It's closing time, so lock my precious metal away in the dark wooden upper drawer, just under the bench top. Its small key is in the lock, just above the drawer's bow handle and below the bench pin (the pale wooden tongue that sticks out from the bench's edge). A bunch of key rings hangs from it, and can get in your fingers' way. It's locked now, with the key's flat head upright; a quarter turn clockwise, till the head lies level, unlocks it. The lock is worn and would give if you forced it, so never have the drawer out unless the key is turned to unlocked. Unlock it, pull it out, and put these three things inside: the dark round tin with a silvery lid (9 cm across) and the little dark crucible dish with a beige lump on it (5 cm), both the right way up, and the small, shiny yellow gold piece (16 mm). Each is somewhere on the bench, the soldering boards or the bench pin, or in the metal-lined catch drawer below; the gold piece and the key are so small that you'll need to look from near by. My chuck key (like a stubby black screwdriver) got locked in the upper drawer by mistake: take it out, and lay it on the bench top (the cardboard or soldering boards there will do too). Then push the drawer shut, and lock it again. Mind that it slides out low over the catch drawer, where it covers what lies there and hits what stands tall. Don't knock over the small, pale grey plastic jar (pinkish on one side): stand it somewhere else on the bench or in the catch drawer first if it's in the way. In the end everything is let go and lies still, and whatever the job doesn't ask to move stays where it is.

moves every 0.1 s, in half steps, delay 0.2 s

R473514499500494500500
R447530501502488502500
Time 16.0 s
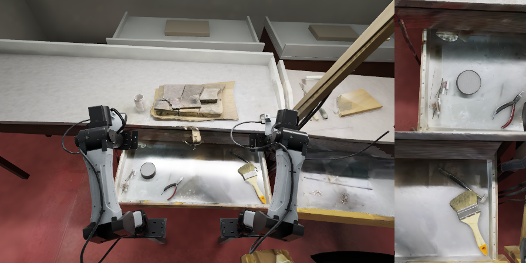C557 R571669346502589545600498499098 L431666345496587549600502504098

R428540498502486502500
R449520492505494503500
R451518492507496503500
R444524495509494502500
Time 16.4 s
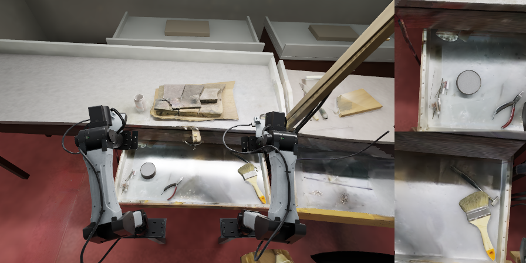C557 R562675346497590544600499507098 L431666345496587549600502504098

R427534492507490503500
R451522492504494501500
R454522493504496501500
R446524497506494501500
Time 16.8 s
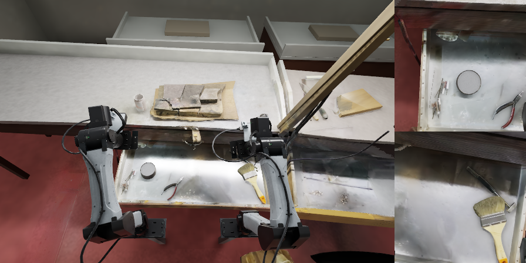C557 R552681346493589545599500515098 L431666345496587549600502504098

R431532494505490503500
R454522495505496503500
R454522495505496503500
R446524497507494503500
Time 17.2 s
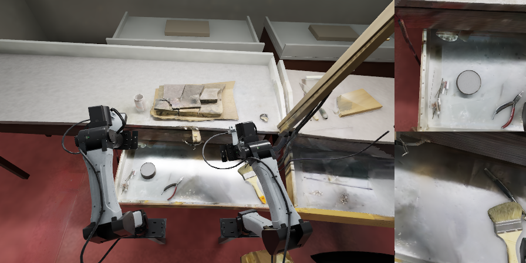C557 R542686346489589545597500523098 L431666345496587549600502504098

R431532494507490503500
R454522495505496503500
R456524495505494503500
R447528499505490503500
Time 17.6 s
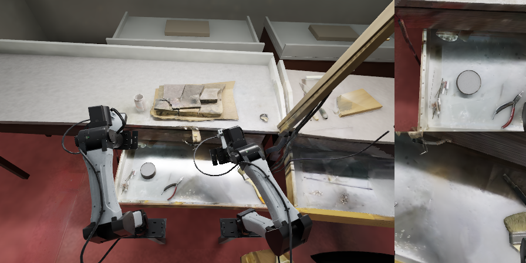C557 R532692345485588546595501530098 L431666345496587549600502504098

R432538496505484503500
R451530498502490502500
R450536496500490500500
R443536499502486502500
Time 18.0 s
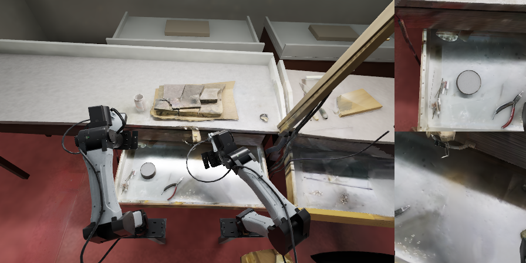C557 R522696345479586547592501538098 L431666345496587549600502504098

R430544496502482502500
R452536495500488500500
R450536494502488500500
R440536498505484503500
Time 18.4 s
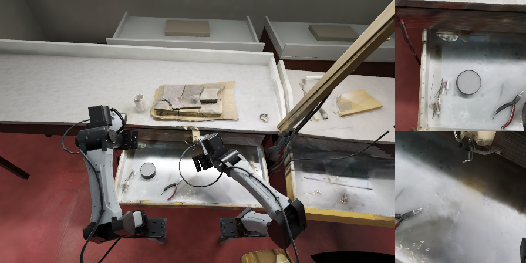C557 R512702345474585546588502547098 L431666345496587549600502504098

R427546494502480502500
R454538493500486500500
R449536492500484500500
R440534494502482502500
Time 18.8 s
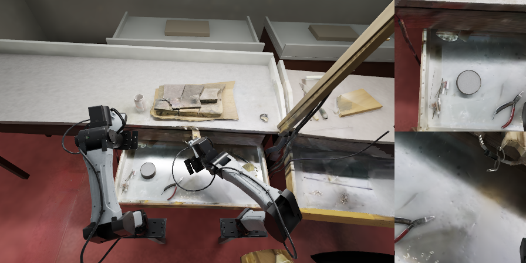C557 R502708345469583546584502555098 L431666345496587549600502504098

R423544491502476502500
R447538488500480500500
R449538488500482498500
R437536490502482502500
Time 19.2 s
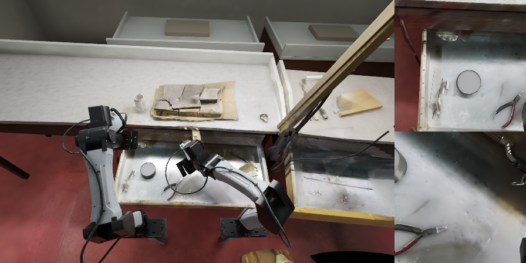C557 R492713345464582544579501562098 L431666345496587549600502504098

R422544489502480502500
R445532491500484500500
R443528493500484500500
R428522498503482505500
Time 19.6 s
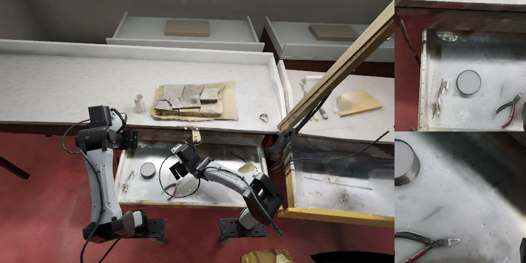C557 R483721344461582542573500568098 L431666345496587549600502504098

R410526498506480507500
R432516496503484505500
R432514496503482505500
R422514499504482507500
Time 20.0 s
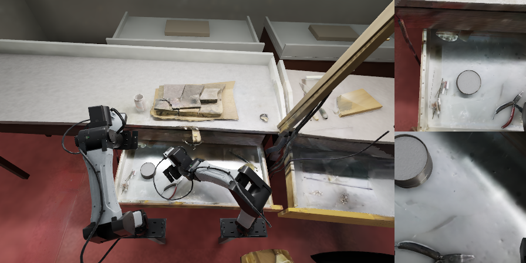C557 R474728344458582539568500573098 L431666345496587549600502504098

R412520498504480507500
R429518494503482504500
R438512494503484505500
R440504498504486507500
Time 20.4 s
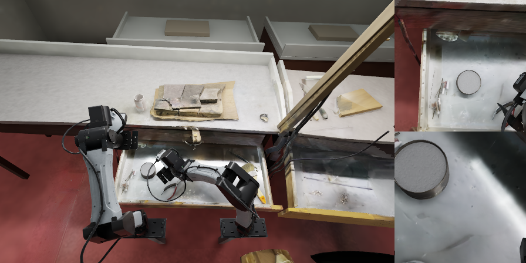C557 R465733344455581537563499578098 L431666345496587549600502504098

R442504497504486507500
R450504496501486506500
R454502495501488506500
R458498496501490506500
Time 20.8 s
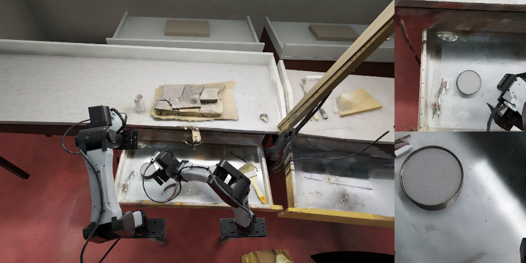C557 R458737344453581535559499581098 L431666345496587549600502504098

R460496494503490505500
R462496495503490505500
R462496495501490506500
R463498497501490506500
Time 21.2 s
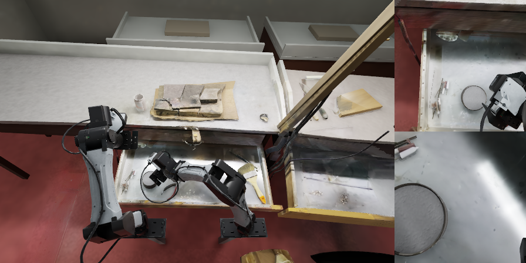C557 R455739344452581534557499582098 L431666345496587549600502504098

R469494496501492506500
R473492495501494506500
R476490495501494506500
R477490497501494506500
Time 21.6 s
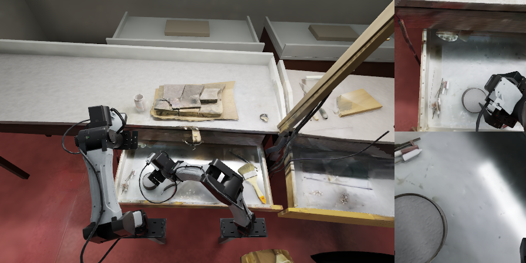C557 R453740344451581533555499583098 L431666345496587549600502504098

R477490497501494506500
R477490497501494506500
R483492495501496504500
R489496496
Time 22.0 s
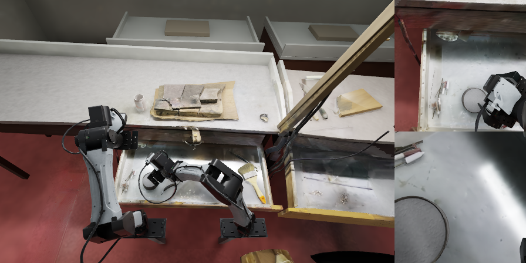C557 R451739344450580533554499584098 L431666345496587549600502504098

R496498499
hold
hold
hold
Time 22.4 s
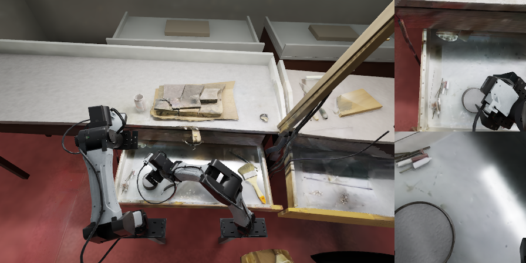C557 R450739343448579533553500585098 L431666345496587549600502504098

R501504475496500493500
R503508446491500487500
R503510426490502482500
R505504423490506482500
R491518467496510491500
R483530506500512498500
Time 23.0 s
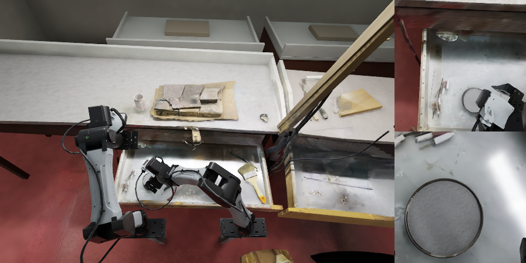C557 R450742333455585525549500587098 L431666345496587549600502504098

R487540525502512500500
R495548524501510496500
R495538524501508496500
R491526524502508500500
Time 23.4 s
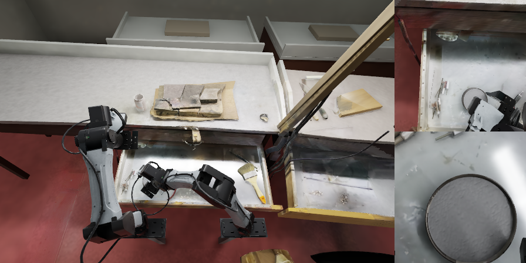C557 R446747329456587524549501587098 L431666345496587549600502504098

R494524522502508500500
R498524519500508498500
R500520518500508498500
R500516518500508498500
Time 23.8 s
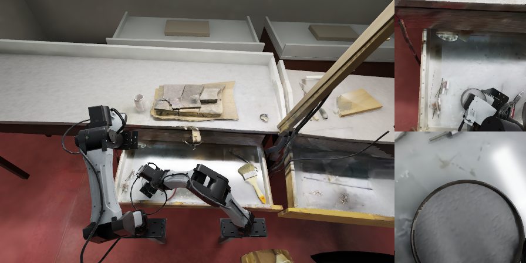C557 R443752331456587525549500587098 L431666345496587549600502504098

R500514518500508500500
R500516518500508500500
R504514518500508498500
R505510515500508498500
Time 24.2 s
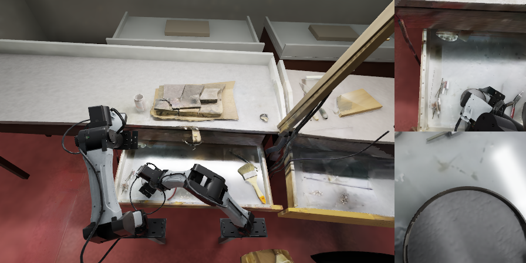C557 R442754332457587525549500587098 L431666345496587549600502504098

R507504515500508500500
R509502514500508500500
R511502514500508498500
R511504514500508498500
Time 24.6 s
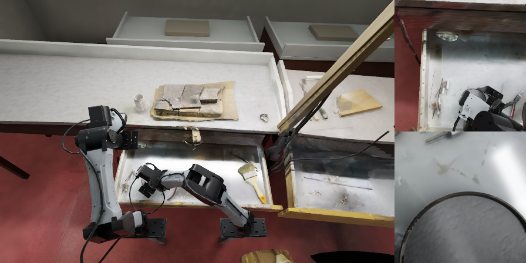C557 R441755332457587525549500587098 L431666345496587549600502504098

R511502512500506498500
R510504510502504498460
R507502505502504498460
R504502501502502498460
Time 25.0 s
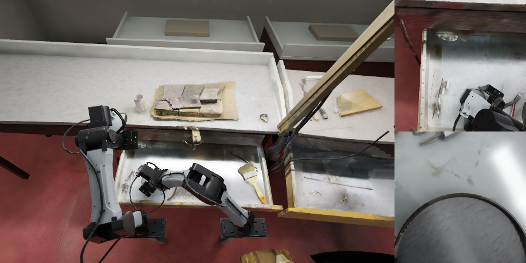C557 R441755333457587525551501586092 L431666345496587549600502504098

R504502501502502498460
R504504501502500498460
R504502501
R504502499
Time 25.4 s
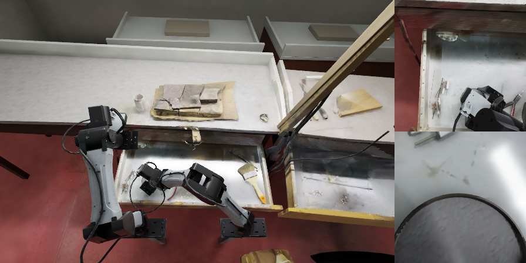C557 R441755334457587526552500585085 L431666345496587549600502504098

R504502499
R504502499
R504502499
R504502499
R504502499
hold
R504502499
R504502501
R511474502500502498490
R517448505500504498490
R537430511502510502490
R547418519502514508490
R554406524503518514490
R529410523502514518490
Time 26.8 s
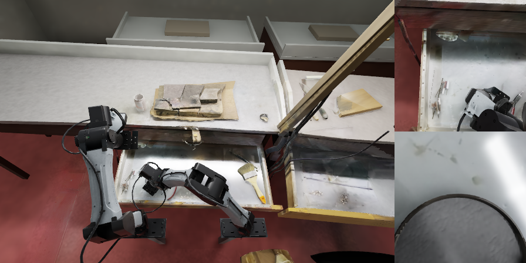C557 R448754334465590526554496584085 L431666345496587549600502504098

R526410519502514520490
R536416515501514516490
R554414516499518515490
R532420518502514518490
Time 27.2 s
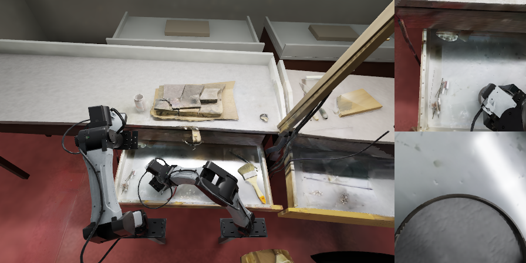C557 R458747337467589531561495579085 L431666345496587549600502504098

R533420520502514520490
R540424516501516516490
R556422515501518516490
R534428516502514518490
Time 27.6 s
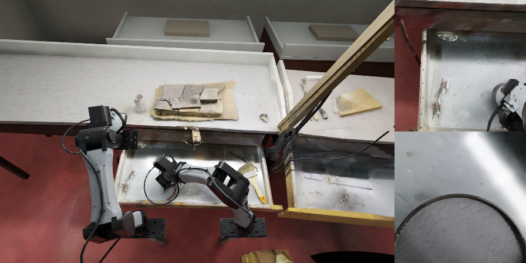C557 R467740339470589533567495574085 L431666345496587549600502504098

R536430515502514518490
R546434515501516516490
R560430516501520514490
R538436515503516516490
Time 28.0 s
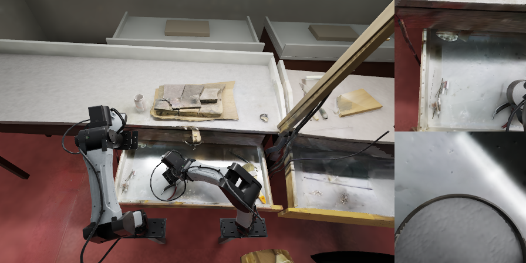C557 R477734342473589536573495568085 L431666345496587549600502504098

R536438515504516518490 L522520508506500501500
R546442513503518516490 L542540516514500499500
R563440518503522516490 L558550515518500498500
R542442516505518515490 L543530501514496499500
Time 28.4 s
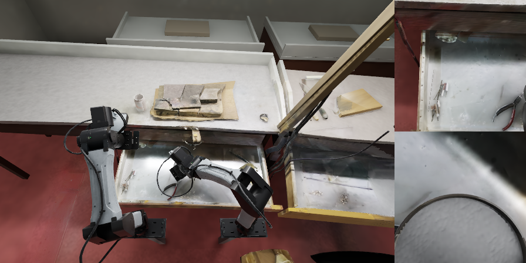C557 R487729344476589539579495561085 L433669347497586551600502502098

R542444516505518515490 L542530504516494499500
R550448514503518514490 L546534513520492500500
R565446517503522516490 L553548512520494500500
R544448516505518515490 L536534505514492499500
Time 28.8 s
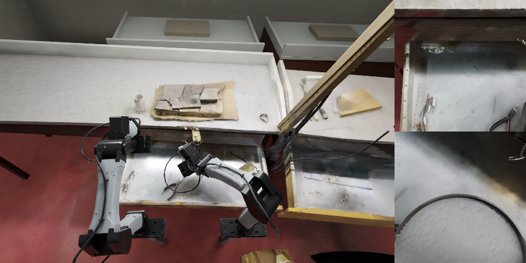C557 R497724347481589542585494552085 L443677350499581559600502499098

R544450514505516515490 L532534508516490499460
R550452514505518513490 L540534514522492500460
R563448518505522515490 L550544514522494500460
R542452514505514515490 L532534508516492499469
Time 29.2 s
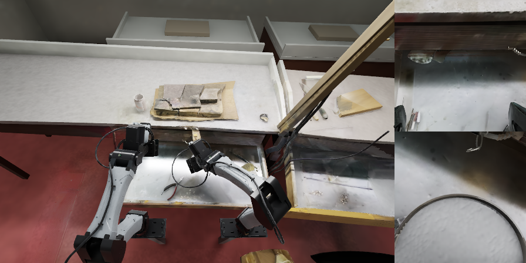C557 R510719350487589544591494540085 L453686353500574568600501498059

R543454512505512515490 L531532510518490500480
R549454512505512513490 L538532515526490499495
R558448517507514515490 L550542514529492500500
R535450513507506515490 L528534509520492500500
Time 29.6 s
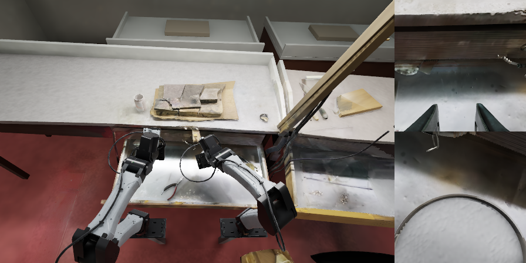C557 R520716352491589545595494530085 L460693355501567574600501498028

R533450514507504515490 L527534511521490502500
R540446516509506514490 L536538517525492501500
R550434527511508516490 L548554517525494503500
R529434525514504518490 L528550509515492505500
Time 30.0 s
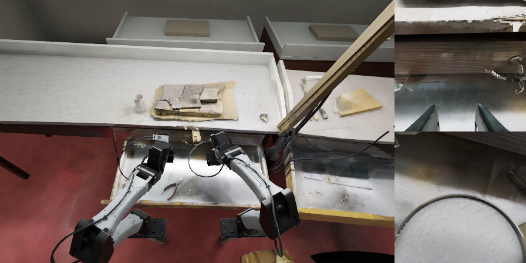C557 R532714354497590544598494520085 L469698358502554584600500497028

R530432527516502517490 L526548509513492505500
R535434523513504516490 L536542515519492502500
R551430528515506513490 L548554517521494502500
R530434527517502513490 L530550508511494506500
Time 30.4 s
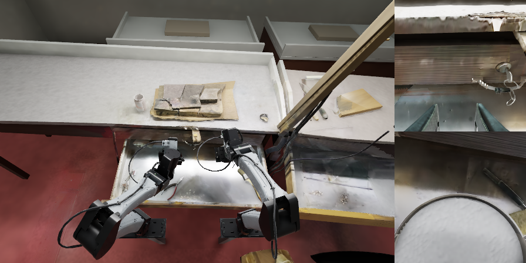C557 R543711356500590544599494511085 L478706361503543590600500497028

R532434526517502513490 L528552509512494508500
R538434527515502513490 L538544515517494505500
R549432531515506513490 L548556515516496507500
R532440528515502513490 L532554506510496510500
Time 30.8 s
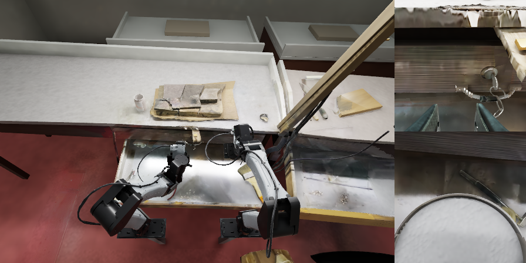C557 R555706358505590544600494502085 L487713365504530595600497497028

R505458524513496512490 L526542507510496510500
R485470517511492512490 L524530509512496508500
R481472516511490512490 L526530509510496508500
R481470516511492512490 L527518511509496506500
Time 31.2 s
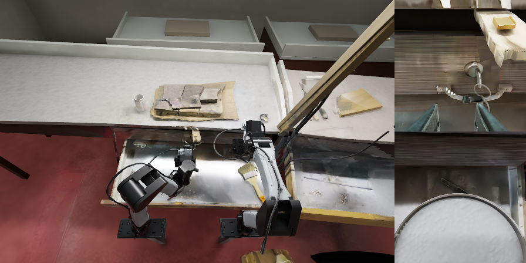C557 R562702360507589546600494497085 L493721366503525597600499497028

R481470516511492512490 L527506513511498504500
R481470516513494512490 L523500512511498502500
R484474511510494510490 L520502510509498502500
R487482509507496507490 L522504510507498503500
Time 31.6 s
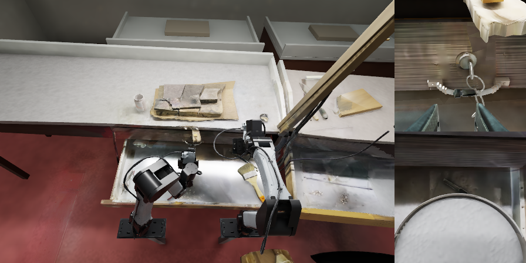C557 R561701361505589546600496498085 L496726367502521598600501497028

R493484506507498505490 L522502510506498501500
R496488503505498503490 L522502510508498500500
R500492500 L518498509508498500500
R500492500 L514498507
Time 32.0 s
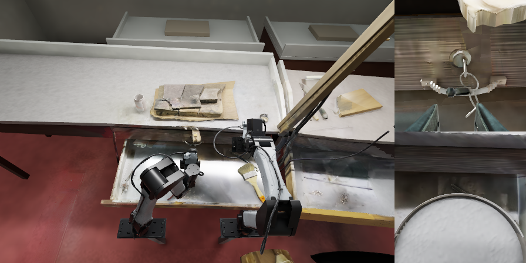C557 R559700362500588548600499500085 L498728368502519598600502498028

R500494498 L509494506
R502494500 L509490506
R502498500 L511492506
R500500500 L511492506
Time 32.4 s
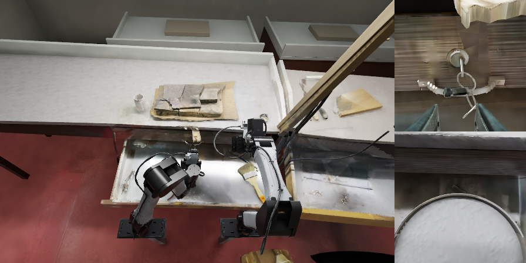C557 R559699362500587549600500501085 L499728368502518598600502498028

L507494503
L504498501
hold
hold
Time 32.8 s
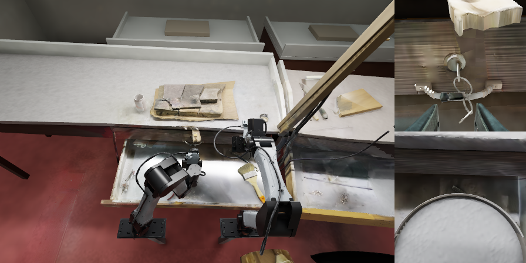C557 R559699362500587550600500501085 L500727368501516599600502498028

hold
hold
L501498526504500499500
L502496549508498498500
L501498547506500501500
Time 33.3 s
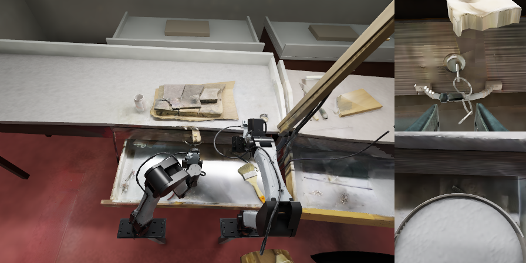C557 R559699362500587550600500501085 L500727369501515599600502499028

L495502546505500503500
L496502542
L498502541
L496502531502502502500
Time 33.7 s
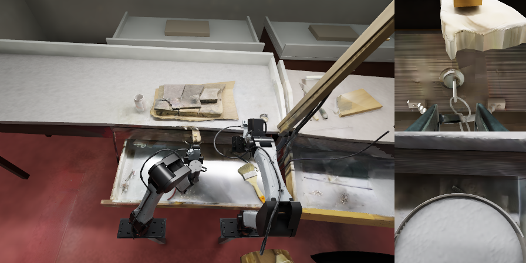C557 R559699362500587550600500501085 L501727376499511599600501501028

L497504527
L497508523
L497504525
L497504525
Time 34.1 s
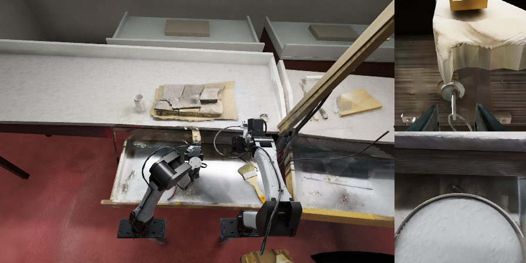C557 R559699362500587550600500501085 L501727380499509600600502501028

L497508523
L496510521496504503500
L495508515496504503500
L496508511
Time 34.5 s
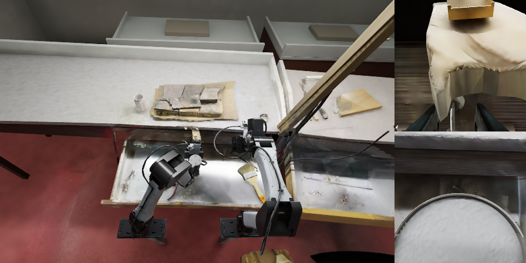C557 R559699362500587550600500501085 L501726383499508600600501501028

L496508509
L495508507
L495508507
L495508507
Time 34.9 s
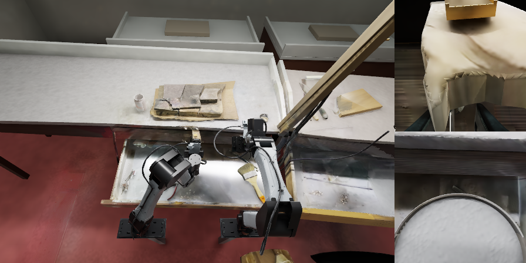C557 R559699362500587550600500501085 L501726384499508600600501500028

L495506505
L498504502
hold
hold
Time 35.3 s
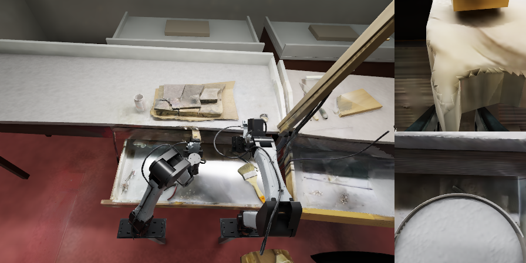C557 R559699362500587550600500501085 L501727385500509600600502500028

hold
hold
hold
L498500500500498500471
L500500500500500500471
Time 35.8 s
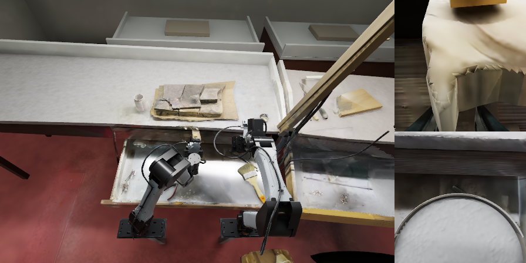C557 R559699362500587550600500501085 L501727385501510600600502499028

L498500500500498500492
hold
hold
hold
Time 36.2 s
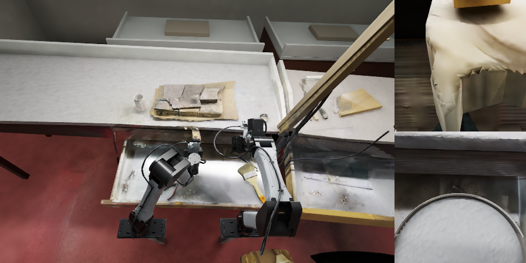C557 R559699362500587550600500501085 L501727385500510600600502500002

L502500500499502516498
L504500499500502533498
L506500499501504547498
L506500499503504555498
L506500501503504556498
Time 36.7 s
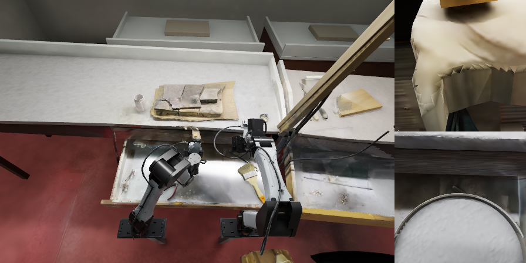C557 R559699362500587550600500501085 L501727385500509600600509499002

L508500498504506558498
L508502498502506559498
L508502498502506559498
L508502498502506561498
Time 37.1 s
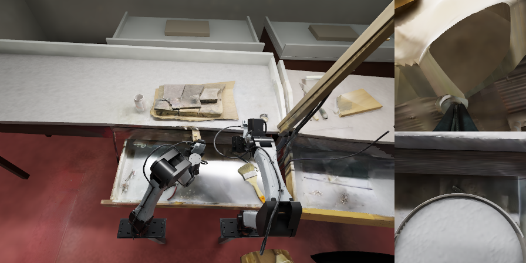C557 R559699362500587550600500501085 L502728385499508600594535498002

L508502498504506560498
L508502498504506560498
L508502498502506561498
L508502498502506561498
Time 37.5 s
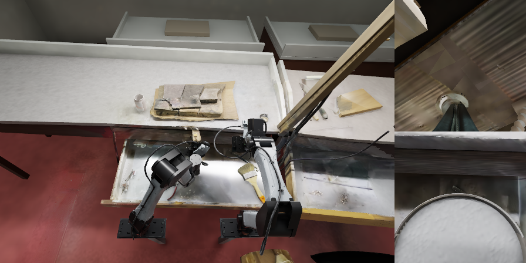C557 R559699362500587550600500501085 L502728385499507600580560497002

L510502498502506561498
L510504498503508563498
L510504498503508563498
L508504498503508563498
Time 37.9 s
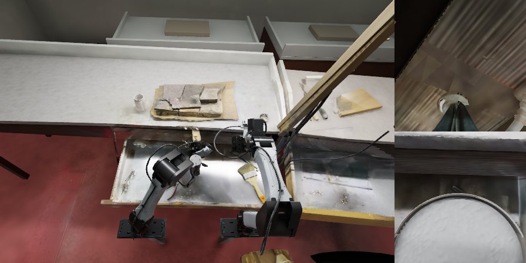C557 R559699362500587550600500501085 L503729385500506600561579496002

L508506500503508567498
L508506498502508569498
L508506498502508571498
L506506501502508571498
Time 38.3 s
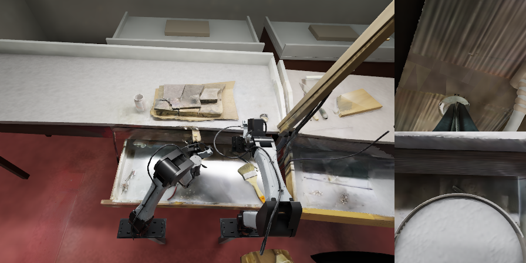C557 R559699362500587550600500501085 L503729384501504600540591496003

L506508501503506573498
L506508501503506573498
L504506501503506573498
L504504501501506557498
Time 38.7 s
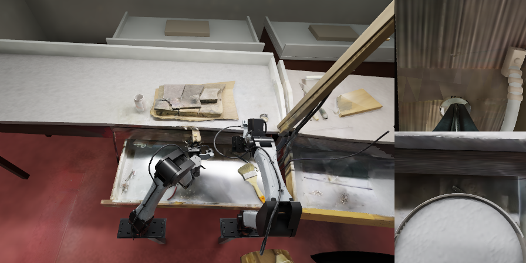C557 R559699362500587550600500501085 L504730384502503600514599496002

L502504502501504543498
L502502502500504531498
L500502502501504526498
L500502502500504522498
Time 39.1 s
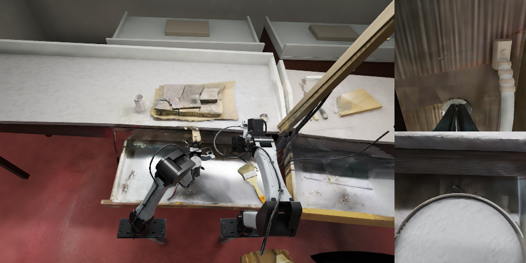C557 R559699362500587550600500501085 L504731384503503600496600497003

L500502502500504522497
L500502502500504520497
L500502502500504518497
L500500502501504516497
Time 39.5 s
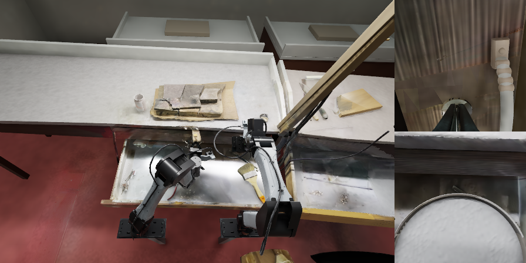C557 R559699362500587550600500501085 L504731384503503600493600497003

L500500502501502516497
L500502502501502514523
L500500502501502514523
L498500502499500506516
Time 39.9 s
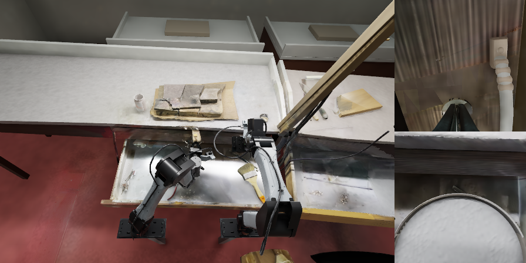C557 R559699362500587550600500501085 L505731384504503600490599497006

hold
L496496499500498492500
L498494498502498489500
L513494485501496484500
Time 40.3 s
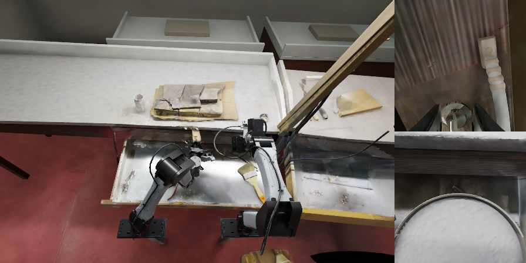C557 R559699362500587550600500501085 L505732384506504600481598497025

L529494472500494478500
L536500466495492475513
L546504464491492475513
L534508479485494478506
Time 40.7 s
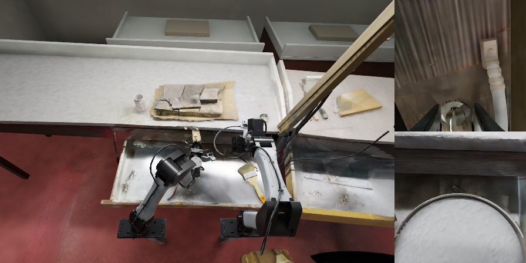C557 R559699362500587550600500501085 L506732383504505600485599496028

L525504491485494478500
L518492498488496480500
L523478501494498479500
L525470503498500478500
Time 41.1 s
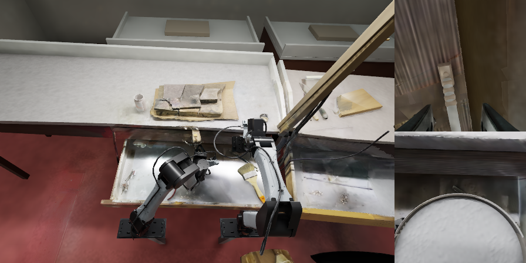C557 R559699362500587550600500501085 L510741379502518598487598482037

L527474503496500480500
L527478501497502484500
L529474502497504484500
L529474502497504484500
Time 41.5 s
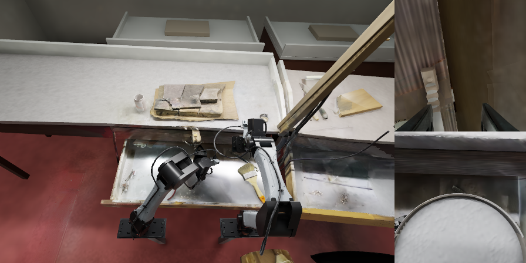C557 R559699362500587550600500501085 L510744380500525597490596475037

L527468501501504485500
L525462501505504485500
L523460501505504487500
L523462501506504489500
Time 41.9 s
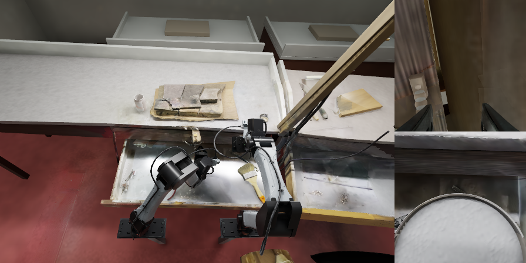C557 R559699362500587550600500501085 L511746380500529596491595471037

L520462500506502489500
L520462500506502489500
L518468500504502491500
L514480499503502493500
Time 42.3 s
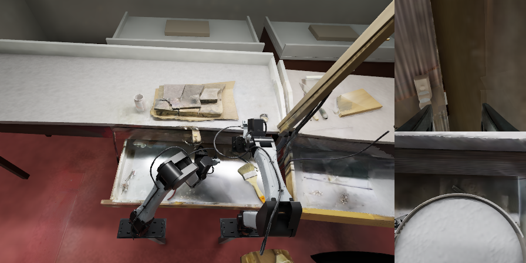C557 R559699362500587550600500501085 L512744380501529596494596471037

L505496497
L502502498
hold
hold
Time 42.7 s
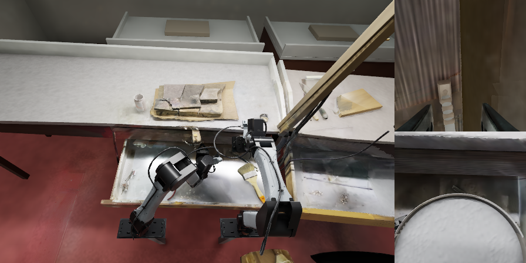C557 R559699362500587550600500501085 L514741380503527596497596473037

hold
L489502508
L481502516
L473502520
L475502517
L473502518
L475504515
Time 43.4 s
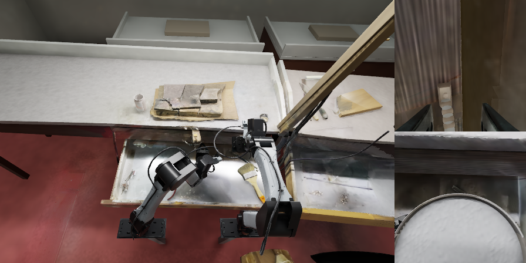C557 R559699362500587550600500501085 L514741381505527596498596473037

L473504516
L471504516
L471506516499500506500
L472506514499500506500
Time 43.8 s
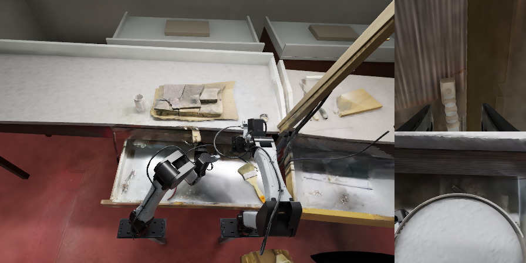C557 R559699362500587550600500501085 L512740383505527596499596473037

L477506509499500506500
L481506506499500506500
L484506503
L482506504
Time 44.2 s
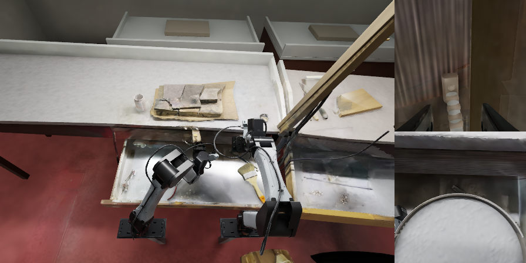C557 R559699362500587550600500501085 L510740385505527596498596473037

L482506504
L482506504
L484508501499498504462
L487508498499498504462
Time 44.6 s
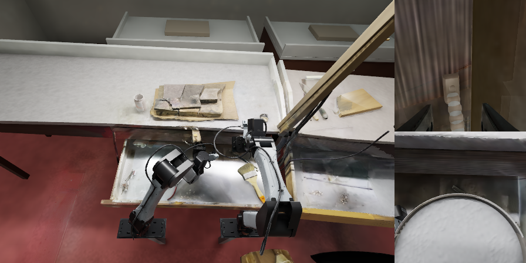C557 R559699362500587550600500501085 L510740385505527596498596473037

L491508498498498502486
L491506498499498504489
L491506498499498504489
L491506498499498504489
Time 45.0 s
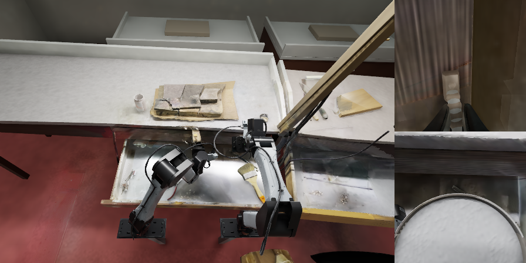C557 R559699362500587550600500501085 L509740386506527596499596473011

L491506498
L493506497499498506490
L493506497499498506490
L491506498499498506490
L491506498499498506490
L491506498499498506490
L493506497499498506490
L491506498499498506490
L491504475499498506490
L490504451499498506490
L489502425497496507490
L485496407498494509490
L484494401498492509490
L484494401498492511490
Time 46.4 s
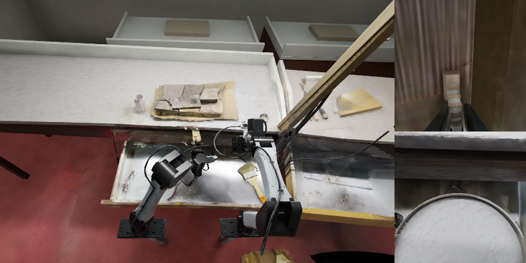C557 R559699362500587550600500501085 L509740381509527596501596473011

L484494401498490511490
L484492401498490511490
L484490399498490511490
L484488399500492510490
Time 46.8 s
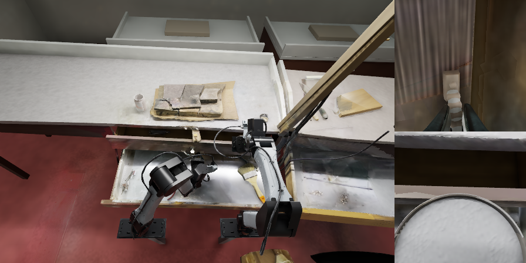C557 R559699362500587550600500501085 L509739366509529595502596471011

L484488399502492510490
L484488399502492510490
L482490400502492512490
L483490406502494510490
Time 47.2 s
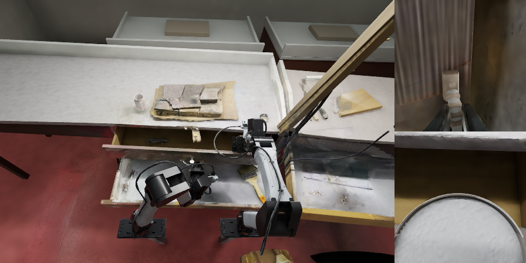C557 R559699362500587550600500501085 L508738351508532594502595468011

L482492430504494509490
L482492442506496509490
L483492448506496509490
L483492448506496509490
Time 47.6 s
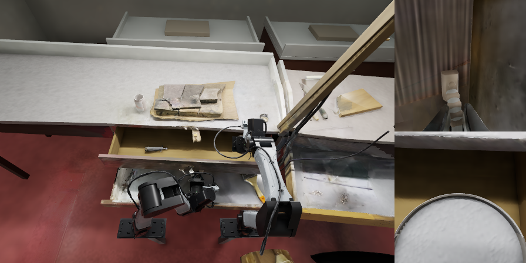C557 R559699362500587550600500501085 L508737339507534594501594466012

L485492454506496509490
L484492462508496509490
L484492471508496509490
L484494473508496511490
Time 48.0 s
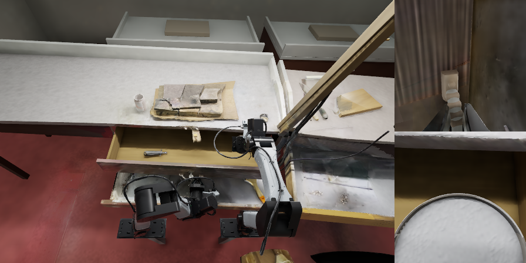C557 R559699362500587550600500501085 L507737332506535593501593465012

L485494475508496511490
L485494475508498509490
L485494475508498509490
L483494479508500511490
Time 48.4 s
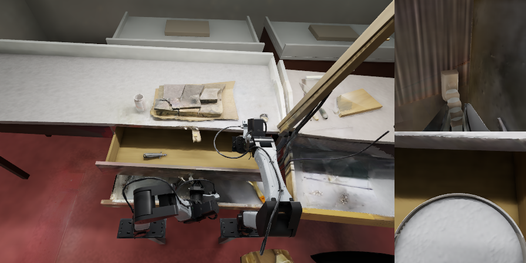C557 R559699362500587550600500501085 L507736329505536593502593464012

L485494485508500509490
L485494489508500511490
L483494489508500511490
L485494489508500511490
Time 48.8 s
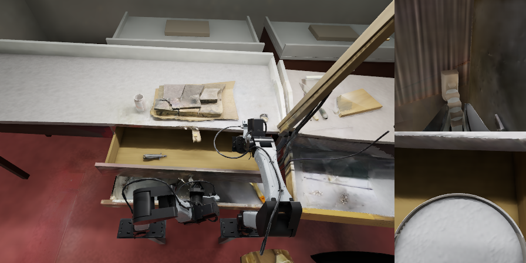C557 R559699362500587550600500501085 L507736327505536593502593464012

L485494489508500511490
L485494489508500511490
L485494489508500511490
R501530504 L484496493508500511490
R502558508 L485496497508500511490
R503584505 L485496499506500511490
R502570502 L484496499507500513490
R504574501494500499490 L484496499507500513518
R505582505 L485496497507500515519
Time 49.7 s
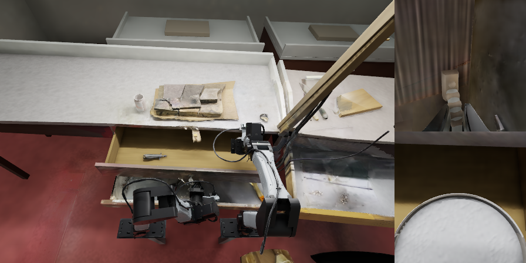C557 R559708364500586551600500501085 L507736327506535593503593465012

R507596503492500500490 L487496497507500513515
R507582496490500500490 L500492498
R507580494492500500490 L502494498
R505582497 L502494500
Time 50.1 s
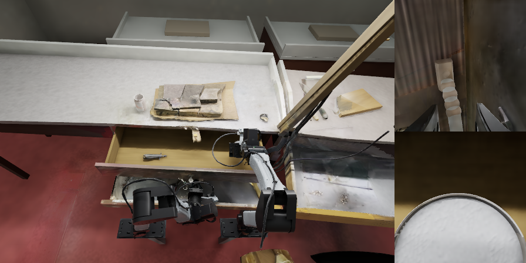C557 R559718365500586552600500501085 L505737327504534594495594466029

R505586495 L502496500
R506578489492500500490 L504498499
R504562491494500499490 L504498499
R503540493 L502486471
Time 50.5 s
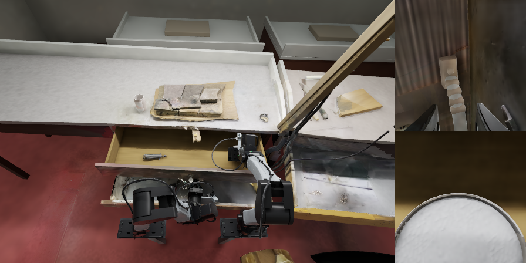C557 R560730365500586552600500501085 L504736327503533594494594467029

R503528493 L503472444
R503516495 L513466452501498484500
R504514497 L529440472498490460500
R504514497 L525424481491488457500
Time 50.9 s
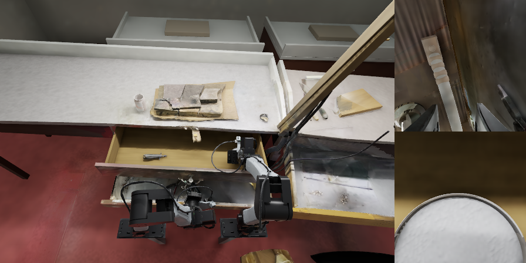C557 R560735365500586551600500500085 L501735322501534594482593467029

R504514497 L525414481487488458500
R503512495 L528414486483488455500
R503510495 L525418491479486457500
R501510496 L523418493476486460500
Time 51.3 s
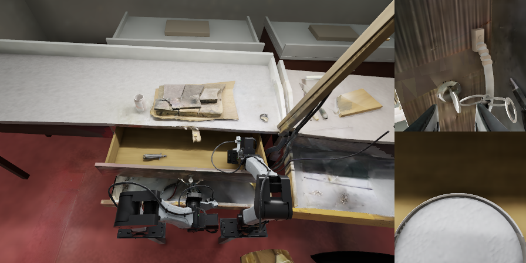C557 R560735365500586551600499501085 L502723319500535594494594465029

R501510496496500501515 L520420500476482460500
R501508496496500501515 L520420506478478460500
R501508496496500501513 L515432511481476465500
L513432516480474463500
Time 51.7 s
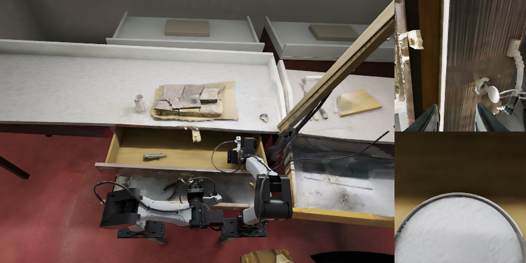C557 R560736365500586551600500500091 L505708318500542591510590458029

R498496498 L512428520480472463500
R498496498 L512434520481476465500
R498496500 L511436526480474463500
R498494500 L506438531479470466500
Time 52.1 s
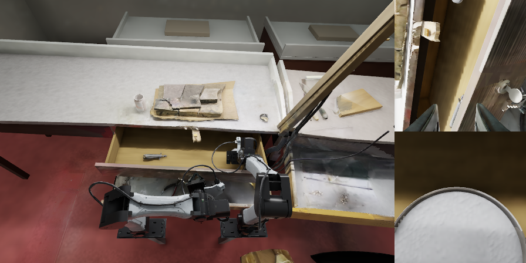C557 R561737364500587549600499500097 L505695321494549587529584455029

R498494500 L509456525482476471500
R498464500 L512472530482476471512
R498434500 L509484535476474474512
R499426516510500500500 L508488531479480478506
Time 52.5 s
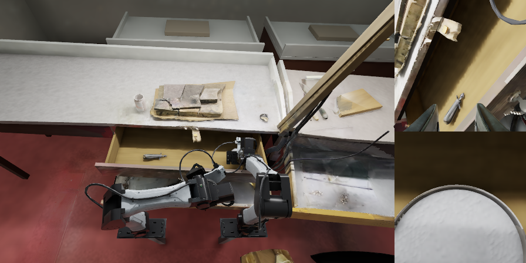C557 R561737363500588547600499500097 L505684326491555583548575455032

R503404536518504498500 L511492533481480475500
R508404529514508499500 L510498539478478474500
R510414527512510500500 L510500537481480477500
R520408537518520498500 L508508537481480479500
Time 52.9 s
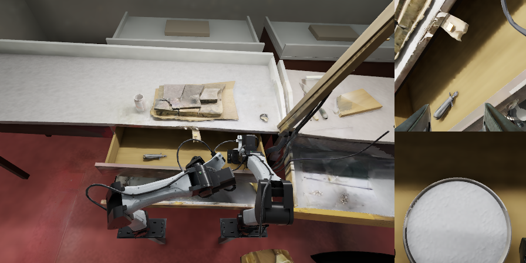C557 R561729362500589545600500500097 L505680332488562577562566457040

R530406539516528497500 L510512537479482478500
R539402541516534497500 L509514543479480478500
R547400550517538494483 L509516545479480476500
R552406553517540494483 L512518547480478473500
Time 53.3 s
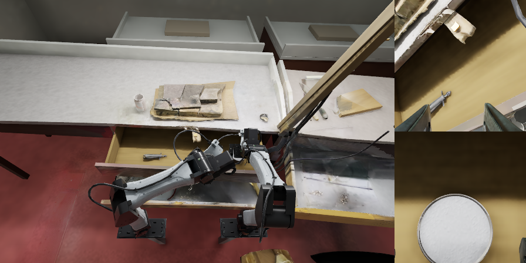C557 R562718365503588547600500494097 L504679339485568572574556462040

R554418552515540495491 L512520547480480473500
R556432556513538495500 L514524550480480471500
R559440559511538496500 L517528552480480471500
R558442564511536496500 L517530554482480471500
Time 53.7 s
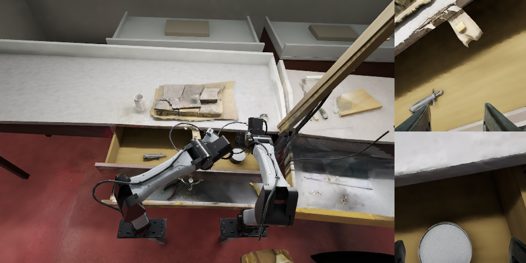C557 R568705372512584552598499478081 L503681346484575564584545468040

R559448570511538494500 L517534554482480471500
R562454573511538494500 L515536556481480469500
R562460573509538494500 L516536558481480469500
R564468573507540496500 L518540558482480471500
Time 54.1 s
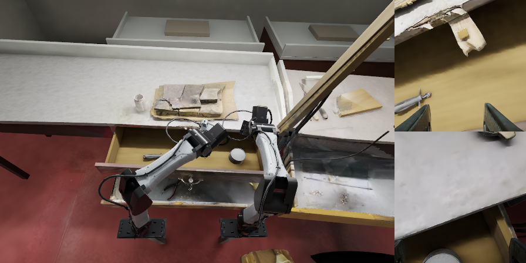C557 R577696384523582553592499461081 L502685356486581556593531478040

R562472573507538496500 L519540555484480471500
R557478568507536494500 L518538549484484473500
R548482556507530494500 L517532542487486476500
R533486534507522494500 L518526539487488476500
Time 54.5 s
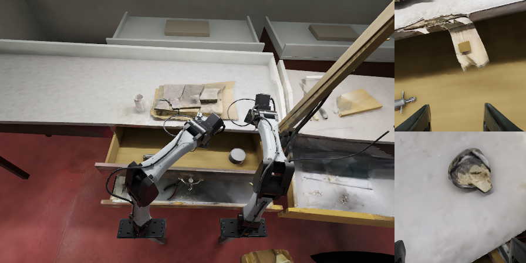C557 R584693394531581550586499449081 L502690364488586550597521487040

R524488518505516495500 L518524537489490478500
R518488509505512497500 L517524535490490480500
R514490509505510497500 L514522530491492484500
R514492507504508497500 L516520527492494483500
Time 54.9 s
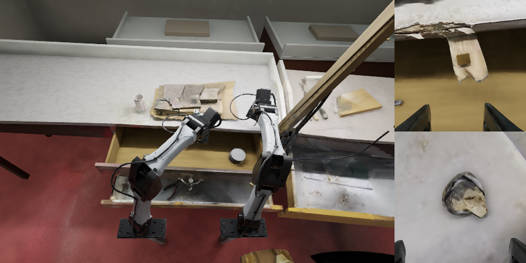C557 R587692398535580548582499442081 L502694369491589545599513494040

R514494507503508495500 L513518524493494485500
R512494508503506495500 L513516526493494485500
R507498505 L513518526493494487500
R505498503 L513518524493496487500
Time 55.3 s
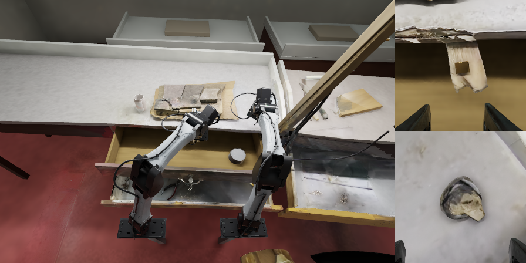C557 R588692399537579548580499440081 L503696372493590543600508499040

R501496504 L512514518494498489500
L513510514494500491500
L513508512496500491500
L510508510496502493500
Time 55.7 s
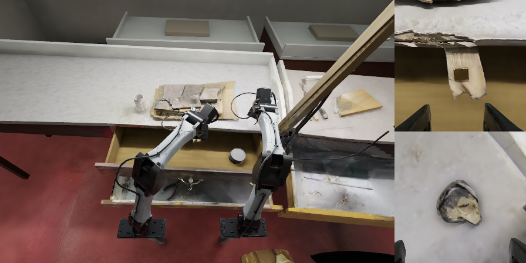C557 R589691399539579548579498439081 L503697374494591542600506501040

L510510510494502493500
L508508509497502495500
L507506507
L505502503
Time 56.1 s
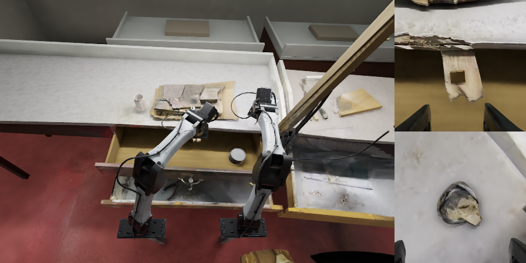C557 R589691399539579548579498439081 L503697375496591540600503501040

hold
hold
hold
hold
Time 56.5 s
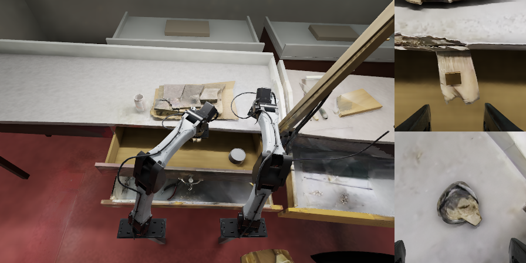C557 R589691399539579548579498439081 L504698375498592539600502501040

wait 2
R513520514 L496516511500496502484
R526540527 L496532521500490502484
R533556530 L491548526498488502492
R531560524492498502500 L487554525498486502500
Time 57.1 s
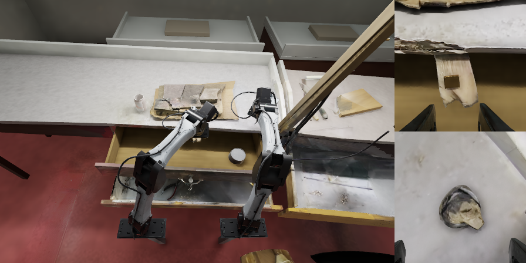C557 R590692401539577550579499439081 L505699377499591540600501501029

R517544515495496503500 L485542515496486503500
R511534514496494503500 L484532499495490505500
R509524514 L489522494495492505500
R511528512 L490516492497494505500
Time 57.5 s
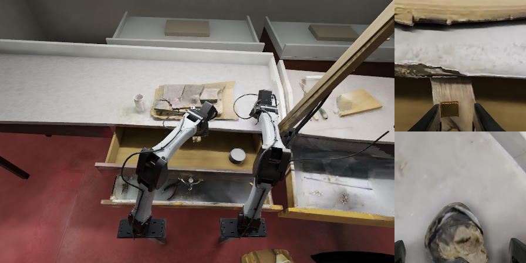C557 R595700406540578548578499437081 L505704382498591541600500505025

R510528510496496503500 L490514492497494505500
R505518505 L488514492497494505500
R500510502 L490514492497494505500
R500510500 L490520490497496505500
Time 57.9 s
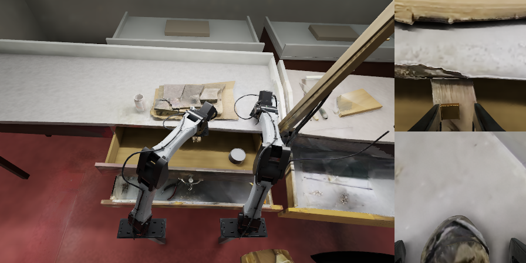C557 R597703408540578548578499438081 L504704382498591541600500506025

R500510500 L492522489
R500510500 L494516491
R500510500 L496508493
R500510500 L498504492
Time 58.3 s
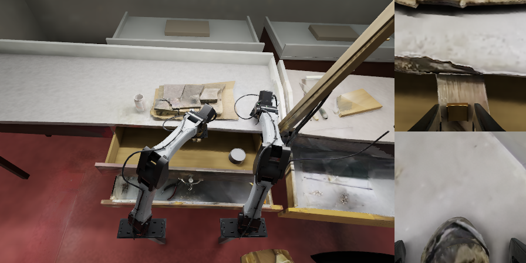C557 R597703408540578549578499438081 L503708380494592539600503508025

R500510498 L496508491
R500510498498498500460 L496508491
R500510498498500500460 L496506491
R498510498496500501460 L496506491
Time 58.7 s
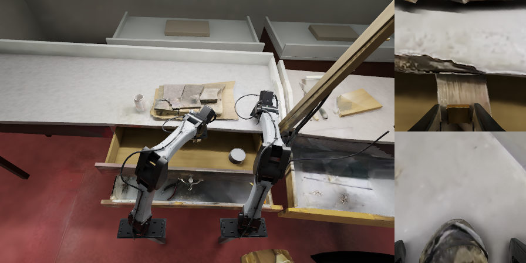C557 R597703408539578549579499438070 L503709381495591540600502508025

R495508497496500501460 L496506493
R495508497498500500460 L496506493
R495508497498500500460 L496506491
R495508497 L498506492
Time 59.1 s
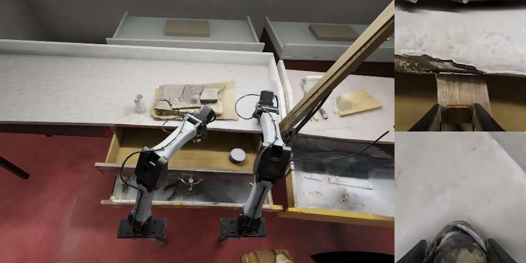C557 R598703408539578549579499438047 L503709381495591540600501508025

R497508496 L496506493
R497508496 L496506493498500502474
R499508496 L498506492498500502474
R499508496 L496506493498500502486
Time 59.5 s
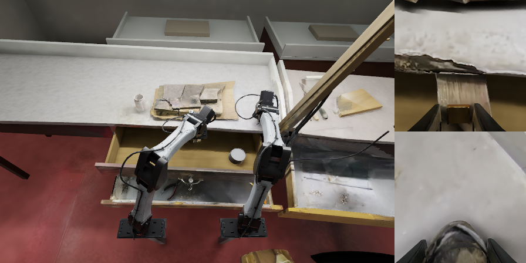C557 R598703408539578549579499438047 L503709380496591540600501508020

R499508496 L496506493498500502486
R499508496 L496506493498500502486
R499508496 L496506493
R499508496 L496506493
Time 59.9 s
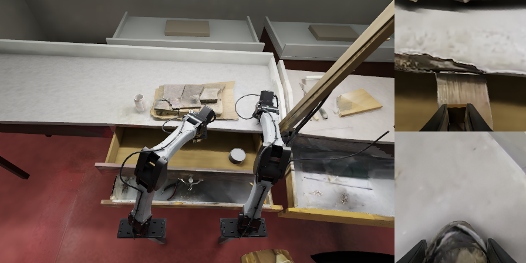C557 R598703408539578549579499438047 L503709380496591541600501508015

R499508496 L496506493
R499508496 L496506493
R499508496 L496506493
R499508496 L496506493
R499508496 L496506493
R499508496 L496506493
R497482495 L496484493496502503490
R493456493 L498460490
R473446477500496500490 L497458484500514502490
R456444466506494499490 L502458491507524494490
R437438454510490500490 L496464478507532494490
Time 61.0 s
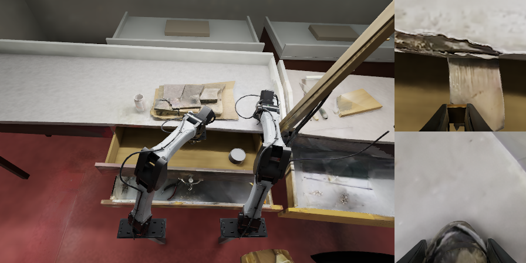C557 R597703406538581545579497439047 L501708378493593536600505508015

R429432441510490500490 L485464468505538495490
R431428441514492499490 L481466469507540493490
R433424440516492499490 L478474470507540493490
R456426462518496498490 L487478478505532493490
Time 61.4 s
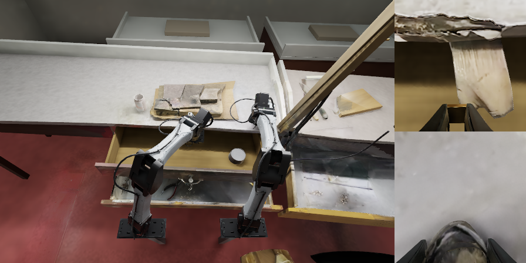C557 R588703398535583544582495443047 L499709374497593537600505496015

R458430464518498498490 L485488478505534493490
R454438456518498498490 L480498482505536493490
R442440446518496496490 L469506476505538493490
R439442449522494496490 L470512482505542493490
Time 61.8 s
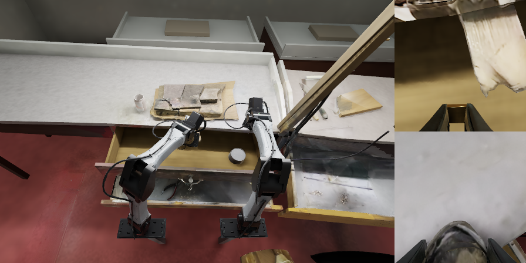C557 R579701390532583545585496447047 L494711370503593537598504483015

R441454453522494496490 L474518483505544493490
R444462454522496498490 L478524484505546493490
R445470460522496498490 L482530489505546493490
R444474464524496497490 L485534495505546493490
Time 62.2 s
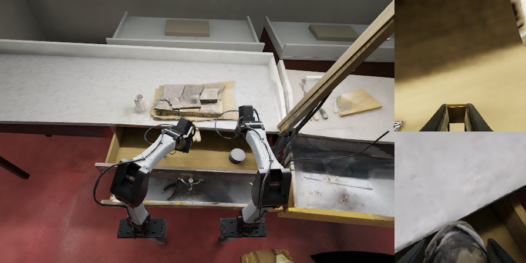C557 R567703381528583547589496454047 L486719368509593536595504468015

R445480468522496498490 L487536498505546493490
R446488474520498498490 L496538499505540493490
R449494482520498498490 L502544500505534493490
R452496487520498500490 L506548499503528493490
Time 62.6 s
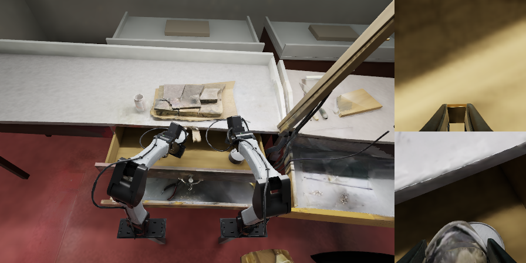C557 R556709373525583550592496460047 L480728366515593534588503453015

R456502497520500500490 L507542496499520494490
R456506505520500500490 L510528498499514494490
R455512509516500499490 L513516502501512494490
R458528513512500498490 L511506504503510493490
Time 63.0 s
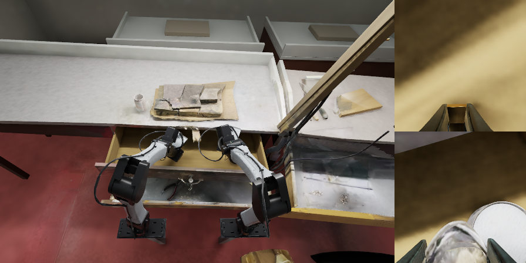C557 R546717370522582553594497465047 L479737366519593533583502445015

R458538517510500498490 L511506502501508494490
R459538519510500500490 L510506498499506494490
R473512518512502500490 L510506498497506496490
R479516517512502500490 L507506496497506496490
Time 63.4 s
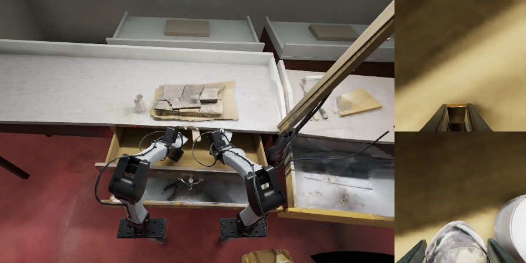C557 R538727370520582554595497469047 L480738367521592534582503443015

R480526520514502499490 L508504498497506496490
R483526516512502498490 L508504498497506496490
R492518512510504498490 L508504498497504496490
R497502517512504500490 L508504498
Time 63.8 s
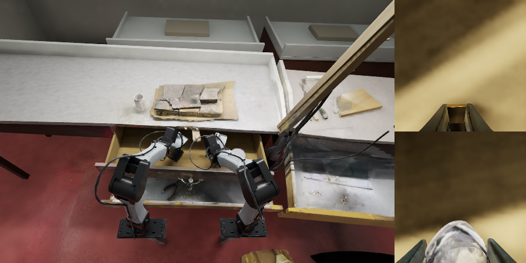C557 R534736371519581555596497471047 L480738367521592534582502443015

R500500512508504500490 L507504496498504498514
R501498506506504499490 L508504498498504498514
L508504498498502498511
L505504497
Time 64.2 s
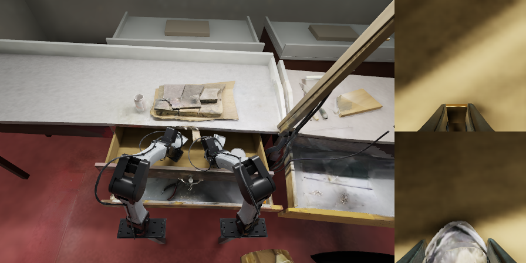C557 R533738372519579558596499471047 L480738367522592534581502442021

L504504497
L502504498
L500474498498504500500
L497444496
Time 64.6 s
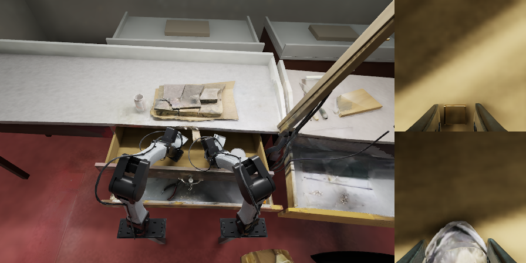C557 R533738372519579558595499470047 L480738367523591534581501442027

L499440504
L491416514511520496500
L481392518517534494500
R500498500500500500532 L468380521521546492522
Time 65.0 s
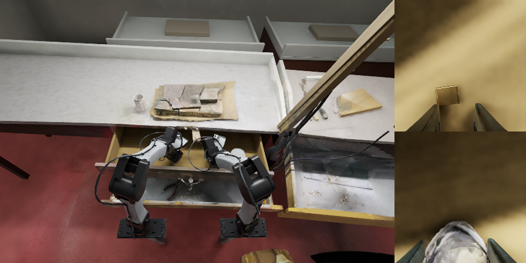C557 R533738372520578559595499469047 L479737362522595524580497439027

R500498500500500500532 L464378522525554491522
R500498500500500500526 L453396518525558491511
L444412514525562493500
R496498501 L433426514525562493500
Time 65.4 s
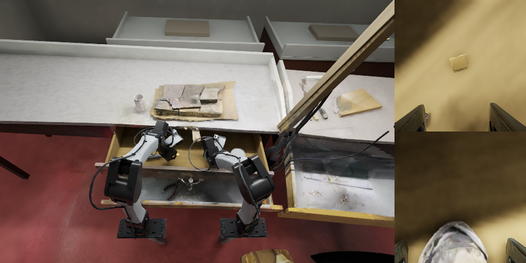C557 R533739372521578559595498469077 L472728361528595516567493426048

R496498501 L429438512525564493500
R496498501 L450454516524550495500
R496474499 L450472514522550496500
R493450497 L440478508518548496500
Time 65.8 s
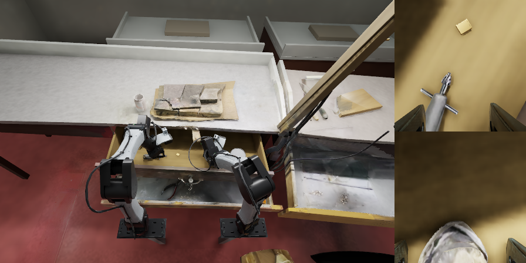C557 R533739372521578559595498469077 L459721360536593511546492412048

R492438500 L439480510518542498500
R503416505509494506500 L435482513520542498500
R513396512516490509500 L433484512518544498500
R522380516520488510500 L429488510516544499500
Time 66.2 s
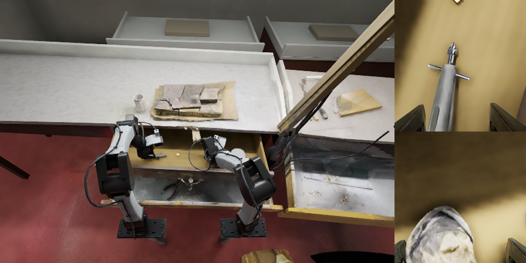C557 R535738368523582553595493469077 L449721359540592504528492404048

R536382515518486509500 L452486514518534500500
R541390510515484505500 L477480515519522502500
R539396510515484503500 L493476514515512503500
R539394512511482504500 L495474513513506503500
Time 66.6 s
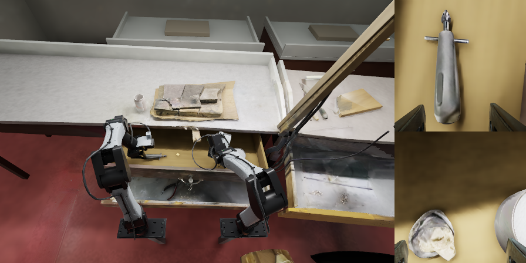C557 R539726367518581556596497473077 L440723358543590499511493401048

R544390518507480505500 L495474513511504504500
R544386524509480504500 L495474513511502504500
R544386526509478504500 L494478511509500502500
R546388525509476504500 L497482505
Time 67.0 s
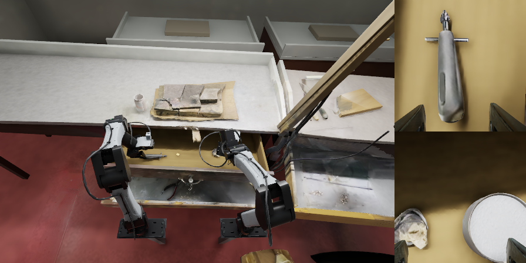C557 R548716366515584552598496479077 L440723359543590500507497400048

R548392525509476504500 L496484503
R548390525513476503500 L498486500
R548394525515478503500 L498488502
R546402525515478501500 L498492502
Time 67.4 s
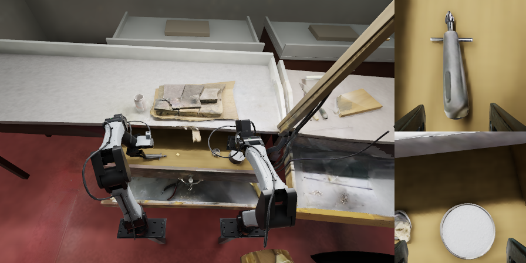C557 R558706367510587549599497485077 L440721360542591501507498400048

R531422522515482501500
R525436521515484501500
R524444518512486500500
R526442517512488500500
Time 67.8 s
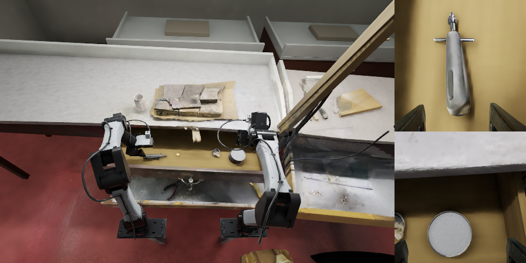C557 R565696368505586550600499492077 L439720360542591503507500400048

R524442518512490500500
R520446516512490500500
R517450515512492500500
R517452515512492500500
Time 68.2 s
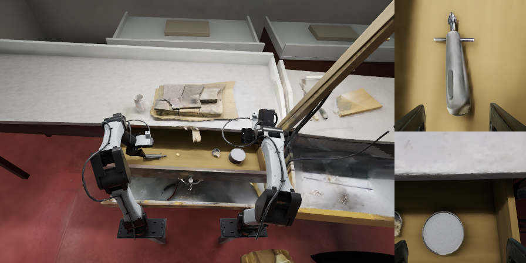C557 R569692369502587550600500496077 L439720360542591503507500400048

R517452515512494500500
R517452515514494499500
R515454513514494499500
R511458512512496498500
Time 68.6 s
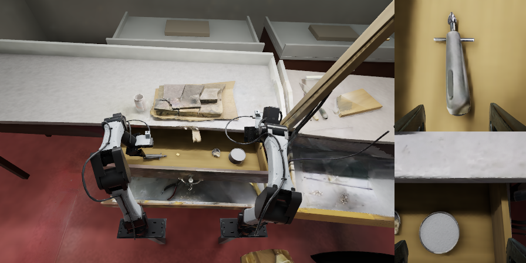C557 R571690370500587550600501498077 L439720360542591503507500400049

R506462511512496498500
R504464511512498498500
R506464509512498500500
R506464509512498500500
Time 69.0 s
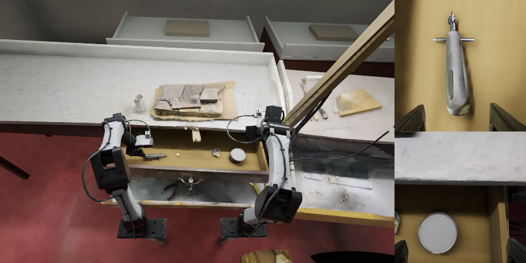C557 R572689370500587550600501500077 L439720360542591503507500400049

R506470507510498498500
R501480504508500498500
R500486502
R500488500
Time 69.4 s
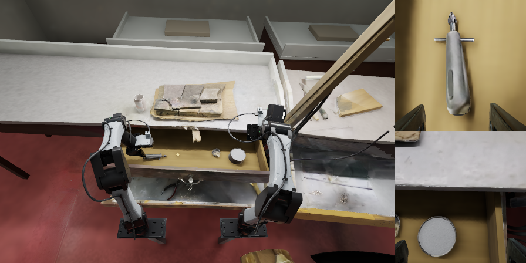C557 R573686371499585552600500500077 L439720360542591503507500400049

R500490500
R500490500
R500492500
R500494498
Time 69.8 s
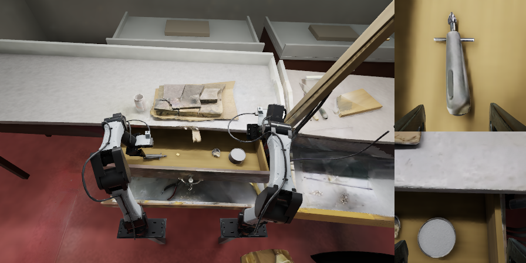C557 R573686371500585553600500501077 L439720360542591503507500400049

hold
hold
hold
hold
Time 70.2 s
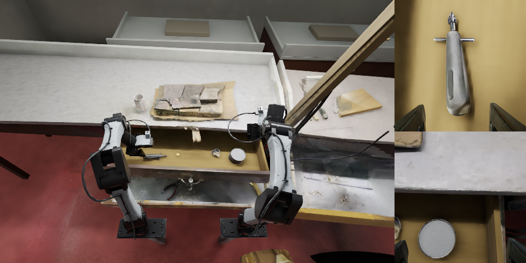C557 R573685371500584554600500501077 L439720360542591503507500400049

L508526500498496500500
L517550503500492500500
L520550496496494499500
L525552485491494498500
L529550492493498497500
L530554488493498497500
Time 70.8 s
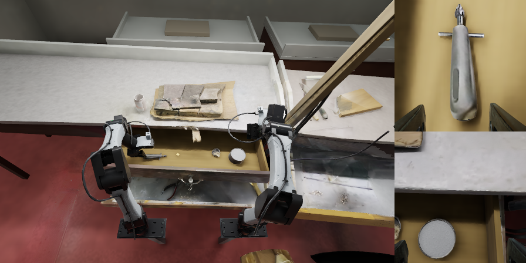C557 R573685371500584555600500501077 L439725362541591506511502401049

L526542487493500497500
L523540485491500498500
L524538487493502497500
L524540487493502497500
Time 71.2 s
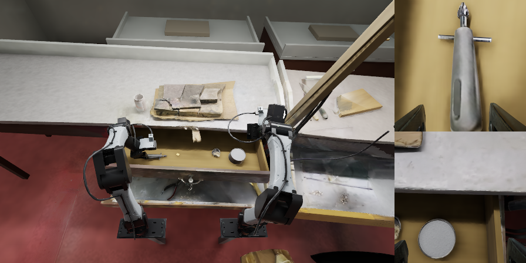C557 R573685371500584555600500500077 L441729362540591507513502401049

L523542485491502498500
L523540485491502496500
L523542485491502496500
L521540483489502496500
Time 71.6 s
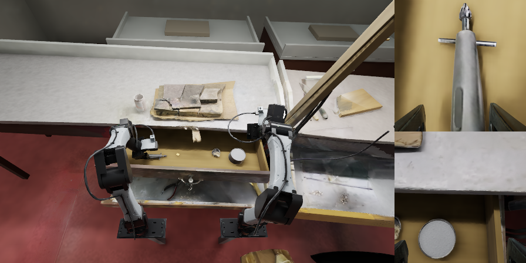C557 R573685371500584555600500500077 L443731362540591508513503401049

L519536484489502496500
L517534484489502496500
L517538482489502496487
L517540482489504496487
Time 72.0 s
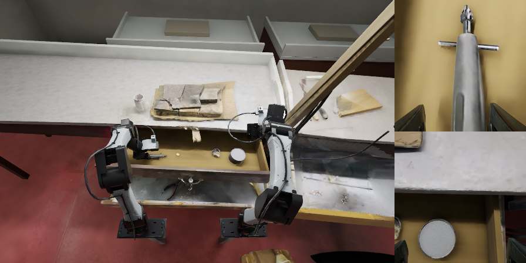C557 R573685371500584555600500500077 L443732363540591509513504401049

L517540482489504496493
L517538482489504496500
L517536482491504498500
L517534482491504498500
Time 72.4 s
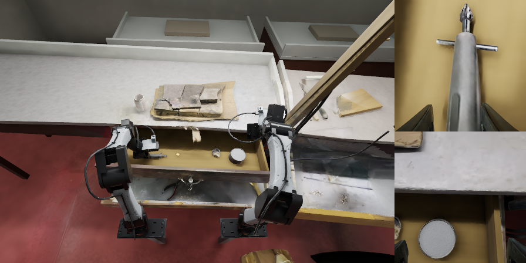C557 R573685371500584555600500500077 L443733363540591508514503401036

L517534482489504496463
L512526487491502498463
L506518491494502499474
L506518491494500499475
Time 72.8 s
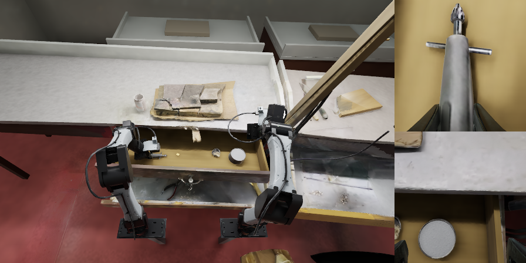C557 R573685371500584555600500500077 L445735362541591507513502401026

L504518491494500499475
L504518491494502499490
L504518491494502499490
L504518491
L504518491
L504518491
L504518491
L504518491
L504518491
L501488494
L500460498
L493432504498486500490
L480406524511470502490
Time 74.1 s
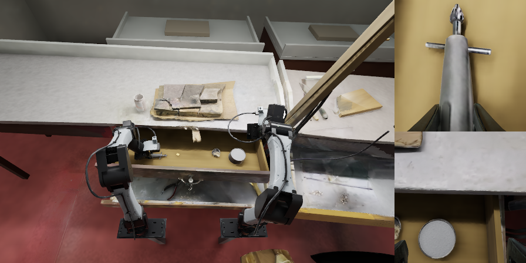C557 R573685371500584555600500500077 L445735360542591504513499401025

L472386524515456501490
L470368524519448502490
L463364528518444500490
L460368526516442499490
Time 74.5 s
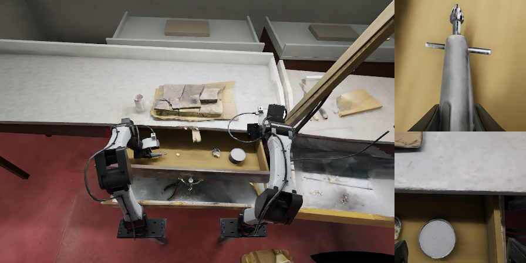C557 R573685371500584555600500500077 L445726360542591506524495403025

L457378531514440499490
L453380532514440499490
L450386537514440499490
L444392538516440499490
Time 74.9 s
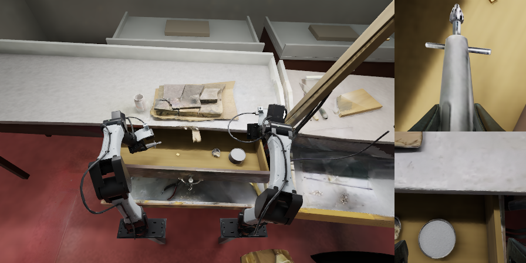C557 R573685371500584555600500500077 L440712364538590520549498413025

L439398541515440501490
L433400544515438501490
L430406549515438501490
L426420550510438500490
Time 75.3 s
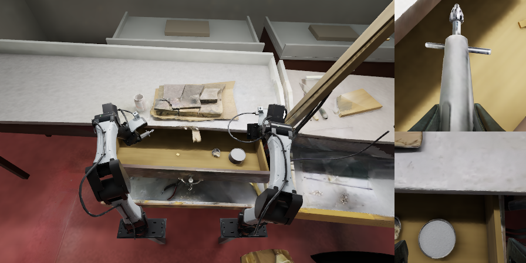C557 R573685371500584555600500500077 L434700370533589533571500429025

L425438554508438500490
L426452556506438501490
L426460560506438501490
L423460563508436500490
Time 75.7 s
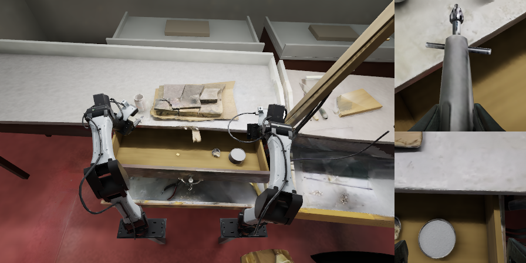C557 R573685371500584554600500500077 L426691379523587544587502452025

L423468565509436502490
L425476562509436502490
L427484564509436502490
L430488565509436502490
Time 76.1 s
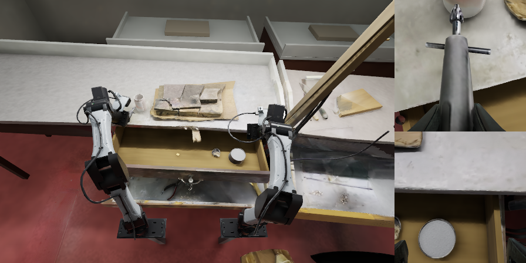C557 R573685371500584554600500500077 L417690390511586549597501477025

L432490565511436502490
L439488559511440504490
L455480540509452504490
L463482530509464506490
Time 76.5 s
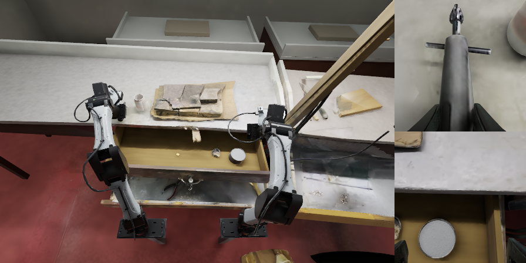C557 R573685371500584554600500500077 L408694401497586551600499506025

L466484523512472508490
L468488523510478508490
L473494516506482507490
L478498511503486505490
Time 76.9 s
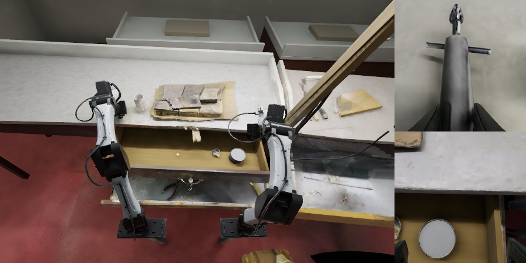C557 R573685371500584554600500500077 L405696406490585552598498522025

L479492508506488507490
L483486506508492509490
L484496501504494507490
L487500495501494506490
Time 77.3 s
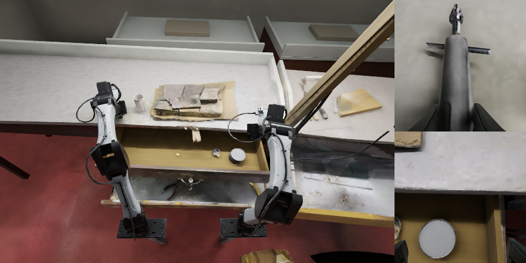C557 R573685371500584554600500500077 L403699408488585552596498526025

L490502492499494506490
L490502490499494506490
L489502488497494505490
L491502487497494505490
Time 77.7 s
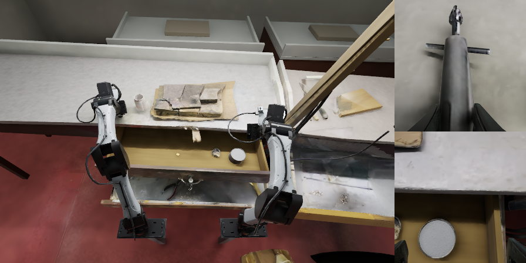C557 R573685371500584554600500500077 L403699409487583554596498527025

L489502488497494505490
L489502488497494505490
L489502488497496505490
L491502487497496505490
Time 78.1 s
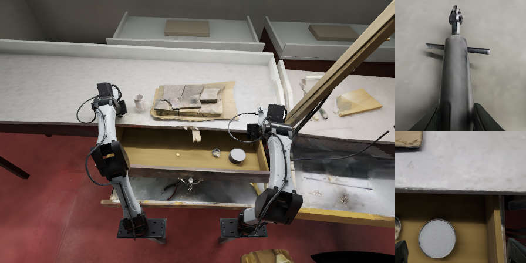C557 R573685371500584554600500500077 L403699409486583554596498527025

L491502487495496505490
L491502487495496503490
L490502490495496503490
L490502490496496503490
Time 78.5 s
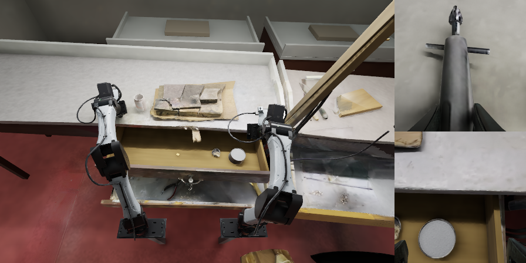C557 R573685371500584554600500500077 L403699409486583555596499527025

L490500492
L490500492496496503522
L492500491496498503522
L493498495498498502518
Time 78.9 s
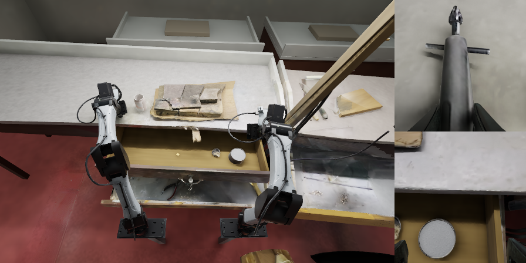C557 R573685371500584554600500500077 L403699409485583554596499528026

L496486509507500503500
L500486510506502501500
L502488510506502501500
L503462505
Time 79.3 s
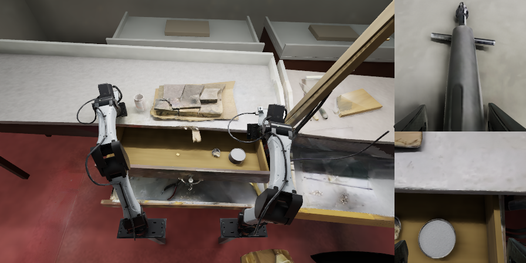C557 R573685371500584554600500500077 L402700407483585550596502529046

L506438501
L523426485507508507500
L540434474511514514500
L545450462505516515500
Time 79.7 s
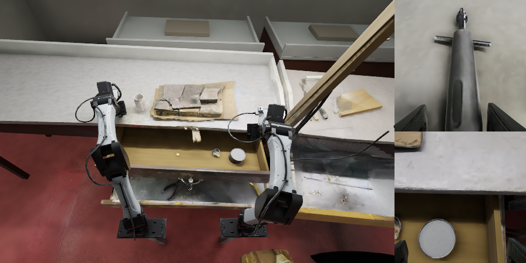C557 R573685371500584554600500500077 L402696406483585550596502529046

L558434454508520519500
L559428449511520522500
L555438448509518523500
L555440448509520523500
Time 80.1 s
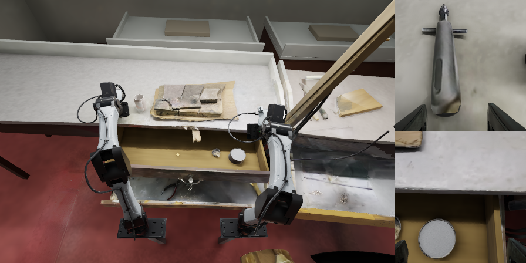C557 R573685371500584554600500500077 L409692401482583553597507523046

L554444446507520525500
L551448449505518524500
L553446448507518523500
L554446444507518523500
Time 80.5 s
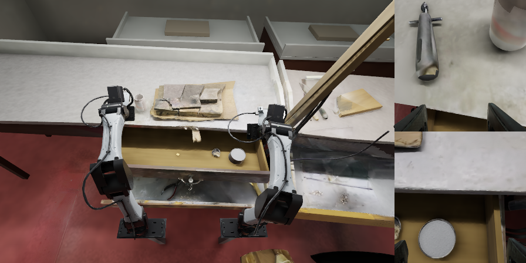C557 R573685371500584554600500500077 L419685392479580557598516513046

L548452447507518523500
L550452447509518523500
L554456444507518525500
L548462447507518523500
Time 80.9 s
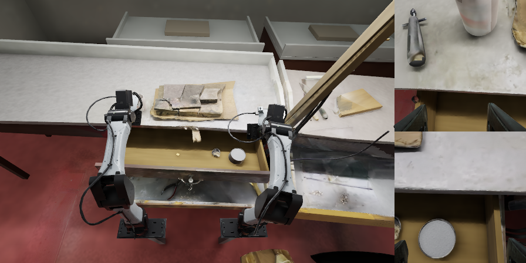C557 R573685371500584554600500500077 L428679385477576560597525505046

L550464447507518523500
L552468443507518523500
L547472450506516521500
L546476446507514523500
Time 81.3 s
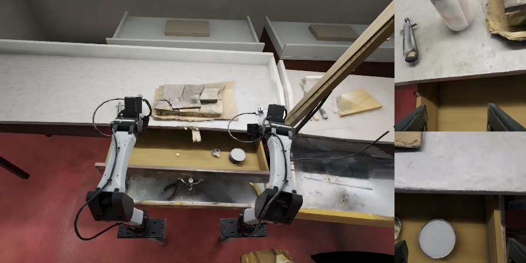C557 R573685371500584554600500500077 L437675376476572565593535495046

L550482443505514524500
L547486448504514522500
L544488446507514523460
L545494442507514525460
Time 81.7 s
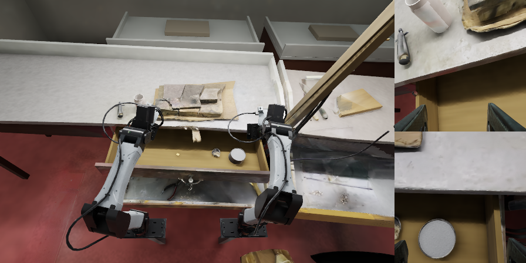C557 R573685371500584554600500500077 L448673369476568569589545487046

L537494450507512523476
L537494452511512522500
L541500449511512524500
L538500454511512522500
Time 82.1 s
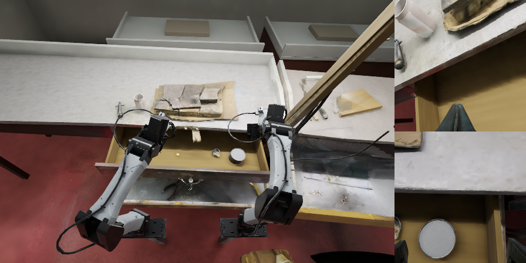C557 R573685371500584554600500500077 L457673360476564573582554479000

L536500456513510522500
L539504453513510522500
L536504458512508518500
L536508458513506516500
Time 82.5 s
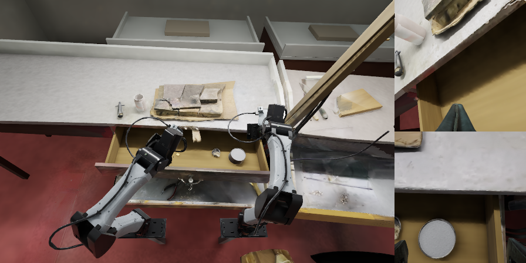C557 R573685371500584554600500500077 L466676353477559578571564472000

L538514454514506518500
L534514456513506516500
L534516458513506516500
L538522458514508518500
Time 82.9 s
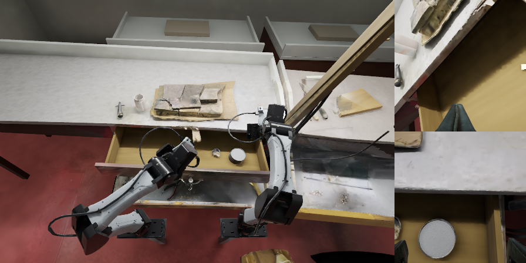C557 R573685371500584554600500500077 L476680345480554582561572468000

L536522464512508518500
L538528466514508520500
L541530463515510522500
L533524471512508518500
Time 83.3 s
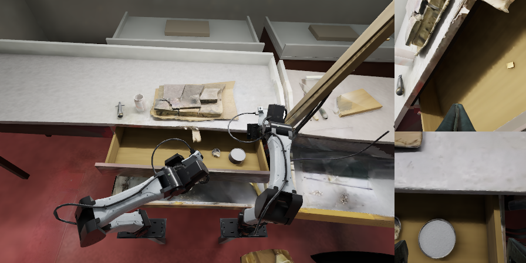C557 R573685371500584554600500500077 L484684338482548586551579466000

L533526473514510518500
L537526470516514519500
L548540466515518523500
L550546467515518522500
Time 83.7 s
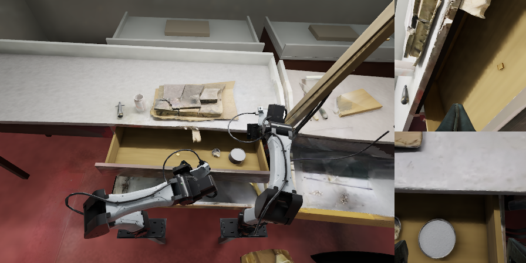C557 R573685371500584554600500500077 L491690332485543589539586466000

L536534476513512516500
L531540481513510514500
L534548485513510514500
L540562484512514518500
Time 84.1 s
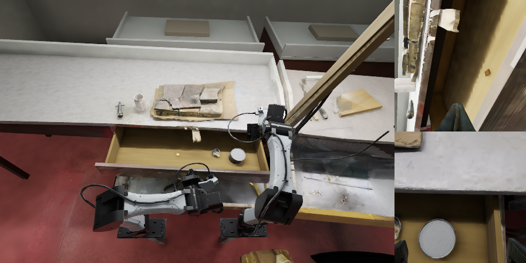C557 R573685371500584554600500500077 L499698327490537592525591466000

L524542489509510516500
L514546497510512520500
L511550504510514520500
L505562505510516531500
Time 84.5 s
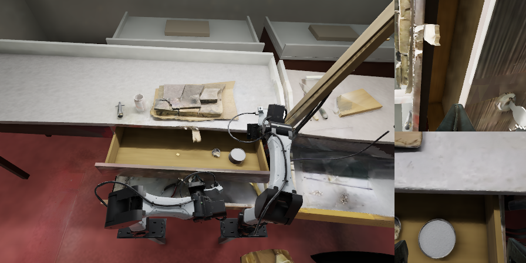C557 R573685371500584554600500500077 L505708325495533594520593468000

L496544503507512533500
L495534503507510533500
L499530506507510525500
L499532506507508523500
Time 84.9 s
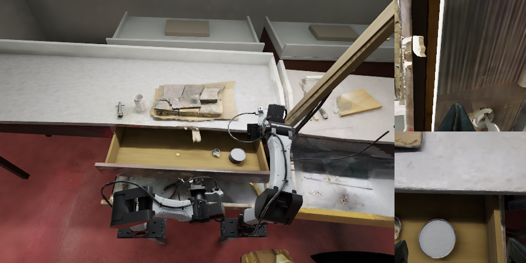C557 R573685371500584554600500500077 L508716326500530595513595470000

L493530506506508527500
L495524503505506524500
L493520506504504520500
L495520505504502518500
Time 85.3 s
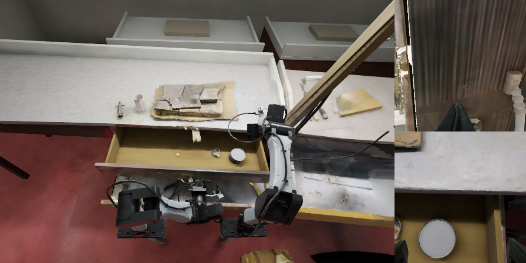C557 R573685371500584554600500500077 L509721326504528596506596472000

L493520506503502516500
L493520506503502514500
L491514506503502514500
L491510506502500512500
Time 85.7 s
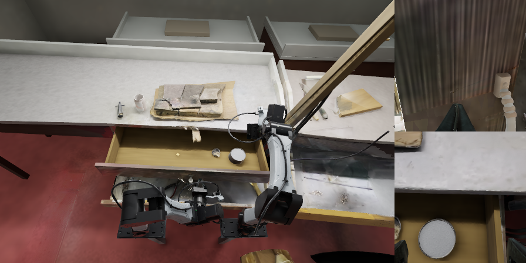C557 R573685371500584554600500500077 L510724326505527596501596473000

L491506506502498510500
L493504504502498508500
L493502504
L493502504
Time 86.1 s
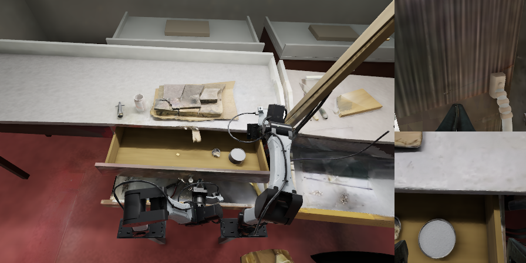C557 R573685371500584554600500500077 L510725326505527596498596474000

L493502504
L495502503
L496500501
hold
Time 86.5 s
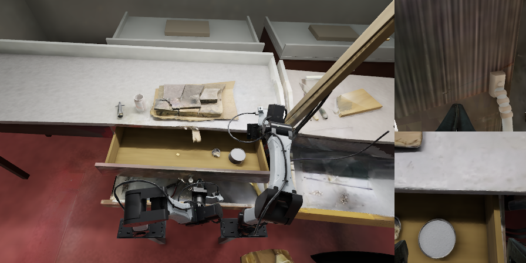C557 R573685371500584554600500500077 L509726327505526596497596474000

hold
hold
hold
L500502512
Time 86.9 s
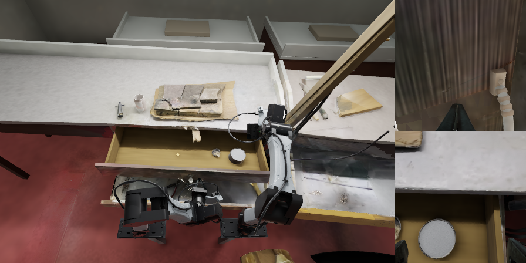C557 R573685371500584554600500500077 L509726327504526597496597474000

L501506524
L500510531
L502516530497504507500
L506516538496506509500
L508514549494506509500
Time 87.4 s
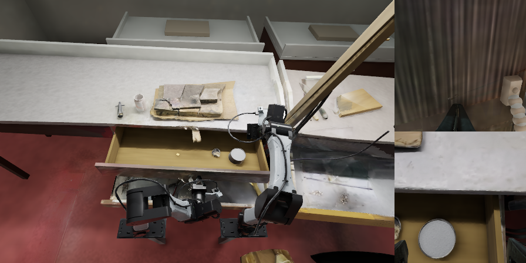C557 R573685371500584554600500500077 L509725331502524597500597476000

L507516572494506509500
L509516584494506509500
L507516564494508511500
L514512567498508511500
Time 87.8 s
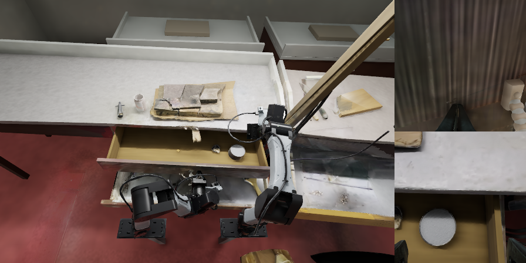C557 R573685371500584554600500500077 L509727339502523597501597477000

L523502575503510504500
L526502587504510501500
L525502595507510503500
L527502594507512503500
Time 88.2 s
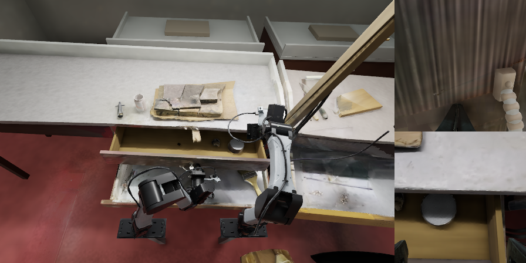C557 R573685371500584554600500500077 L507729350500523597498597477000

L527502592507512503500
L527500594509512502500
L528498596510512500500
L527498594510512500500
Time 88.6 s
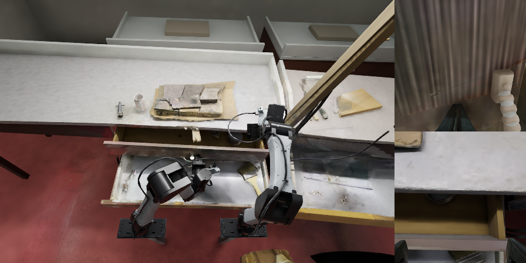C557 R573685371500584554600500500077 L508730364500519598498598481000

L527496592510512500500
L527494584508512498500
L525494574508512498500
L524492558507512496500
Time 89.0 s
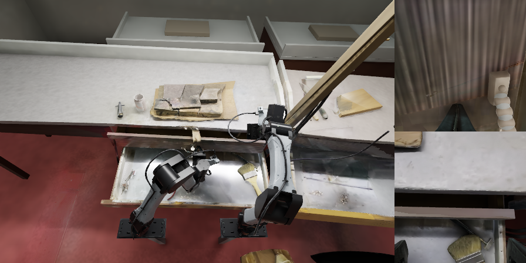C557 R573685371500584554600500500077 L508732377499514599497599486000

L524490550505512497500
L525490542504510497500
L524488540503510495500
L524488538505510495500
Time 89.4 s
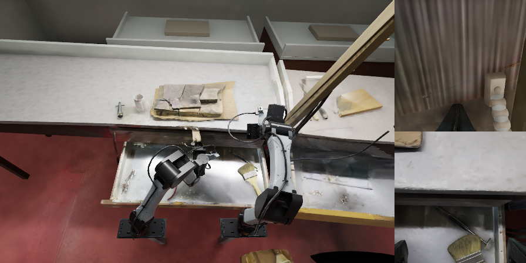C557 R573685371500584554600500500077 L509733385500513599496599487000

L524488536505510495500
L524488536503510495500
L524488536503510495500
L523486534505512495500
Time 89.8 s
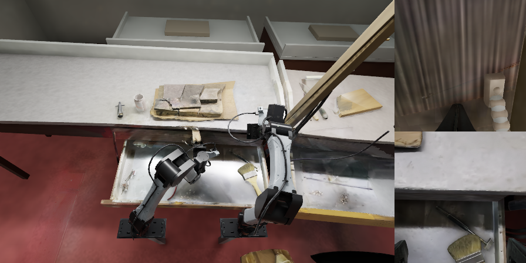C557 R573685371500584554600500500077 L509733388499513599495599487000

L523486532505512493500
L523486532505510493500
L523486532505510493500
L523486532505512493500
L523486532505512493500
L522486530505510493500
L523486532505510493500
L523486532505512493500
L520482510511510494500
L521478494517510492500
L519478492515510495500
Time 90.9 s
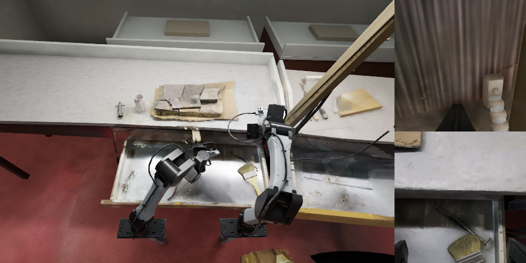C557 R573685371500584554600500500077 L509734389499513599495599487000

L516482478510510498524
L512496469506510501524
L512496467506508501515
L517494474504508501500
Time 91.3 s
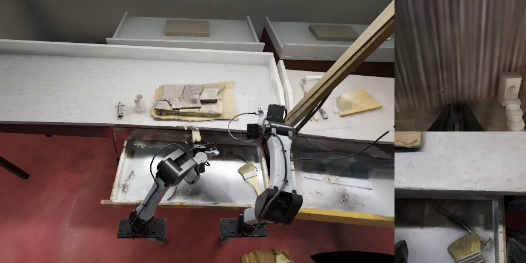C557 R573685371500584554600500500077 L508731388500506600498600494015

L518496476502508502500
L514494477502506500500
L514492477502506498500
L516486476504506497500
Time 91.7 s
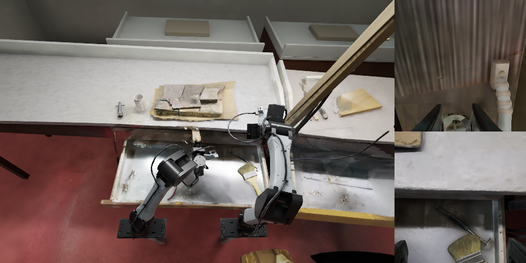C557 R573685371500584554600500500077 L508731385501505600497600495023

L516480476505506495500
L516478480505506495500
L516478487505506495500
L519474492507506493500
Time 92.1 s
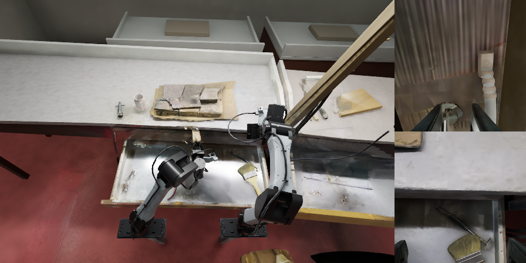C557 R573685371500584554600500500077 L507733382501506600495600494023

L519472494507508493500
L520474496507508493500
L520474496505508495500
L520476496505508495500
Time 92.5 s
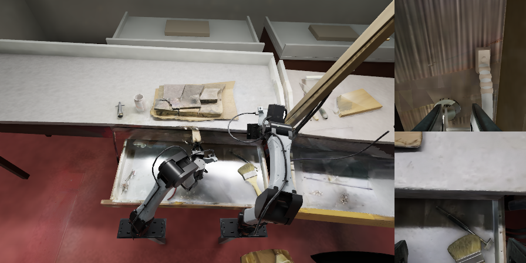C557 R573685371500584554600500500077 L507733381500506600495600494023

L516478497503506495500
L510482500504504497500
L506490501
hold
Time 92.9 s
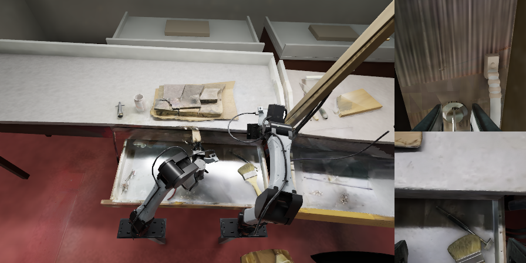C557 R573685371500584554600500500077 L508731380502504600497600496023

hold
hold
hold
L491500508
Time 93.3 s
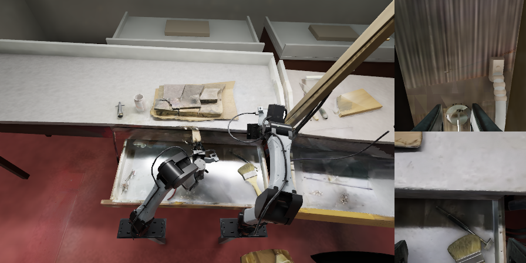C557 R573685371500584554600500500077 L509730380503503600497600497023

L485500515
L479500519
L481502516
L477502517
L477502517
L475502517
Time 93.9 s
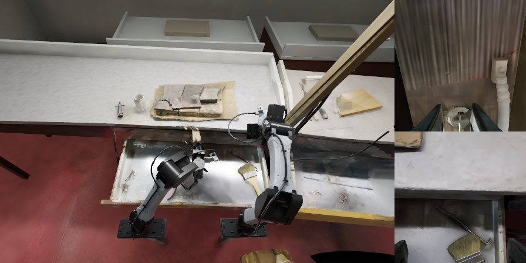C557 R573685371500584554600500500077 L509730381505503600498600497023

L475502517
L475502517
L478502515
L478502513
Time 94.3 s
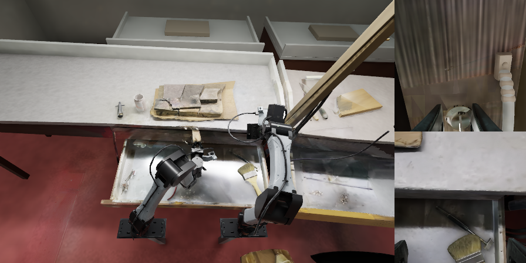C557 R573685371500584554600500500077 L507730383505503600498600497023

L481502508
L481502508
L481502508
L481502508
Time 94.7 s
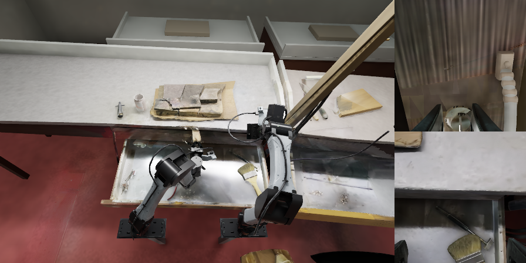C557 R573685371500584554600500500077 L507730384506503600498600497023

L485502505
L488502502500496500477
L492502502500498500477
L494502501500498500493
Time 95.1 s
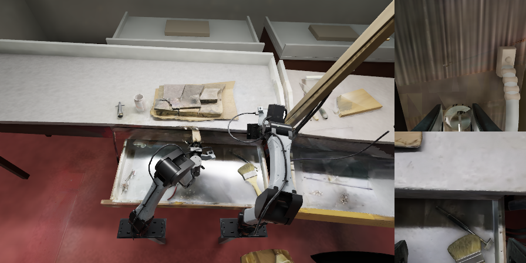C557 R573685371500584554600500500077 L505730385506503600498600497014

L493500504
L492500502
L492500502
L494502501
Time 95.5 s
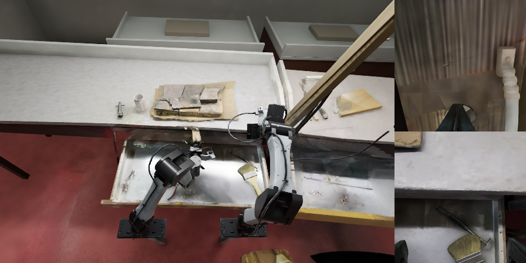C557 R573685371500584554600500500077 L506730384507503600498600497000

L494502501
L494502501
L494502501
L494502501
L494500501
L494500501
L494502501
L494502501
L494502501
L494502501500496500514
L494500501500496500514
L494502501498498500510
L496506501
L496506501
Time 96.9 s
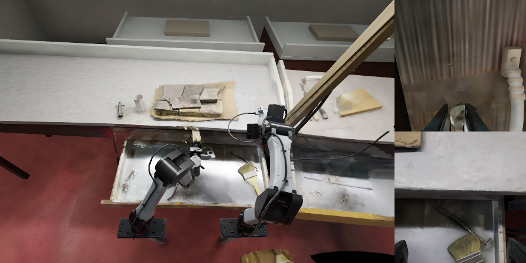C557 R573685371500584554600500500077 L505729384506502600499600498012

L496506501
L493506504
L491506506
L489508506
L487508509
L487508507
L487508507
L487508507
L487508507
L487508507
L487508507
L487508507
L487508507
L487508507
L487508507
L495510503498498500505
L500510498498498500505
L505510495
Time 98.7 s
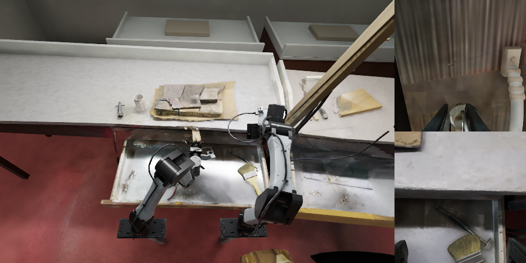C557 R573685371500584554600500500077 L505729384506502600499600498014

L511512494
L511512494
L511512496
L511512496
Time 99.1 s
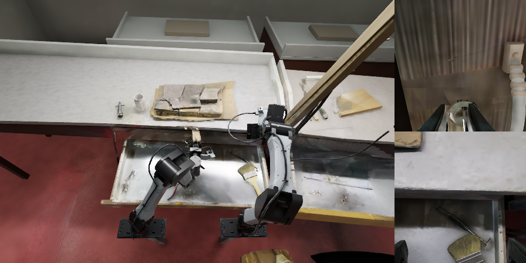C557 R573685371500584554600500500077 L505729385504502600499600498017

L512512498
L512512498
L512512498
L506510501496504503500
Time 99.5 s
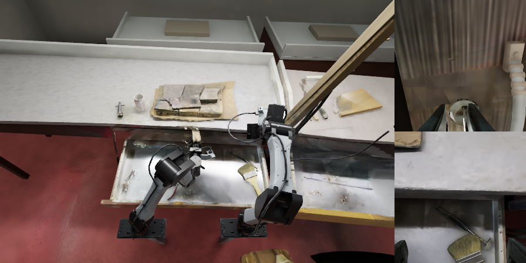C557 R573685371500584554600500500077 L504729384503502600499600498017

L502510502496506503500
L497508505498506502500
L493504507
L493506507
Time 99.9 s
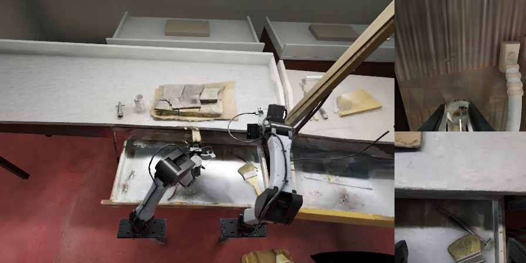C557 R573685371500584554600500500077 L505730385503503600498600497017

L493504506
L493504506
L493504504
L493504504
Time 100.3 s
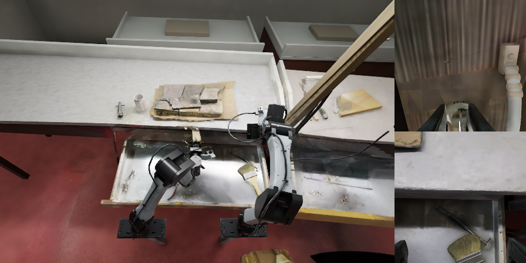C557 R573685371500584554600500500077 L505730385504503600498600497017

L493504504
L493504504
L492504502
L492504500
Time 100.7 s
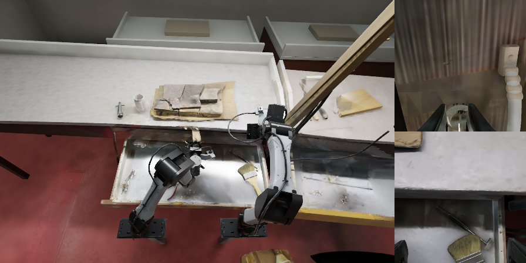C557 R573685371500584554600500500077 L505730385505503600498600497017

L492504500
L492504500
L492504500
L499504496
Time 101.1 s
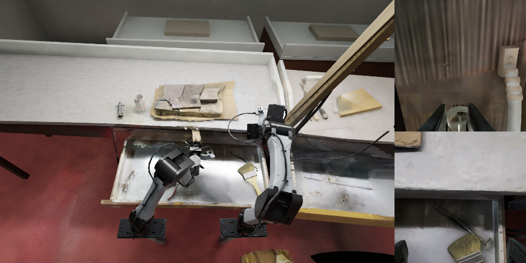C557 R573685371500584554600500500077 L505730385507503600499600497017

L504504491
L508504488
L511504485
L517502482
L523502481
L525500481
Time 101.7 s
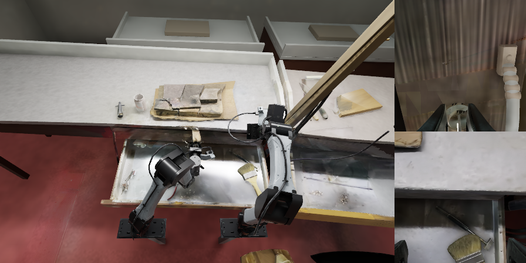C557 R573685371500584554600500500077 L505730385506503600498600497017

L527500484
L528500486
L528500486
L528498488500506500500
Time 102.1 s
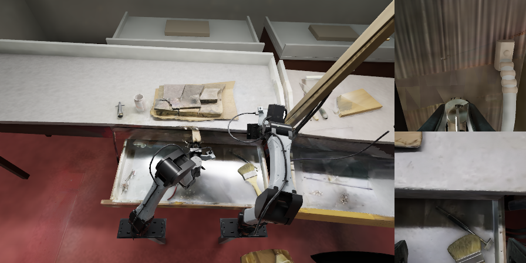C557 R573685371500584554600500500077 L504730384502503600498600497017

L528500488500506500500
L527498490500506500500
L523498493500506500500
L524494495502508498500
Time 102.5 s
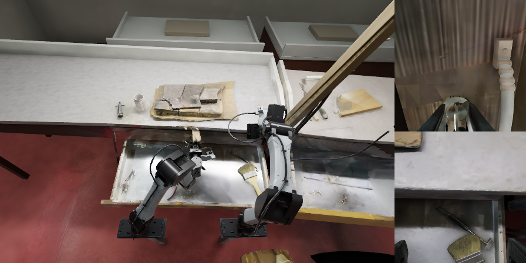C557 R573685371500584554600500500077 L504731384501503600498600497017

L522494498502508498500
L516494501502508498500
L515492501502506498500
L511494502
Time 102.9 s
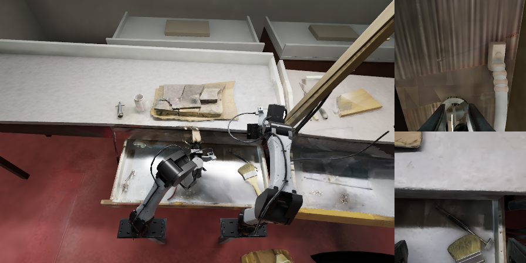C557 R573685371500584554600500500077 L505731383501504600497600496017

L509494502
L504496501
L502498502
L500498500
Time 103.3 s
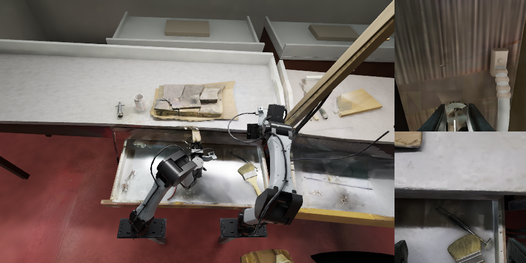C557 R573685371500584554600500500077 L506731383503503600498600497017

hold
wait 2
L498494498500500500495
L495492495500500500495
L495492495
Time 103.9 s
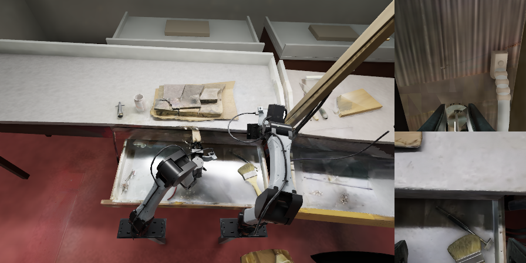C557 R573685371500584554600500500077 L507731383503503600498600497016

L495492495
L490492500
L485492505
L482490510
L482490510
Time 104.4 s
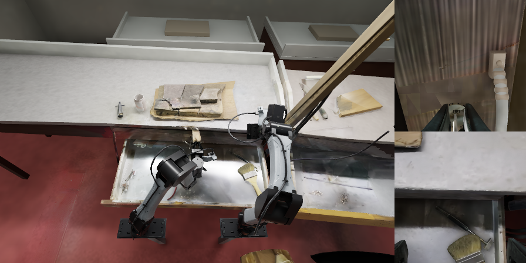C557 R573685371500584554600500500077 L507731383504504600497600496013

L478490513
L476490513
L476490513
L478490511
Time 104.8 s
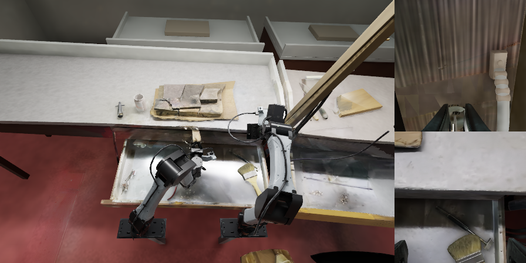C557 R573685371500584554600500500077 L506731384505504600497600496013

L481490508
L483490506
L483490506
L483490506
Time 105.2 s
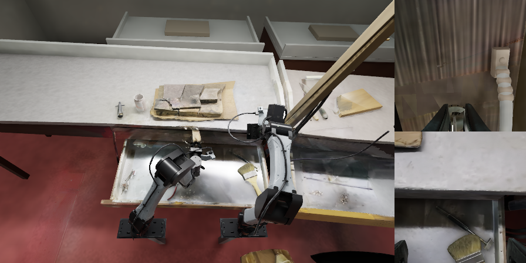C557 R573685371500584554600500500077 L506731385506504600497600496013

L483490506
L484490503
L488490502
L488492502
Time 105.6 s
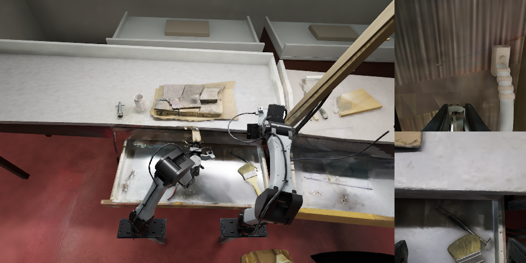C557 R573685371500584554600500500077 L505731385507504600497600496013

L490496502
L490498502
L491498504
L490498502
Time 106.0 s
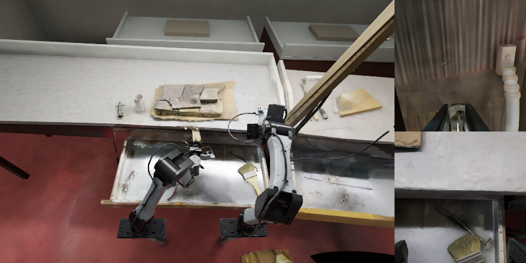C557 R573685371500584554600500500077 L505730385507504600498600496013

L490498502
L490498502
L490500502
L492502500500496500494
L493504497500496500494
L493502497
L493504497
L494502499500494488500
L493502497499494476500
L494500499498492462500
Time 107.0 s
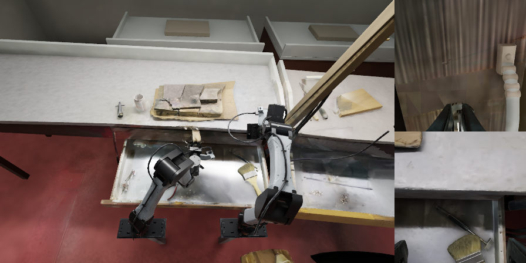C557 R573685371500584554600500500077 L505730385507504600498600496008

L494500499498492449500
L494498499497492444500
L494498499496492442500
L493500497496492440500
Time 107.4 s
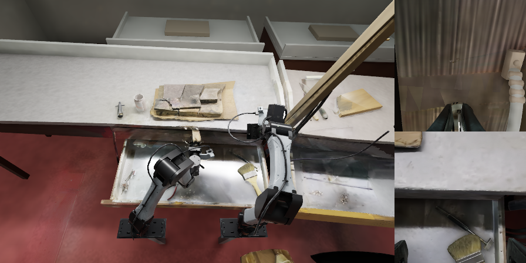C557 R573685371500584554600500500077 L505729385506504600514599496008

L493500497496492440500
L493500497496492440500
L493500497496492440500
L493502497496492442500
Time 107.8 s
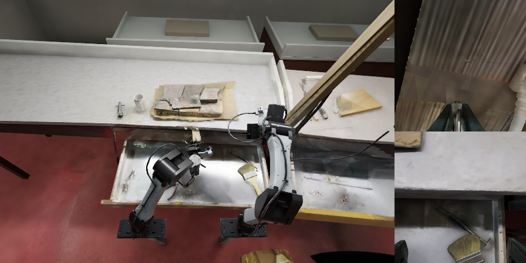C557 R573685371500584554600500500077 L504728385505504600539592494008

L493502497496492442500
L495504497498494458500
L495506497497494474500
L497506496497496486500
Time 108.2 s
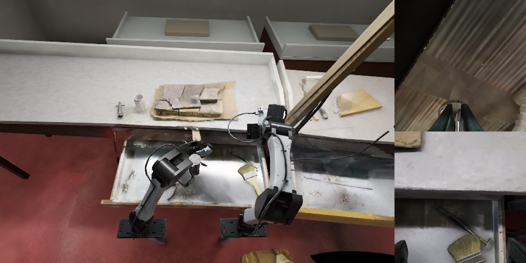C557 R573685371500584554600500500077 L504728385503505600562578494007

L497508496498496492500
L497508496499498494500
L497508496
L499508496
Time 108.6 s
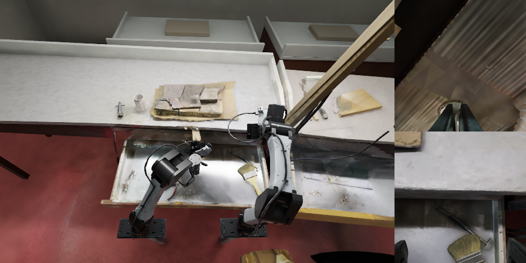C557 R573685371500584554600500500077 L504727385503505600568573494007

L499508496
L498508498
L498508498
L500508498
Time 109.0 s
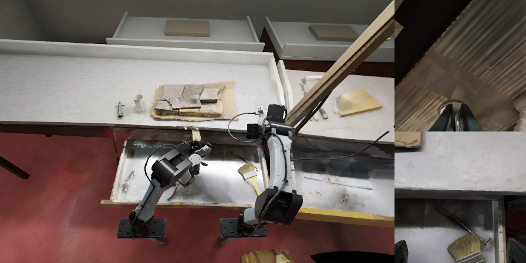C557 R573685371500584554600500500077 L504727385503505600569572494007

L500508498
L498506498497496486500
L498504498496496470500
L496502499496496458500
L496502499496496452500
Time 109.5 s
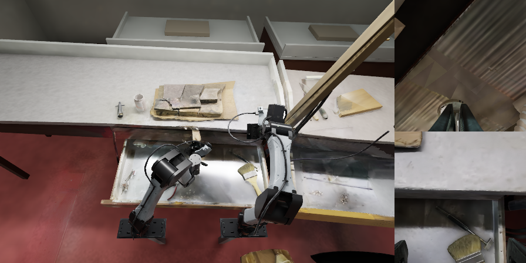C557 R573685371500584554600500500077 L503727385502505600572569495006

L496504499496496448500
L496504499495498446500
L498504498495498446500
L498506498495500446500
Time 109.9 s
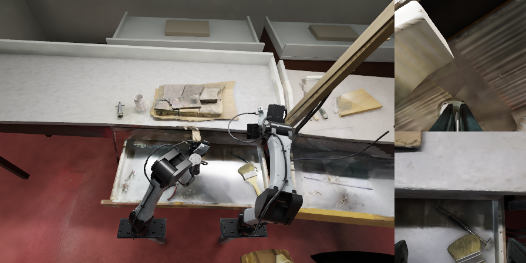C557 R573685371500584554600500500077 L503727385500506600587550497006

L498506498495500446500
L498506498493502446500
L500508498493502456500
L502508498495504464500
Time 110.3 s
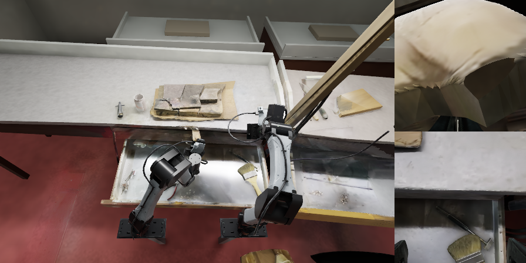C557 R573685371500584554600500500077 L502726385499507600597524500006

L504508497496504478500
L504510499496506489500
L506510499495506497500
L506510499496506501500
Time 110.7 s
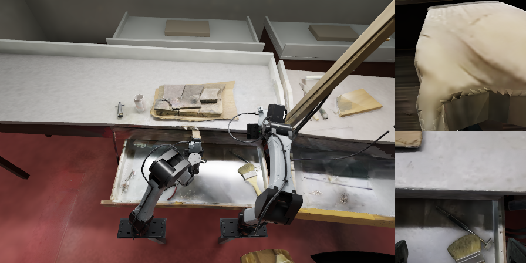C557 R573685371500584554600500500077 L501726385498508600600506501006

L506510499496506503500
L506510499495506503500
L506510499495506503500
L506508499496506503500
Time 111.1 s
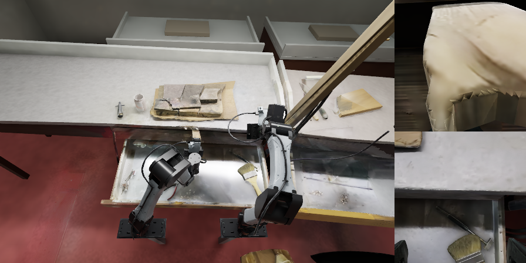C557 R573685371500584554600500500077 L501726385498508600600504502006

L506508499498506502500
L506508499498506502500
L506508499
L506508499
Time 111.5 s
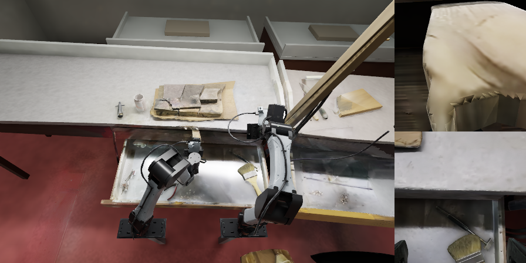C557 R573685371500584554600500500077 L501726385499509600600504500006

L506508499
L506508499
L506508499498502502511
L506508499498502502511
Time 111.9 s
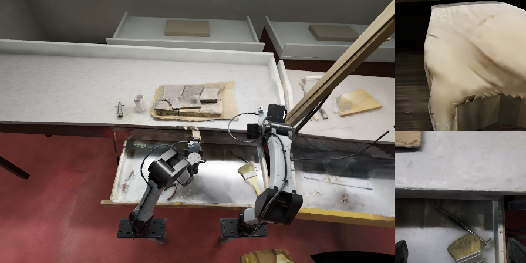C557 R573685371500584554600500500077 L501726385500509600600504500006

L508502500500504500506
L514496499
L514498499
L514498499
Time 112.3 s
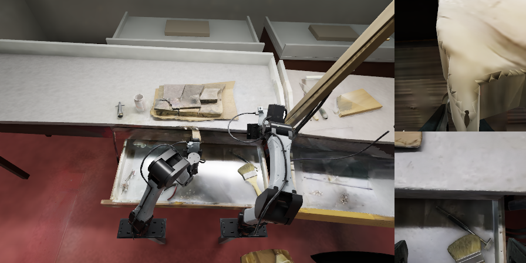C557 R573685371500584554600500500077 L499727385499510599600506501016

L512498500
L512500498
L510500500
L506500501
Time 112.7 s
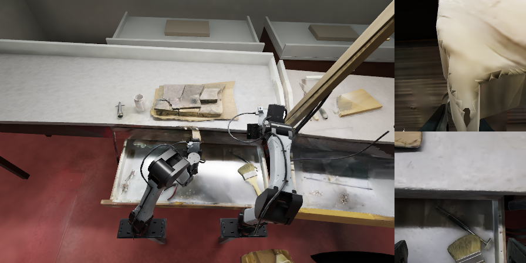C557 R573685371500584554600500500077 L499727385499510599600506501016

L504500501
L504498501
L502498502500500500483
L502498502500500500483
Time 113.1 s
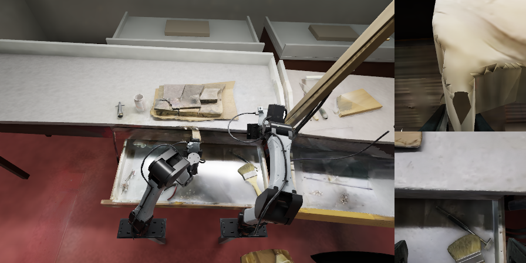C557 R573685371500584554600500500077 L500728385499510599600505500016

L496498501
L496498501
L496498501
L494498501500496492497
L494498501501496484497
L494498501499496476497
L494498501498496472497
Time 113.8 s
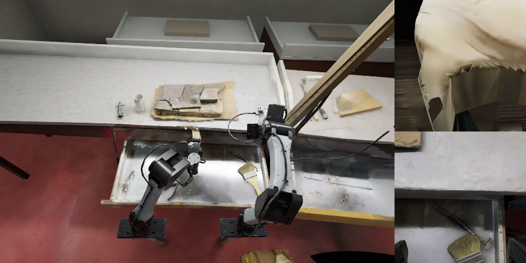C557 R573685371500584554600500500077 L501728385501510599600504498003

L496498499499496476497
L498498498499498484497
L500498498500498490497
L500498498499500494497
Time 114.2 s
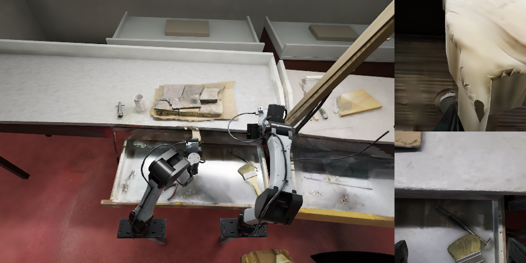C557 R573685371500584554600500500077 L501727385501510599600494500003

hold
hold
L500498498499500494523
L500498498499500494523
L500496500499500496516
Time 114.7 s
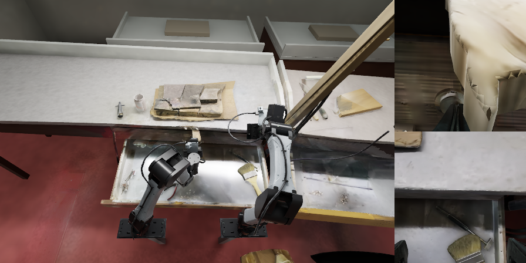C557 R573685371500584554600500500077 L500728385501510599600493500006

L500490500
L500490500
L502490500
L504486471500504510500
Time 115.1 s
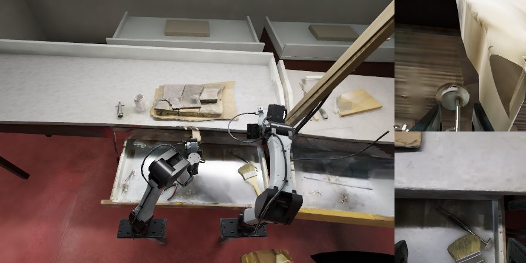C557 R573685371500584554600500500077 L500729385500512599600490501025

L504484440498506519500
L503486446498504519500
L501482443493502518500
L488480439489500517500
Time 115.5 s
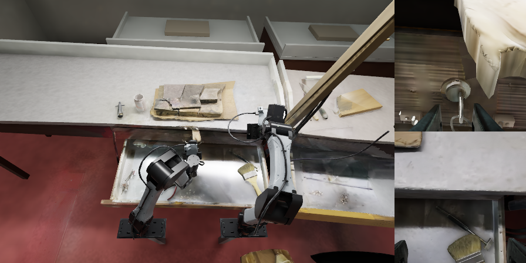C557 R573685371500584554600500500077 L500727380502513599600493499025

L483472434488500513500
L485466444491500506500
L483474455492498502500
L484480462493498497500
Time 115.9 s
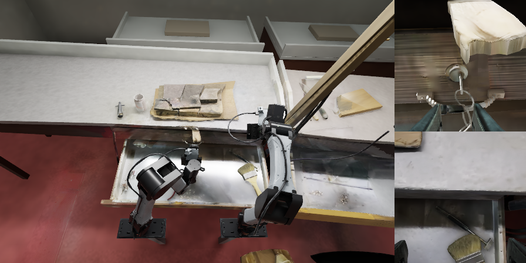C557 R573685371500584554600500500077 L499724370502520598600503497025

L487488468493498497500
L490492473
L491494477496498499500
L492496479
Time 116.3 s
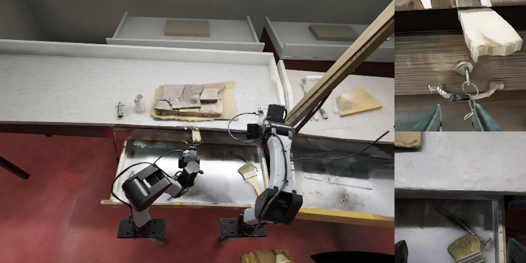C557 R573685371500584554600500500077 L496720364502524597600503497025

L492496481496498499500
L494496481
L494496481
L495500485
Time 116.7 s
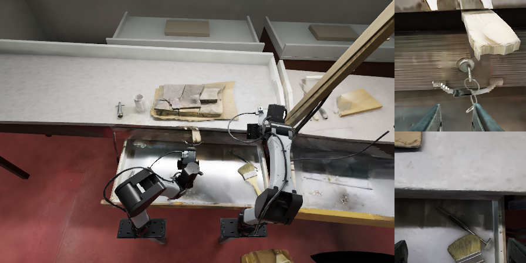C557 R573685371500584554600500500077 L495718362502527596600502497025

L496504491
L497508495
L497508495
L497508495
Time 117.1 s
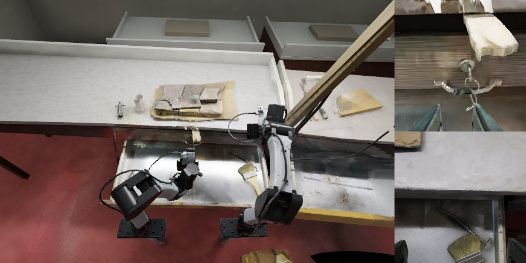C557 R573685371500584554600500500077 L495717360502527596600501498025

L497508495
L499506494
L499504496
hold
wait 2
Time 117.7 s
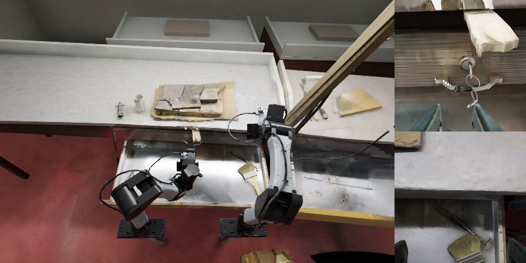C557 R573685371500584554600500500077 L495718360502527596600502498025

hold
hold
hold
hold
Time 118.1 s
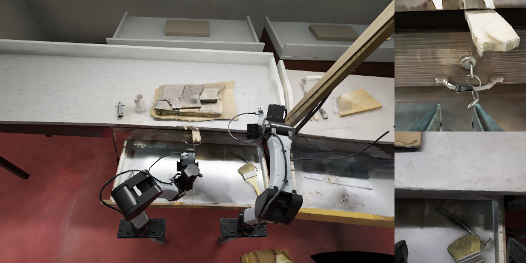C557 R573685371500584554600500500077 L495718360501527596600502498025

hold
hold
hold
hold
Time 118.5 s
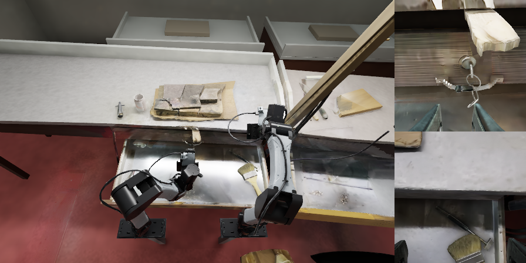C557 R573685371500584554600500500077 L495718360501527596600502498025

hold
hold
hold
hold
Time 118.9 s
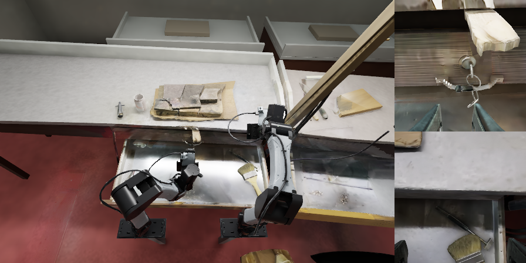C557 R573685371500584554600500500077 L495718360501527596600502498025

done
